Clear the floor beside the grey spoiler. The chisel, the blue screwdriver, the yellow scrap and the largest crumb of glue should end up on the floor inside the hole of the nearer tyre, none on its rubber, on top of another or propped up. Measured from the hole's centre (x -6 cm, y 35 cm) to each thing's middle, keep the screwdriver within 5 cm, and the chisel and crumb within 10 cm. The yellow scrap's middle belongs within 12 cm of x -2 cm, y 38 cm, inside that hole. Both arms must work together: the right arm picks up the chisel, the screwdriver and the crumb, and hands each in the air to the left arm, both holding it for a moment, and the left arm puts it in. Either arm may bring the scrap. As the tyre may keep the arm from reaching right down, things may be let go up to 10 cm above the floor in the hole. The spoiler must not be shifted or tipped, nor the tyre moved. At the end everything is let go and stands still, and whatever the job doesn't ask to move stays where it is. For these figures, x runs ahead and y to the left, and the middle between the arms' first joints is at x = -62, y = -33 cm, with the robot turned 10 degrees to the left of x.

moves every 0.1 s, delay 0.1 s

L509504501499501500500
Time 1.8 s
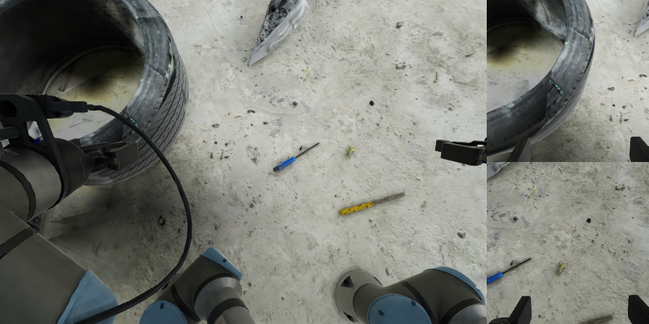C577 R606615287499589545600498505088 L441608284498586551600501503087

L517507503498502500500
L534514506497504501500
L544518508496505501500
L559525509495506502500
L564527510494507502500
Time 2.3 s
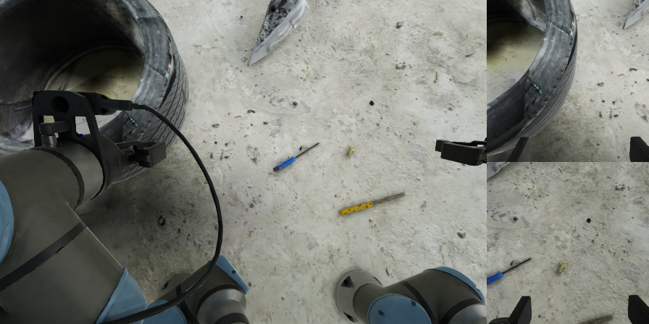C577 R606615287499589545600498505088 L454613286499588548600502498087

L569529511493508502500
L568528511493508502500
L569529511493508502468
L568527511494507502468
L569527512494508502469
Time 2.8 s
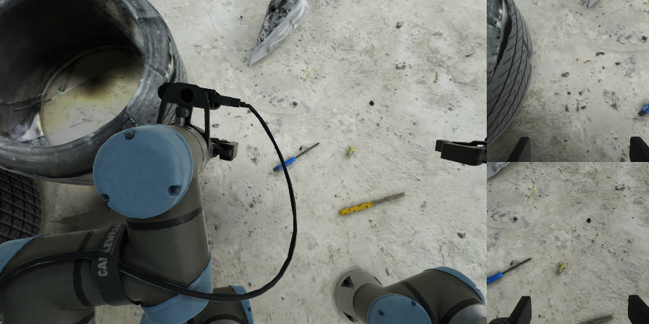C577 R606615287499589545600498505088 L484626291502592538599504486079

L569527512494507502485
L569527512494508502500
L569527512494507502500
L569527512494508502500
L569528512494508502500
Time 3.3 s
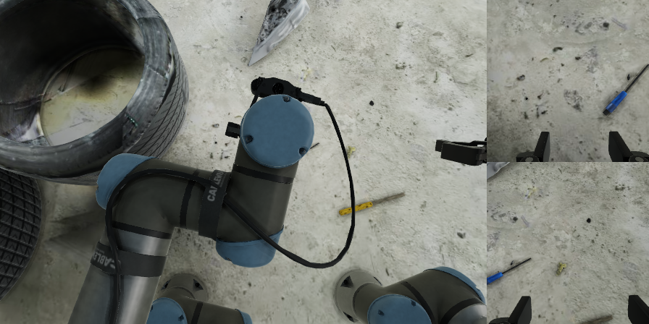C577 R606615287499589545600498505088 L511637296503595530597505475056

L569528511494508501500
L568528511494507501500
L568529511493507502500
L568531511493508502500
L567534511493508502500
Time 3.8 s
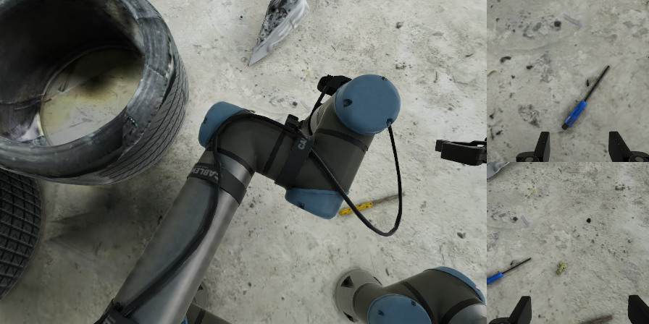C577 R606615287499589545600498505088 L545651301503598518592504462056

L566536510494508501500
L564539510494507502500
L562541509494508502500
L559545509493508502500
L557548508493508502500
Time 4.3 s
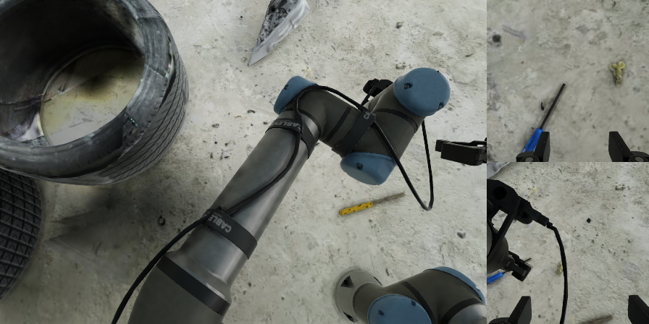C577 R606615287499589545600498505088 L574668306502600508587503451056

L550548507494506502500
L543545506495505501500
L532537505497504501500
L525531504498503500500
L516521502
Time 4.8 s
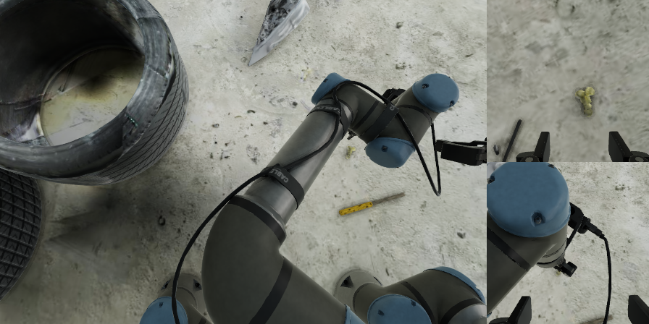C577 R606615287499589545600498505088 L593687310500600500583500444056

L510515502
L506506500
L503503500
hold
hold
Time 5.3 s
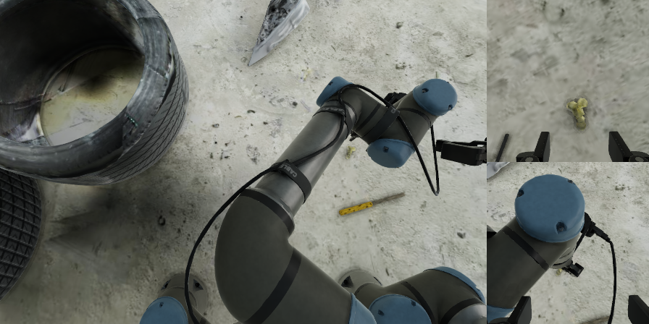C577 R606615287499589545600498505088 L596692310500600500582500443056

hold
L502511500
L502521501
L502535500500498500500
L502542500
L502539499499497501500
L501532500
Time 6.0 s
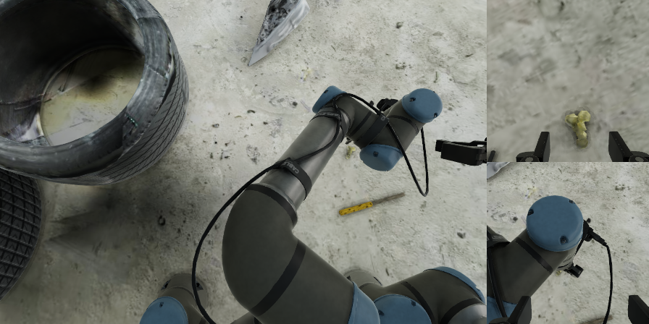C577 R606615287499589545600498505088 L597704311500600500583500444056

L500521499
L501515500
L500509499
L500506500
L499504499500500500460
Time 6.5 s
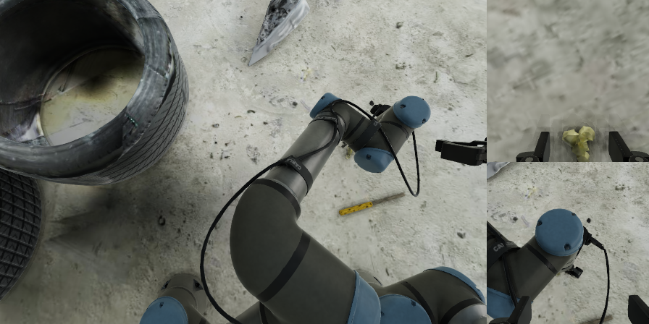C577 R606615287499589545600498505088 L598712311500600500584500445056

L499503499500500500460
L499502499500500500460
L500500500500500500461
L500500500500500500474
L500500500500500500474
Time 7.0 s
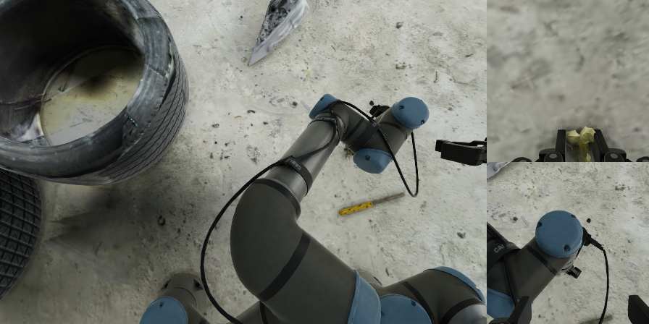C577 R606615287499589545600498505088 L597713310500600500584500445027

L500500500500500500474
hold
R498503500500501500500 L499490500
R495506501499503501500 L499481501
R490511502498505501500 L492462502500499500490
R487515503497506502500 L487450505
R484520503496508502500 L468443508501497499490
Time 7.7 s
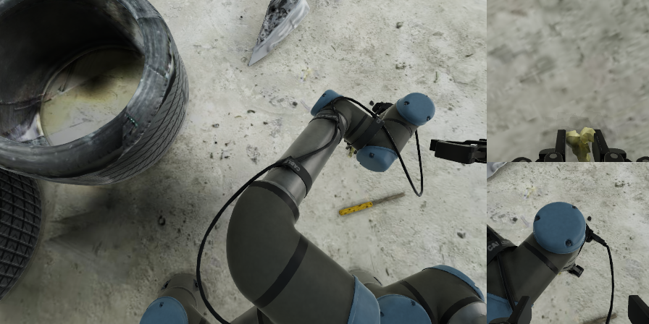C577 R604618287500590544600499501088 L596705310499600499584500446027

R482523504496509502500 L456444511501497499490
R480523504496510502500 L440452513500496500490
R480524504496510502500 L436459514500496500490
R481523504496510502460 L431465514500496500490
R481524504496510502460 L431465515500496500490
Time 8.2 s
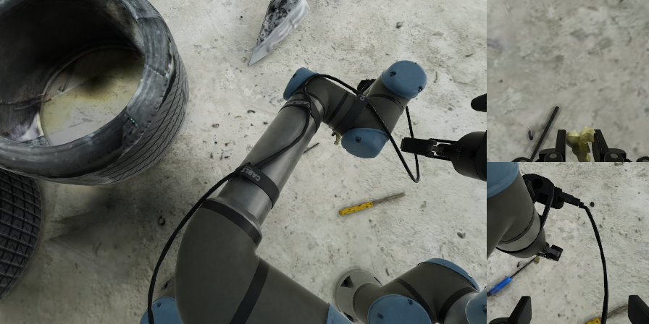C577 R596627289503592538599503487087 L574684315500600499587500450027

R481524504496510502460 L431465514500496500490
R480523504496510502475 L431465515500496500490
R480523504496510502490 L431465514500496500490
R480523504496510502500 L431465515500496500490
R481524504497510502500 L431466514500496500490
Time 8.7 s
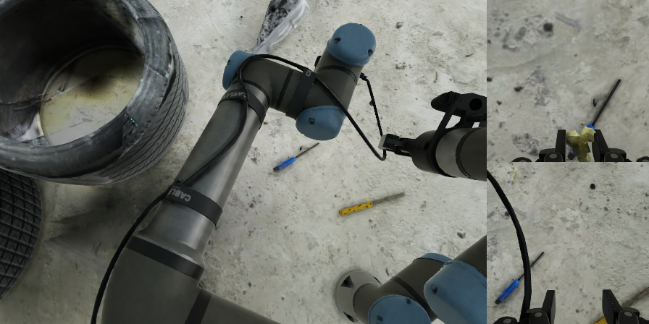C577 R587638290505595532596504471047 L543668321500600499590499456027

R480524503496509503500 L431466514500496500490
R480524503496509503500 L431466514500496500490
R480523503496510503500 L431465514500496500490
R480523504496510502500 L431464515500496500490
R480523504496510502500 L431465514500496500490
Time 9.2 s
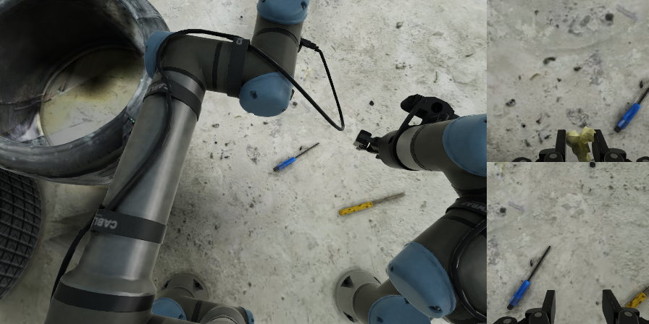C577 R578648292506597525590506456047 L512654327501600499592499461027

R480524504496510502500 L430468514500496500490
R480524503496510502500 L429470514501496500490
R480524503496510502500 L427473515501496500490
R480524503496510502500 L426476515500496500490
R480524503496510503500 L425480514500496500490
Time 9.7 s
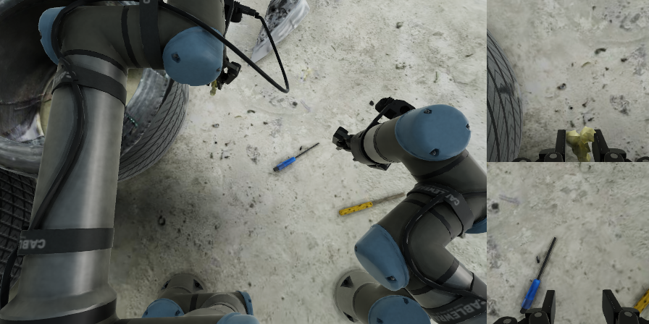C577 R570657293506598519583506444047 L484642333501600499594499466027

R480523503496510503500 L425484514500496500490
R480523503496509503500 L424489514500496500490
R480523503496510502500 L424491514500496500490
R480524504496510502500 L423495513500496501490
R479524504496510502500 L423497513500496501490
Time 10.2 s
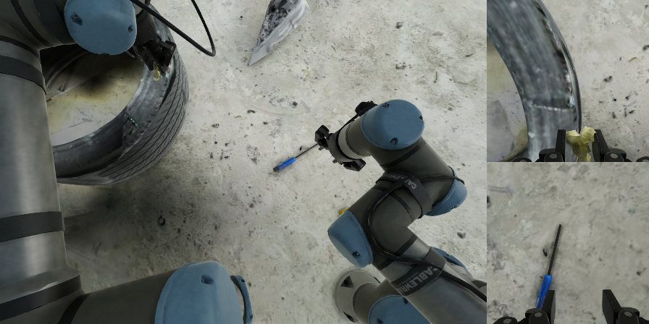C577 R561668295505599512571505430047 L447635339501600499596499473027

R479523504496509502500 L423500513499496500490
R479522503496510503500 L423500513499496500490
R480522504496510503500 L423501513500496500490
R479522504496510503500 L423500513500496500490
R479523504496509502500 L423503514500496500490
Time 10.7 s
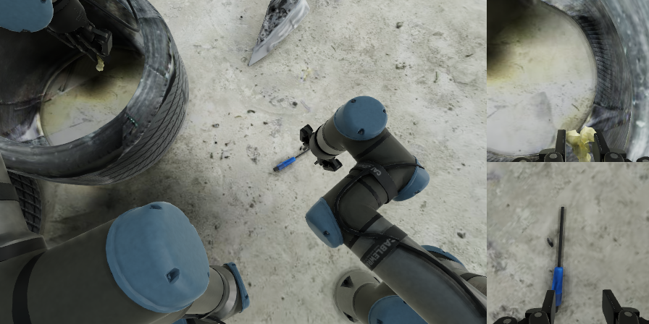C577 R552679296502600505560502420047 L413634345501600499598499479027

R479523504497509502500 L424505514499496500490
R481521504498506501500 L427517515499496500490
R483518503498504501500 L429525516498496500490
R487515502 L439542518496497501490
R489512503 L447550519493498502490
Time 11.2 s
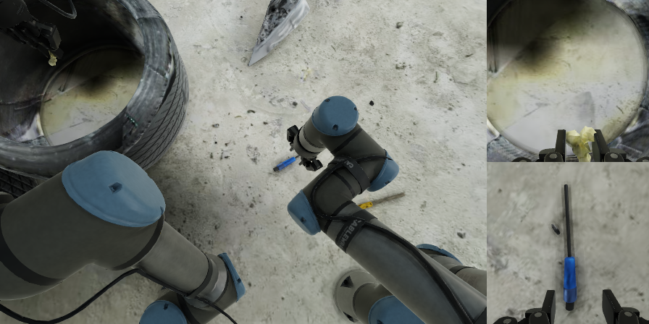C577 R544688298500600500551500414047 L380641352501600497599499485027

R492508502 L463557516492499502490
R494505501 L473555514492499502490
R497502500 L486547510494500501490
R498501500 L492539510496500501490
L497526506
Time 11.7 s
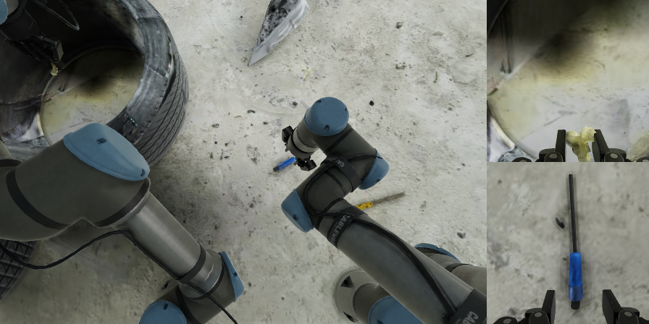C577 R541691298500600500551500414047 L366663358499599486599499487027

L498518504498500501490
L499509501
L500504501
hold
hold
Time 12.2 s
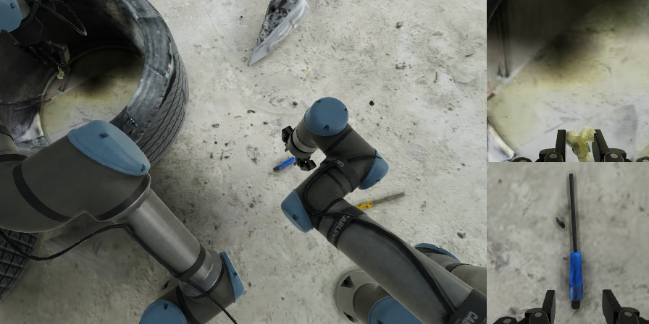C577 R541691298500600500551500414047 L365669359498599484599500486027

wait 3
R496510498 L499509502
R493521496 L498517505
R489536492 L495536509
R488543491 L494550512
R490541492 L493560513
R494534495 L494560513
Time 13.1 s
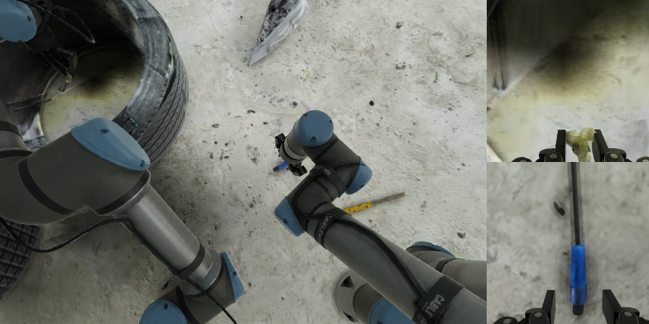C577 R537703296500600500551500414047 L363682363498599484599500486027

R498523497 L495556510
R500517498 L496552508
R501509499 L498541505
R501506500 L499534503
R501503500500499500460 L500523501
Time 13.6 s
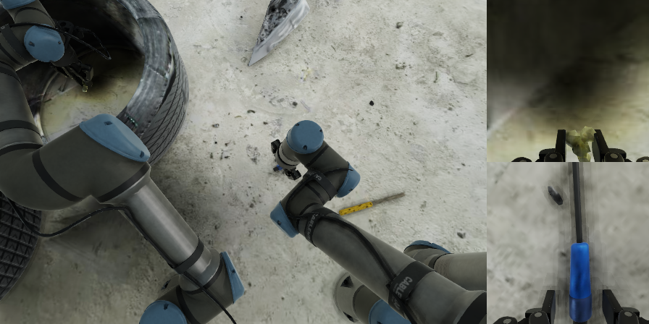C577 R536712295500600500551500414047 L361704367498599484599500486027

R501502499500499500460 L500518500
R501501499500500500460 L501510499500500499518
R501501499500500500470 L501507499500500499518
R501500500500500500479 L501504500500500500518
R501500500500500500479 L499503499500500500513
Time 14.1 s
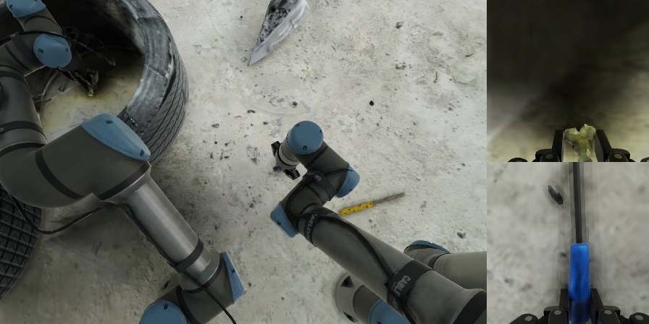C577 R536713295500600500551500414021 L362710367498599484599500486032

R501500500500500500479 L499502499
hold
hold
hold
R501495500 L501490497
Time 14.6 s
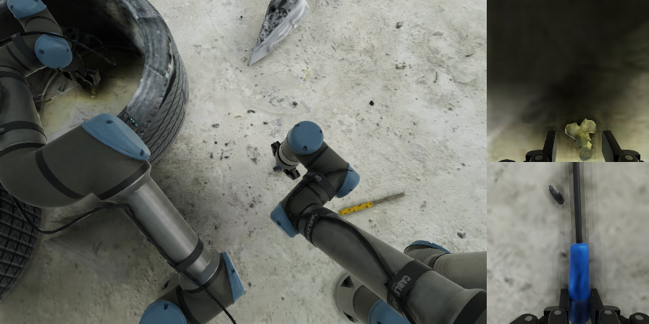C577 R536713295500600500551500414021 L361710367498599484599500486044

R501489500 L502479495
R500478500 L504458491
R497471501 L504444490502500500500
R495465502502499502490 L506430487503500499500
R493462503504497504490 L506424486504500498500
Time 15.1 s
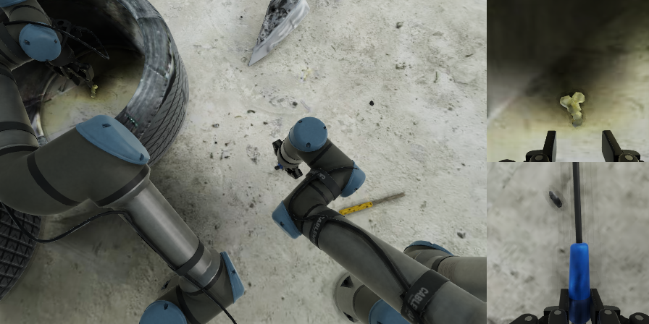C577 R536705295500600500551500414021 L363697364499599485599499486044

R491460503507494507490 L507421485504500498500
R489460503508493508490 L507420486505500499500
R487462503509492509490 L512421485505500499500
R486463504509492509490 L517422483505500499500
R484463504509492509490 L528428480504500497500
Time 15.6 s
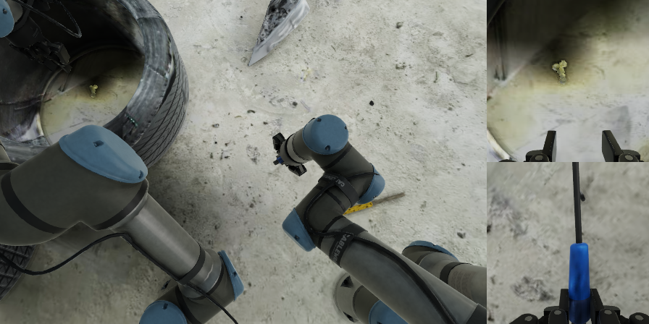C577 R532688296489599510558515420021 L367663357502600491599497486044

R482464504509492509490 L537433478503501497500
R479465504509492509490 L550445476500503493500
R477465506509491509490 L560454476497505491500
R476467506509492509490 L569469476495507488500
R475467506509492509490 L572476476495508488500
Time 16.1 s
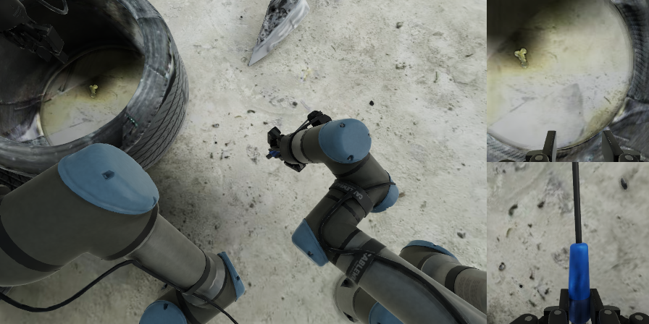C577 R524673298473594521564533431021 L387639347511599490598487483044

R473469506509492509490 L575488476494508487500
R472470506509492509490 L576493476493508487500
R470470507509492509490 L577496477493508487500
R470470507509492509490 L577496477494508487500
R470470507509491509490 L576496477494507487500
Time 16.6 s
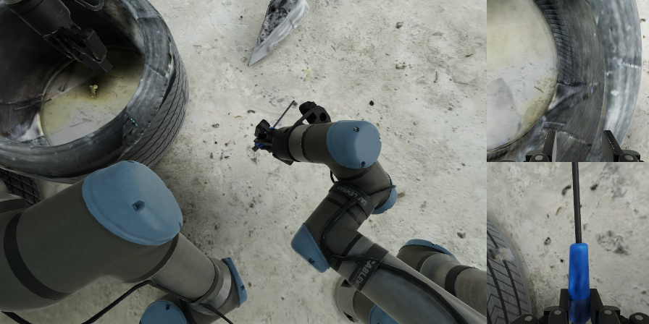C577 R512660301458586529566551444021 L421635337529593478590465473044

R470472507509492509490 L576497477494507487500
R470472507508492509490 L576496477494508487500
R470472507508492509490 L576496477494508487500
R473473506507493507490 L576496477494508487500
R475476506506494506490 L576497476493508487500
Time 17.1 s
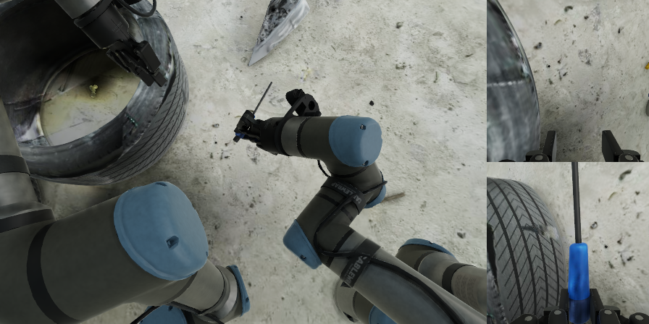C577 R499648304443575533564566460021 L455634327544583465577445468044

R479480504504497504490 L571497478494507488500
R482484504502498502490 L565497480495506490500
R488488502 L552497484497504493500
R491491502 L544497486498503495500
R495495501 L530498490499502497500
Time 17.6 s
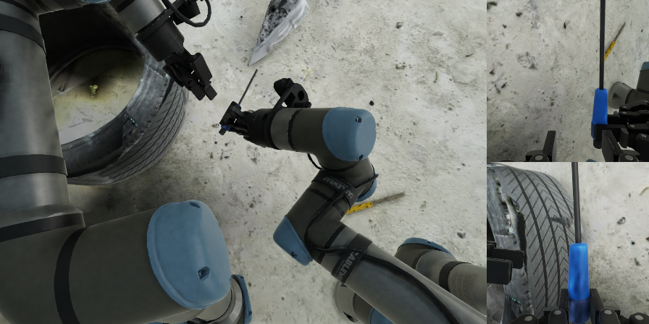C577 R491640305438571534562570466021 L483633319553571454564431467044

R497497501 L523498492
R498499501 L512498496
L507498497
L502498499
L502499499
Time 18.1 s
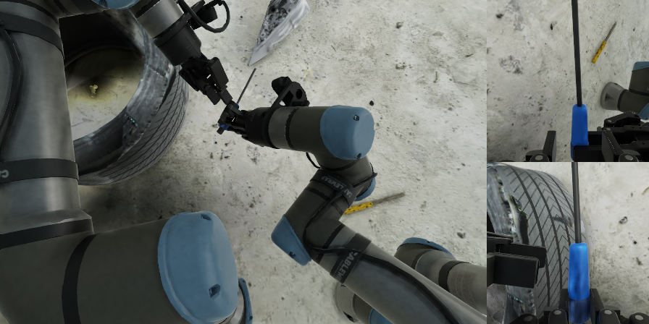C577 R491639306438571534562570466021 L491633316554570453562429467044

L501498500
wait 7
L503504497
L506509494
L510514490
L511516489
L510513491
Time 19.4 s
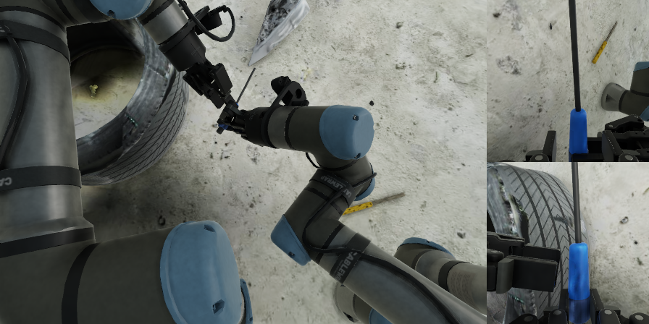C577 R490639306438571534562570466022 L493635314554570453562430466044

L507510493
L504506496
L502505497
L501503499499500500460
L501502500499500500460
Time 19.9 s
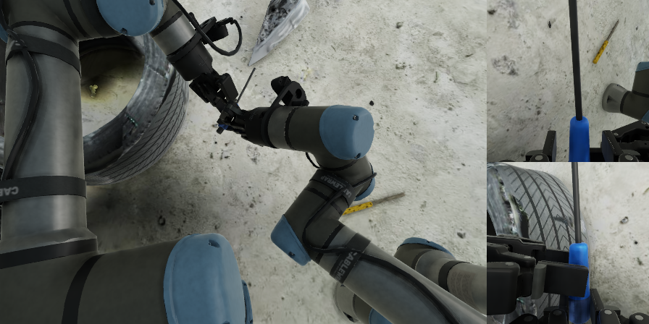C577 R490639306438571534562570466022 L496639312554570453562430466044

L501501500499500500460
L500501500500500499472
L500501500500500499482
L500501500500500499482
L500501500500500500482
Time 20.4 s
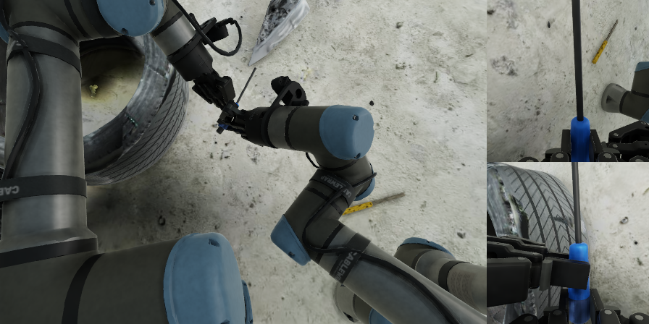C577 R490639306438571534562570466022 L496639312554570453562429466018

hold
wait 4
R500499499500500501522
R501499499500500501522
R506493497500500500522
R512489494500500499514
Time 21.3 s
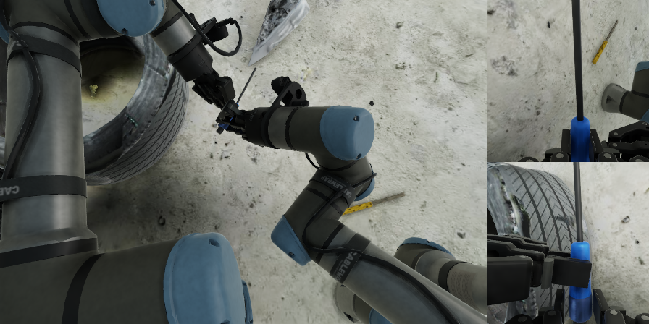C577 R490639305438571534562571466035 L496639312554570453562429466018

R523481489499502498500 L491498503500499502490
R531476485497504498500 L482496506501498503490
R545491480494508495500 L464492513503496506490
R553507477492510494500 L453490518504495508490
R556525476491512492500 L438487524505492511490
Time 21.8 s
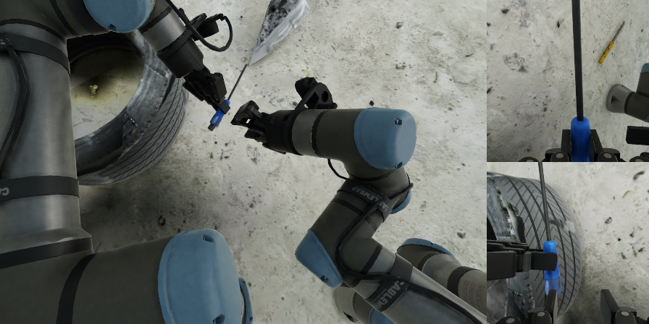C577 R503633299443575534563566459043 L488638314552573456566433467018

R555529478490512493500 L431488526506491513490
R553534479490512492500 L425493527507490514490
R554534479490512493500 L425496527507490515490
R553534478490512492500 L424499527507490514490
R554534478490512492500 L424500527507490514490
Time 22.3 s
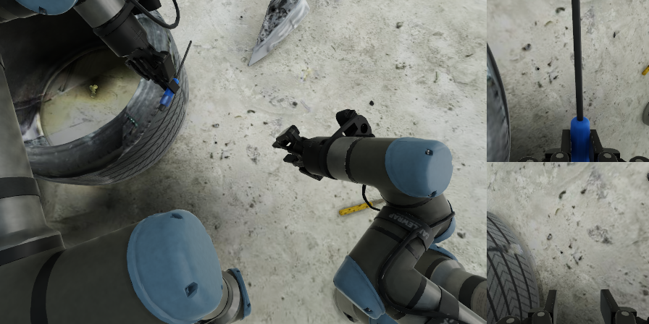C577 R527646289458586530560551439043 L457634325541586470582451472018

R554534478490512492500 L424502526507490514490
R554535478491512492500 L424502526506490515490
R554535478491512492500 L423502526506490515490
R553535478490511492500 L423501526507490515490
R554534478490512493500 L424505526507490514490
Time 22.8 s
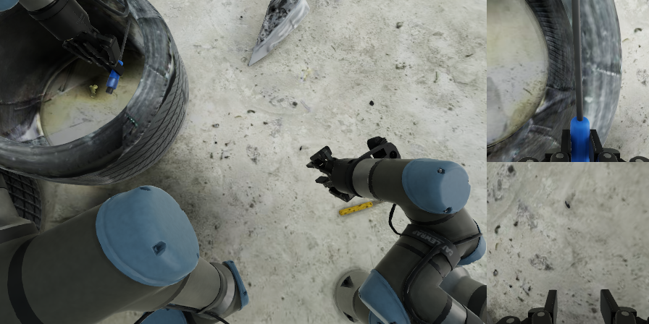C577 R548660280473593524554535423043 L427634335526595483594471480018

R553534477490512493500 L425507526507490514490
R553534477490512492500 L428520525506491513490
R553534477490511492500 L431530523505491513490
R554534478490512492500 L443549518502494509490
R554534477491512492500 L453560514499496506490
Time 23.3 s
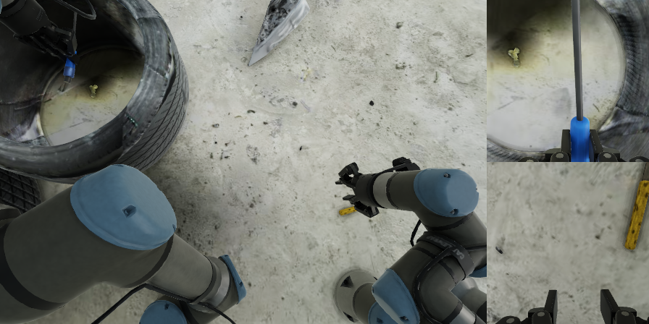C577 R574676270489599511541515410043 L392641347504600497600496494018

R549531479492510493500 L471572508496499502490
R544528481493508494500 L482576505494499502490
R534522485495506497500 L493579501494500501490
R528519488497504497500 L497579500494500501490
R518513492 L500572499495500500490
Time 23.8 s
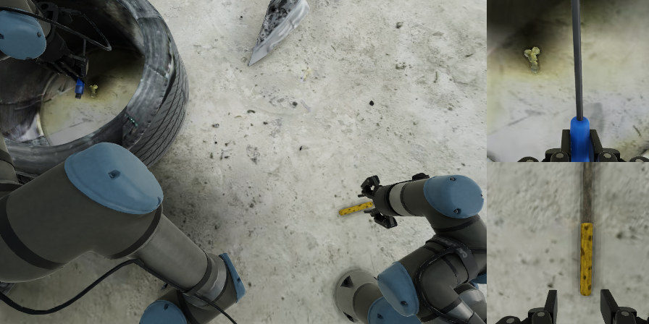C577 R593688262499600502529502404043 L381670351500600491600500496018

R513508495 L500565499495500500490
R506504497 L500552499497500500490
R503502498 L500544500
L500529500499500500490
L500520500
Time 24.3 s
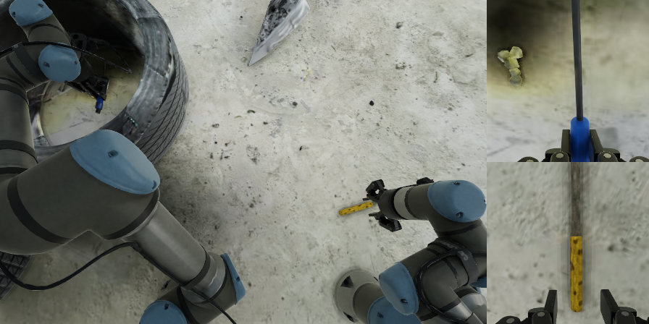C577 R598691260500600501528501404043 L381698350500599486600499496018

L500509499
L500505499
L500502500
hold
hold
hold
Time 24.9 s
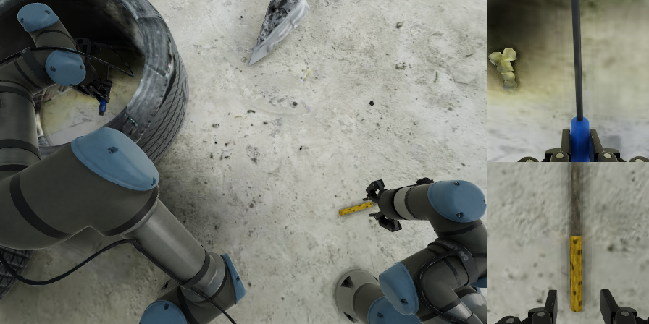C577 R598691260500600501528501404043 L381701350500599485600499496018

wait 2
R500511500 L500505500
R500521500 L500510500
R500537499 L500517500
R499543499 L500522499
R499541499 L500521499
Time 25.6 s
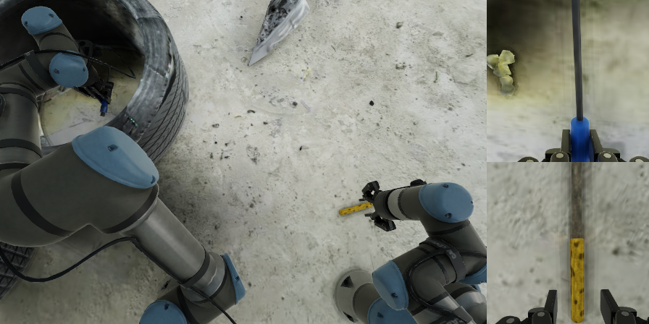C577 R598700260500600501528501404043 L381705350500599485600500496018

R499532500 L500518499
R500520500 L500512499
R500515499 L500509499
R500508500 L500505499499500500518
R500506500 L500504499499500500518
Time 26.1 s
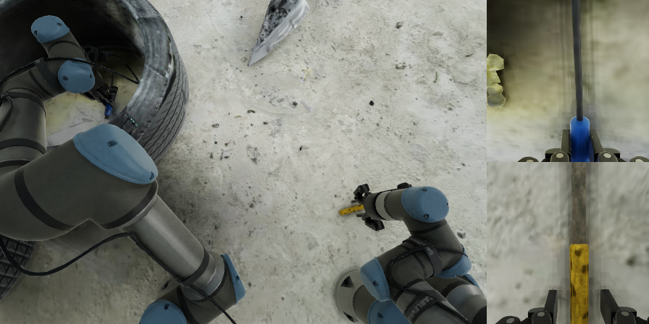C577 R598712259500600501528501404043 L381711350500599485600500496018

R500502500 L500502499499500500518
L500501500500500500511
R500500500499500500460
R500501500499500500460
R500501500499500500460
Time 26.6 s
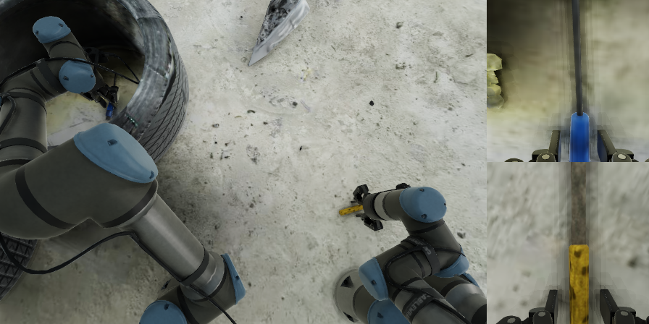C577 R598713259500600500528500404035 L381712350500599484600500496036

R500500500500500500473
R500500500500500500482
R500500500500500500483
R500500500500500500483
R500490500 L501489499
R500480500 L500478500
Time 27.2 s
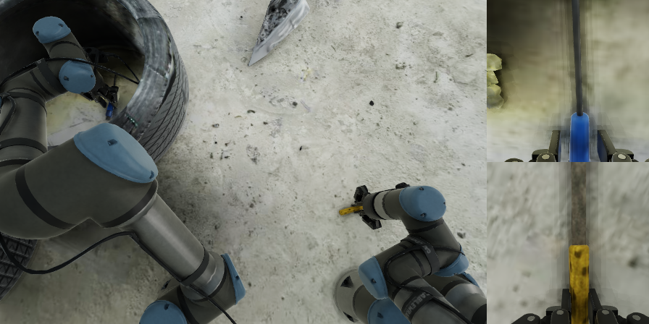C577 R598713259500600500528500404018 L381712350500599484600500496036

R496462503502498502490 L500456500501500500500
R493452504503497502490 L499442502
R483442509506493505490 L499428501503501500500
R476439511508491506490 L498423501504501499500
R465442516509489508490 L499419501505501499500
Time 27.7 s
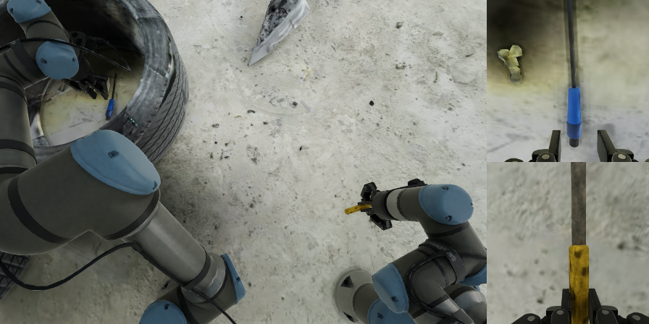C577 R594694261497600504533505406018 L381691350500599486600499495036

R458447519510489508490 L499419500505501499500
R450457523510488508490 L505420499505501499506
R445463525510488508490 L510420497505501498506
R441470526510488508490 L524425492504502497506
R440473526509489508490 L534430489502503496500
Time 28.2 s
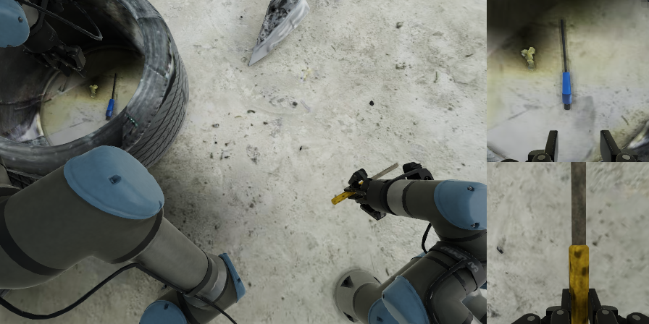C577 R574674270482597517547524415018 L384657350503600493600496494042

R439475526510489507490 L550443483499506492500
R439474527510489507490 L559453482496507489500
R439475527510488507490 L568470478494509486500
R440474527510488508490 L572479477494510486500
R439475526509488508490 L574489476494510485500
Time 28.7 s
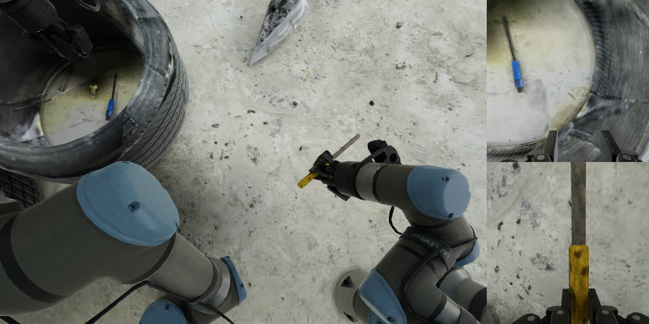C577 R550663281469591527556540428018 L405637343515598488598483486042

R439474526510488508490 L575493475494510485500
R439475526510488508490 L575496475493510485500
R439474526510488508490 L575496475493510485500
R439475526509489508490 L575496475493510485500
R439474526509489507490 L574497475493510485500
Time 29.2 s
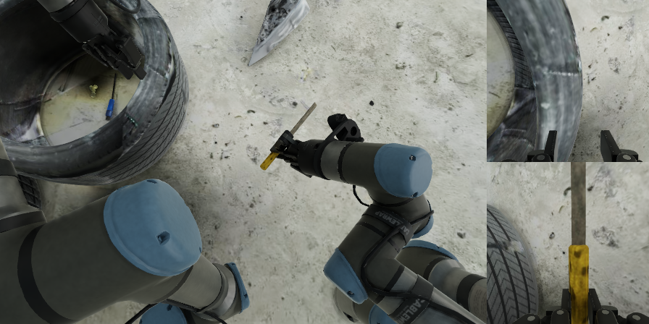C577 R520651293451581533562559448018 L442634332537589473586456474042

R444477524509490507490 L574497475493510485500
R448478522508490506490 L574496475493510485500
R458483518506493505490 L569496477494509486500
R464485515504495503490 L564496478495508488500
R475490510502498501490 L551497482497506492500
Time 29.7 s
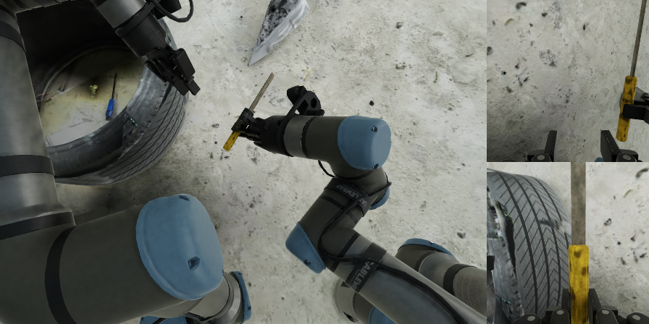C577 R497642303439572534562570464018 L474634321551575457569435468042

R482492507 L544497485498504494500
R491496503 L529498490499502497500
R494497502 L521498492
R497499501 L510498495
R498499501 L507498497
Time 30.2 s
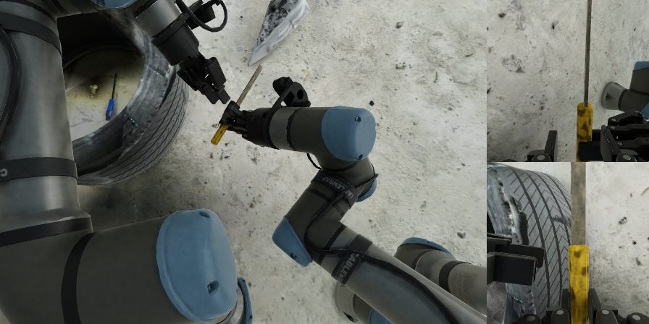C577 R491639305438571534562570466018 L490633316554570453563429467042

L502498499
L501498499
L500498499
L500498499
L500498500
hold
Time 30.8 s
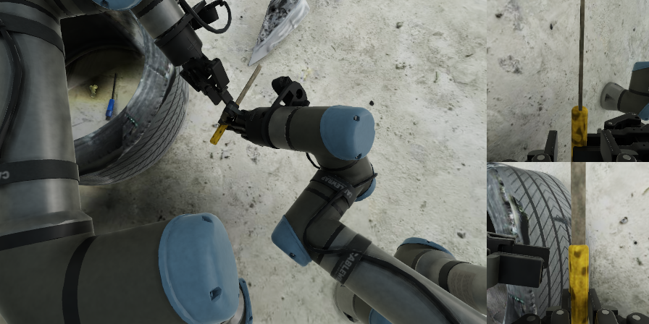C577 R491639306438571534562570466018 L491633316554570453563429467042

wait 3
L503503497
L506507494
L511513490
L512515489
L511513491
L507509493
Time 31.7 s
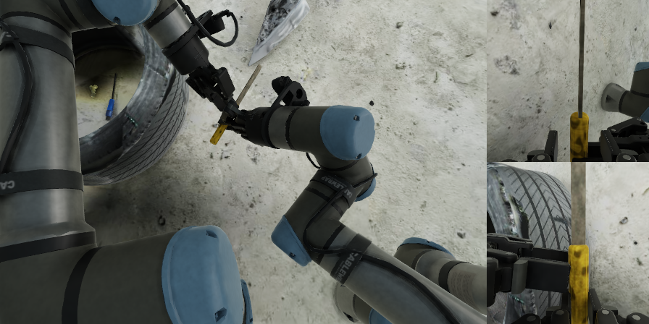C577 R491639306438571534562570466018 L494637313554570453563430467042

L504505497
L503503497
L502502499500500499460
L501502499500500499460
L501501499500501499460
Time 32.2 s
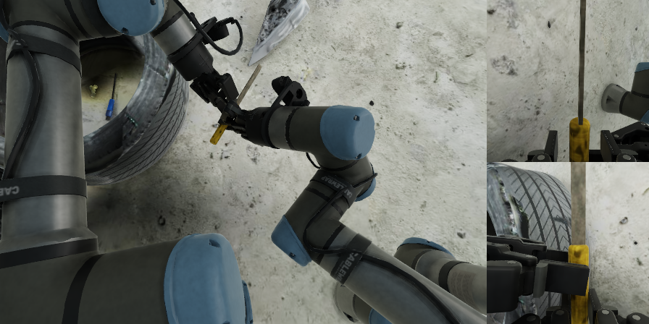C577 R491639306438571534562570466018 L496639312554570453562429467034

L500501500500500500475
L500500499500500500482
L500500499499500500482
L500500499500500500482
hold
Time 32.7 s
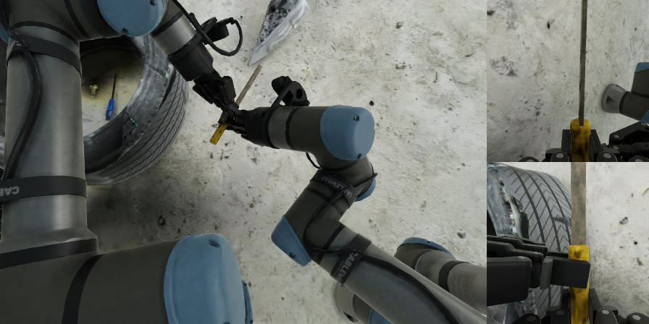C577 R490639306438571534562570466018 L496639312554570453562429466018

hold
hold
hold
hold
R500500500500500501522
R500500500500500501522
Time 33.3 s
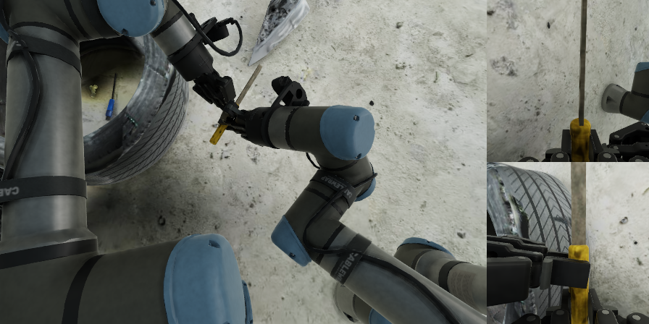C577 R490639306438571534562570466018 L496639311554570453562429466018

R506493496500499500522
R514487493500499499513
R530479491499499497500 L491498504500499502490
R541475491499499496500 L482496507501499503490
R556495503497497493500 L463492514503496507490
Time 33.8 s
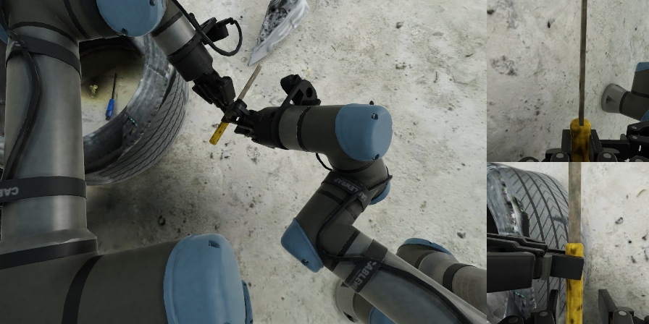C577 R497634303439573533564569466040 L495638312554570453563430467018

R562514515497496492500 L452491518505495509490
R565533526496495490500 L437489525507492513490
R564535527496495489500 L431488527508491514490
R563536528496495489500 L425492530508490516490
R563536528496495489500 L424495530508490516490
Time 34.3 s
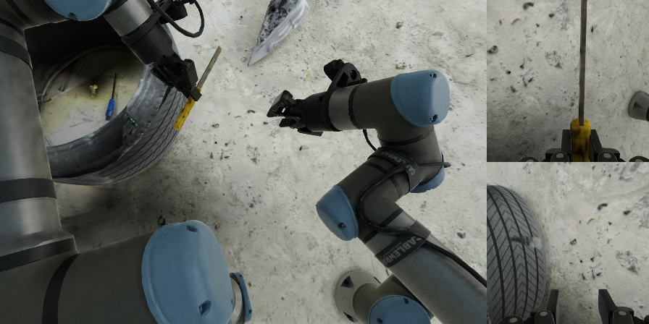C577 R524643311449582525576557467040 L471634321545582465577444468018

R563536527496495489500 L424499531508490516490
R563536527496495489500 L424501531509490516490
R564536527496496489500 L425502531509490516490
R564537528497496489500 L424502531508491516490
R564537528496496489500 L424505531508490516490
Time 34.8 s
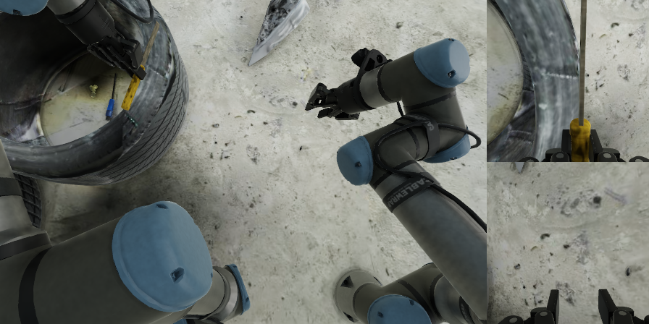C577 R553659324463591516587540470040 L437634334527595482592470476018

R564537528496495489500 L424507531508490516490
R564536528496495489500 L428519529508490515490
R564537527496495489500 L431529527507491514490
R564537527496495489500 L443548522503494511490
R564537527496495489500 L452560518499496507490
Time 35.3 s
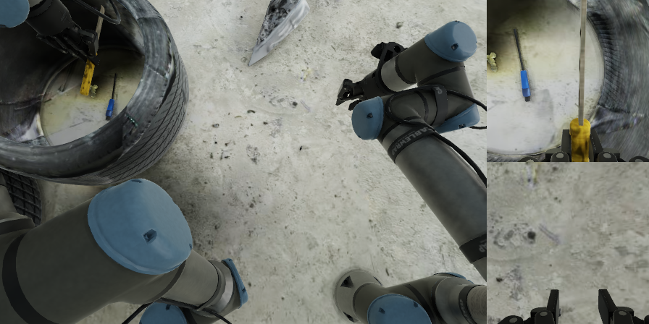C577 R578674335477597509594525475040 L408639346507600496599493487018

R564537528496495489500 L470573511496499503490
R564537528496496489500 L480577507495499502490
R558534525497496490500 L493580502494500501490
R553530522497497491500 L496580501494500501490
R541524517498498494500 L500574500495500501490
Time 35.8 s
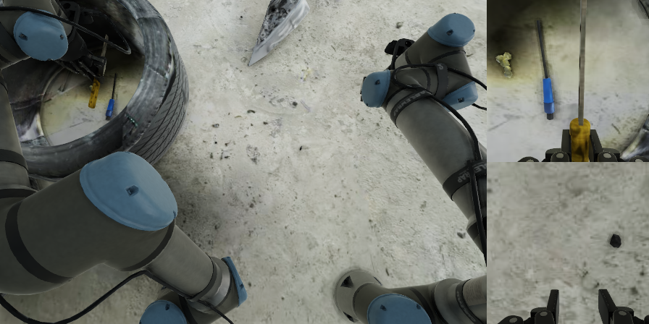C577 R608692348495600501598505482040 L394672351500600491600499490018

R534520515499499496500 L500567500496500501490
R522513509 L500553500497500501490
R516508507 L500544500
R507504503 L500529500498500500490
R503502502 L500521500
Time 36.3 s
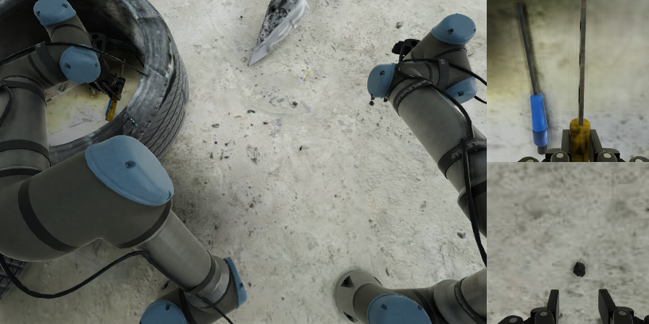C577 R620699353500600500599500483040 L394697350499599486600500490018

L500510500
L500504500
L500502500
hold
hold
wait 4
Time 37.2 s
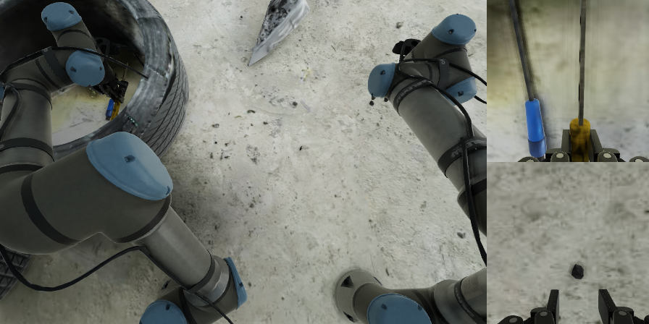C577 R621699354500600500599500483040 L394701350499599485600499490018

R501507500 L500505500
R501514500 L500510500
R501524499 L500518499
R501529498 L501522499
R501527498 L501521499
R500522498 L501517499
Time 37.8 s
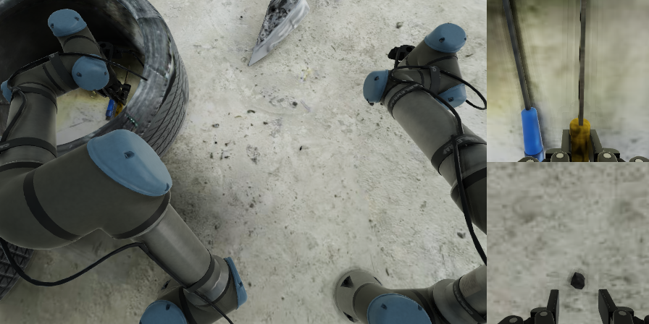C577 R621707354500600501599500483040 L393707351499599485600500490018

R500515498 L500512499
R500512498 L500510499
R500507499 L500506499500500500518
R500505499 L500504499500500500518
R500503499499500500461 L501502498500500500518
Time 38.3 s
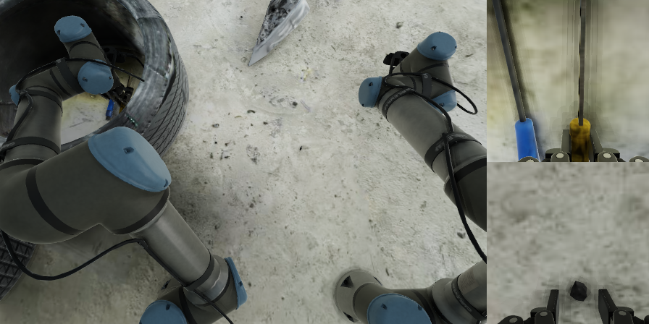C577 R621712354500600501599500483040 L393711351499599485600500490018

R500502499499500500461 L500501499500500500511
R500501499499500500462
R500500499500500500477
R500500499500500500486
R500500499500500500486
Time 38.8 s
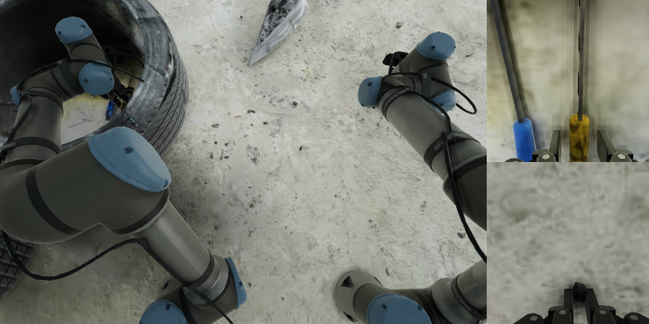C577 R621713354500600500599500483015 L394712351499599485600500490036

R500500499500500500486
R500489499 L500488499
R500478499 L500477499
R495458498502497501490 L500456500
R491445498504494502490 L499444501501500500500
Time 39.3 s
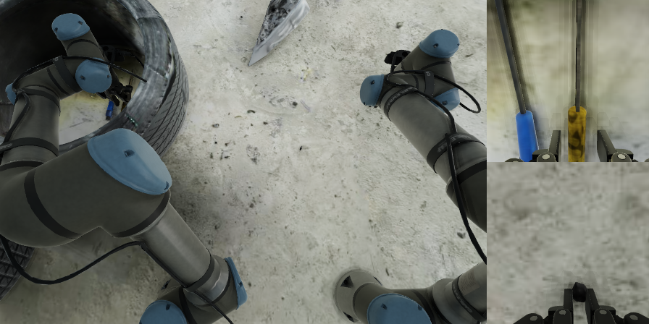C577 R621709353500600500599500483015 L394707350499599485600499490036

R478435493507489503490 L499429501503501499500
R468435489509485504490 L500424501504501498500
R453441484511482505490 L500420501505501498500
R446448482512482506490 L501420501505500498500
R436461478512482506490 L506421498505500498486
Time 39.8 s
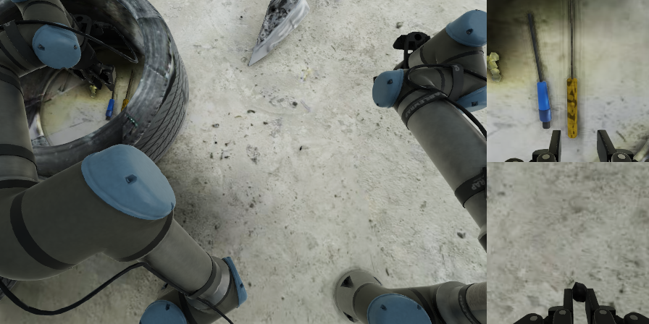C577 R609683349493599511600507503015 L394676350501599489599498489036

R433467477512482506490 L512422496505500498486
R429474476511482505490 L526428490503501496486
R430474476512482505490 L536433485502502495500
R429476475512482506490 L553447479499505489500
R429476474512482506490 L561458475498507486500
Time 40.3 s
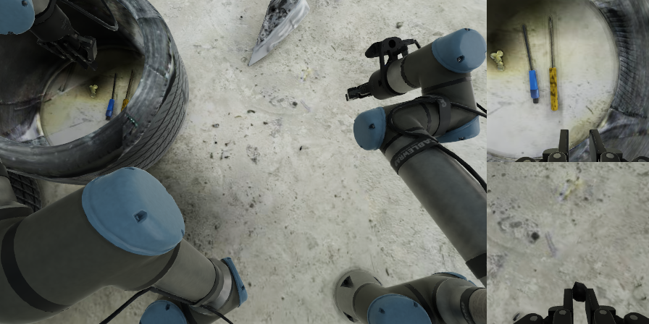C577 R579669339479595525594512532015 L404644346507600493599492487022

R429476475511482506490 L570475472496509482500
R429475475511482505490 L572485470496509483500
R430475475511482506490 L574495469495509482500
R429476474512482506490 L574498469495508482500
R430476474512482506490 L575499469495508481500
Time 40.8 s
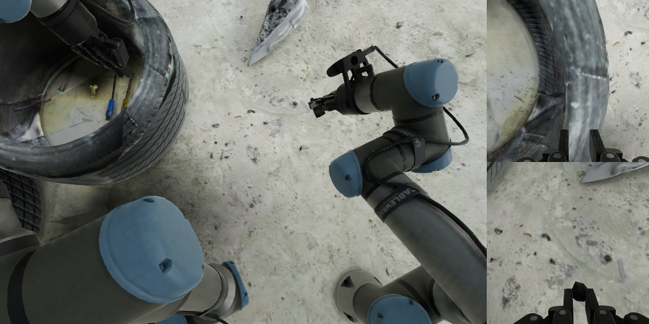C577 R547659327463587533580512559015 L435635334531594485591466476022

R430476473512482505490 L575499468495509482500
R430475473511482505490 L574499468495509482500
R429476473511481505490 L574499468495509482500
R435478476511483505490 L568499471496508483500
R440480477510485505490 L564499473496507485500
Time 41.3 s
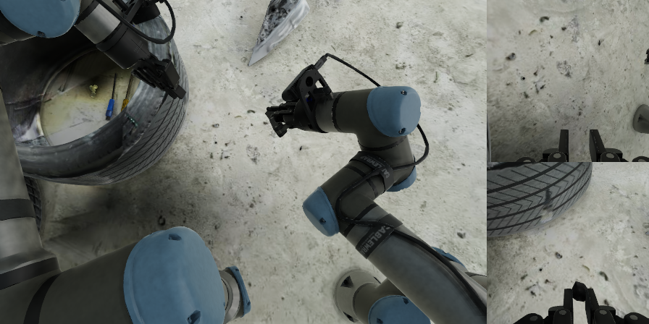C577 R516648316446577535560505580015 L468635320553580472574440469022

R452484482507490503490 L551500478497505490500
R459487485504493502490 L544500481498503493500
R472490490502496501490 L529500488499502496500
R479493492 L521499491
R489496496 L511499496
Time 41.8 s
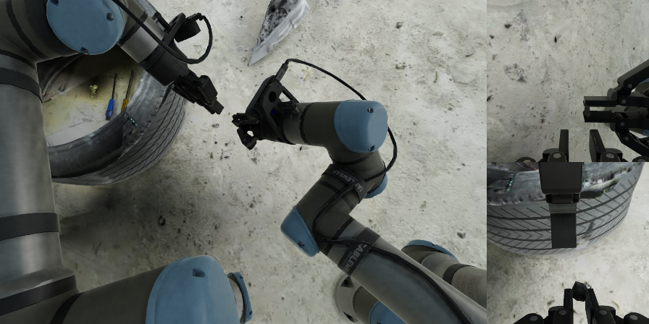C577 R497642309438571534548501588015 L488635311562571466563430467022

R493497498 L507500497
R498499499 L503500500
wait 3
L503502499
L506504498
L509506497
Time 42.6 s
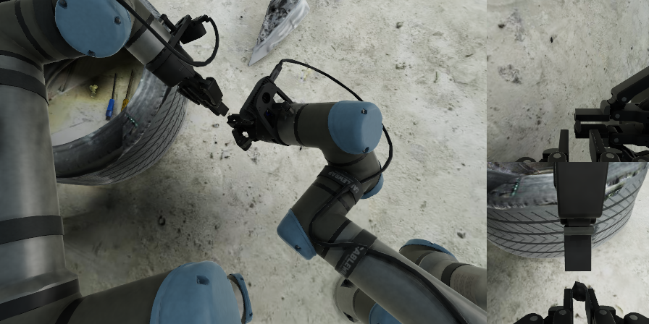C577 R495641308438571534548501588015 L491635310562571466562429467022

L509507497
L507507498
L505506498
L503503499
L503502498
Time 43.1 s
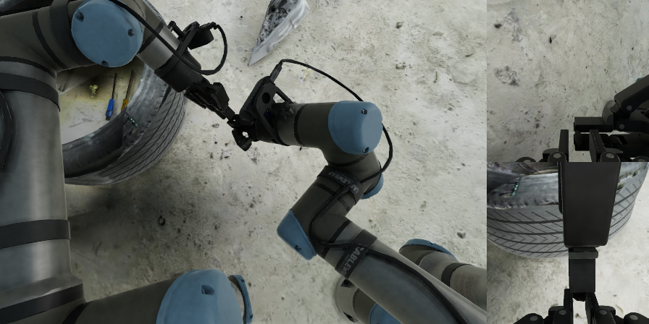C577 R495641308438571533548501588015 L494638309562571466562429467022

L501501499500500499478
L501501499500500499478
L500500500500500500479
L500500500500500500494
hold
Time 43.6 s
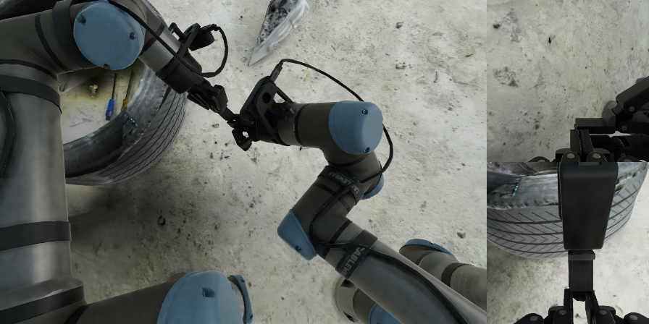C577 R495641308438571534548500588015 L494638309562571466562429467004

hold
hold
hold
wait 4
R500501500500500500522
R500500500500500500522
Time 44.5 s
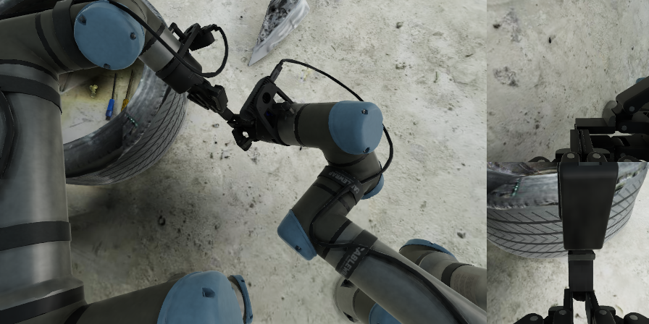C577 R495641308438571534548500588015 L494638309562571466562429466004

R504496498500500500522 L492498503501501501496
R508491495500500500513 L482496507502502502496
R517482491500500499500 L463493514505506504496
R523477489499501498500 L452491519506508505496
R534475486497504495540 L437490524509511507496
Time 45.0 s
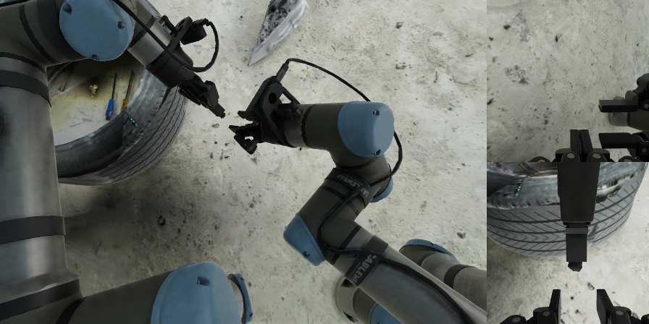C577 R499637306439572533548500588036 L486636312559574466562432461004

R540475485495507493540 L430491527510512508496
R548481485494508491540 L424495527511513509496
R550485487494508491539 L423498527511514509496
R547490489495507492527 L423501526511514509496
R542491491495506493515 L422501526511514509496
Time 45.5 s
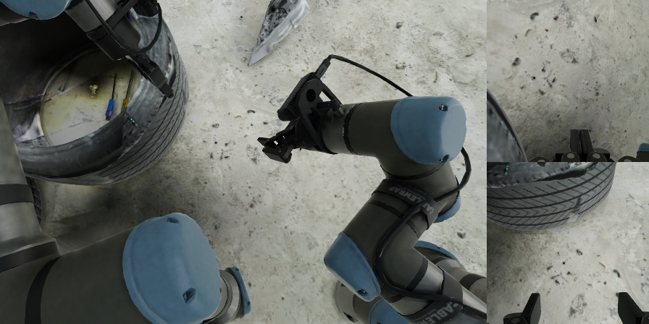C577 R518629299451581533556501583079 L455633323542585469560448439004

R533494493496505494500 L423502525511513509496
R528495494496504495500 L422502526512513509496
R517496496498503497500 L423502526512514509496
R512496498 L422502526511514509496
R505498499 L422502525511514509496
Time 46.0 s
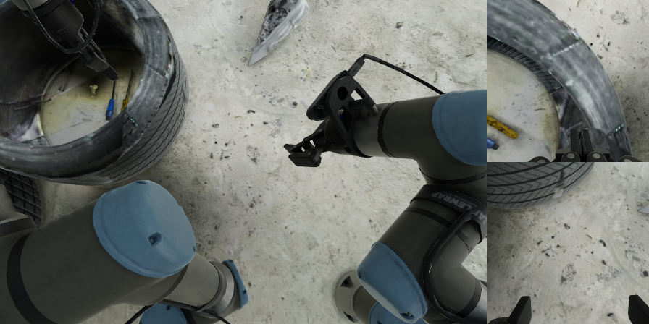C577 R531627296460586531562501579088 L421634334523595479551469419004

R503499500 L422502525511513509496
L424508525511513509496
L425515525511513509496
L431531523508512507496
L437543520505510505496
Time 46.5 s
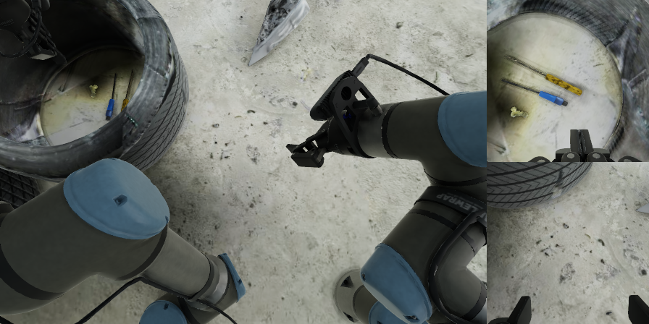C577 R532626296460586531562500578088 L387637345506600493535491407004

L453561514497506501497
L465570509492503499496
L481578504488500497497
L489578502487500497496
L496579500487500497497
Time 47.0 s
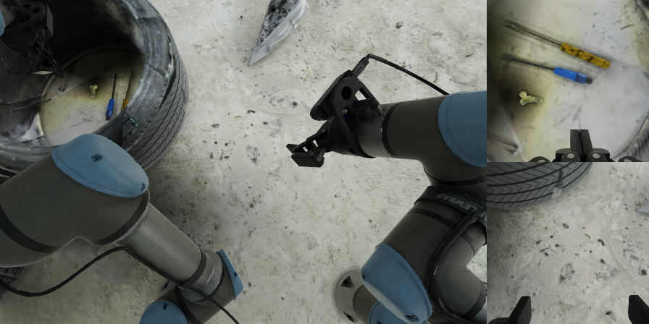C577 R532626296460586531562500578088 L370665350505599485528484405004

L499580500488501497497
L500573499491500498496
L500567499494500498497
L500553499497500499497
L500545499
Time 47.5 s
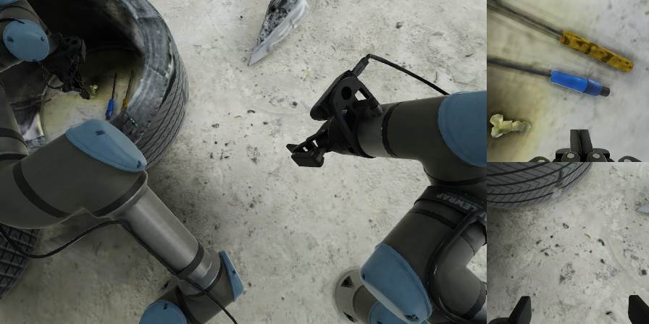C577 R532626296460586531562500578088 L369697350509595471527470409004

L500532499
L500525499
L500516500499500500521
L500512500499500500521
L500507500499500500521
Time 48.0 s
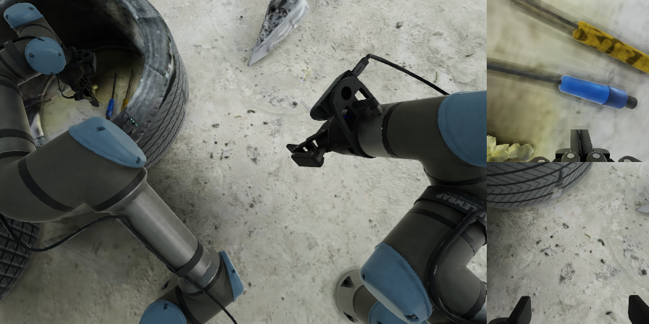C577 R532626296460586531562500578088 L370708350509595470527469409010

L499503500500500500510
L499502500
hold
hold
hold
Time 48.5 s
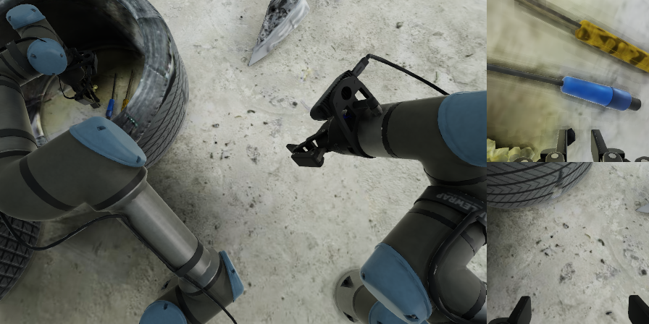C577 R532626296460586531562500578088 L370709350509595470527469409025

L500491499
L500481499
L500460499501496501500
L500445500502493502500
L502429498505483505500
L505422496507476506500
L508418492509470508540
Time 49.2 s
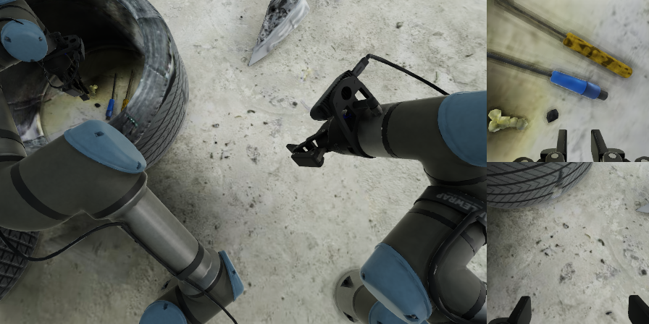C577 R532626296460586531562500578088 L370689349509596474539473412025

L511419489509470507540
L515421486509471507540
L517421485509471507540
L517430484507473507536
L515436484507475506523
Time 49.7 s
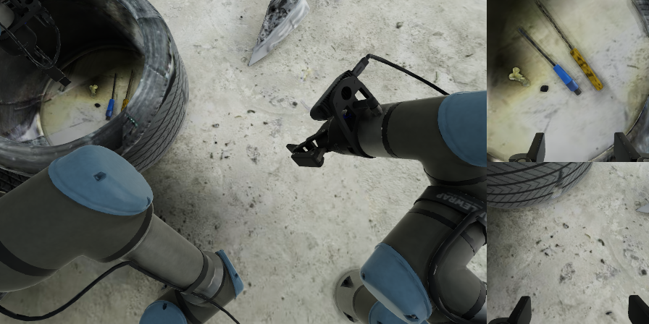C577 R532626296460586531562500578088 L376654344506599491577490437071

L513450487505481505511
L512458490505485504500
L507473494503490503500
L505480496502493502500
L503491498501497500500
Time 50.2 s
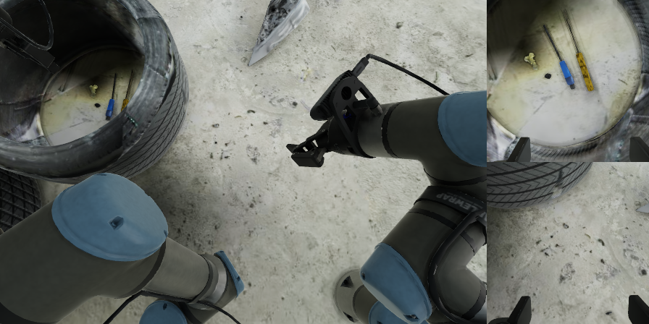C577 R532626296460586531562500578088 L381635340501600499591499458087

L502495499
L500497500
L499498499
L499498499
hold
hold
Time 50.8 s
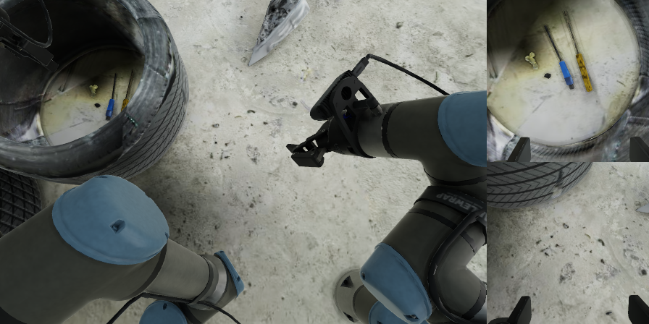C577 R532626296460586531562500578088 L381633340501600500592499460087

hold
hold
hold
hold
hold
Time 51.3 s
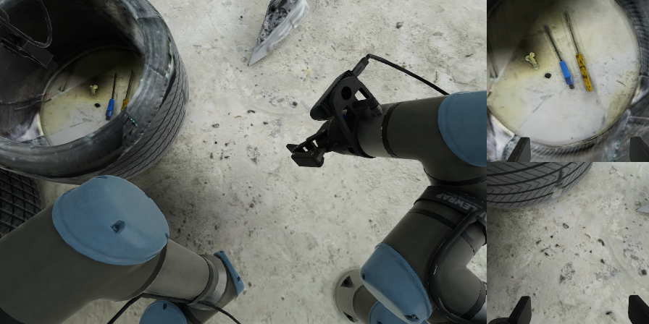C577 R532626296460586531562500578088 L381633339501600500592499460087

hold
hold
hold
hold
hold
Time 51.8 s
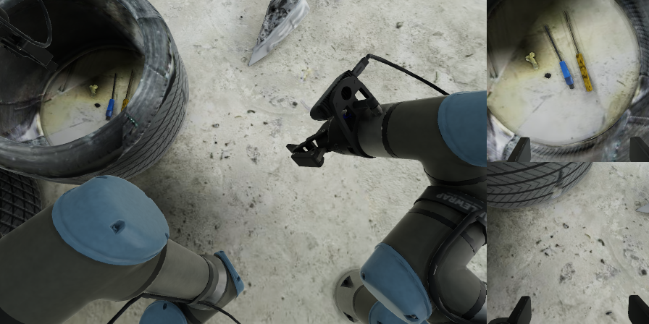C577 R532626296460586531562500578088 L381633339501600500592499460087

hold
hold
hold
hold
hold
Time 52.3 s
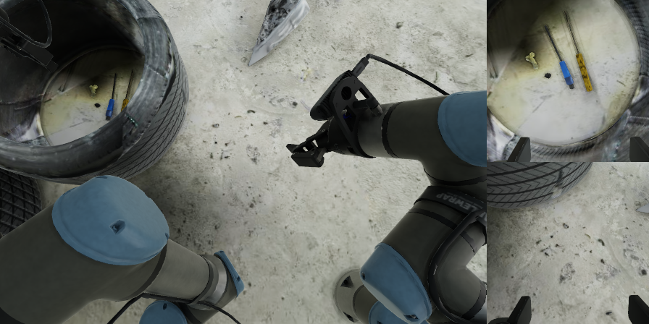C577 R532626296460586531562500578088 L381633339501600500592499460087

done
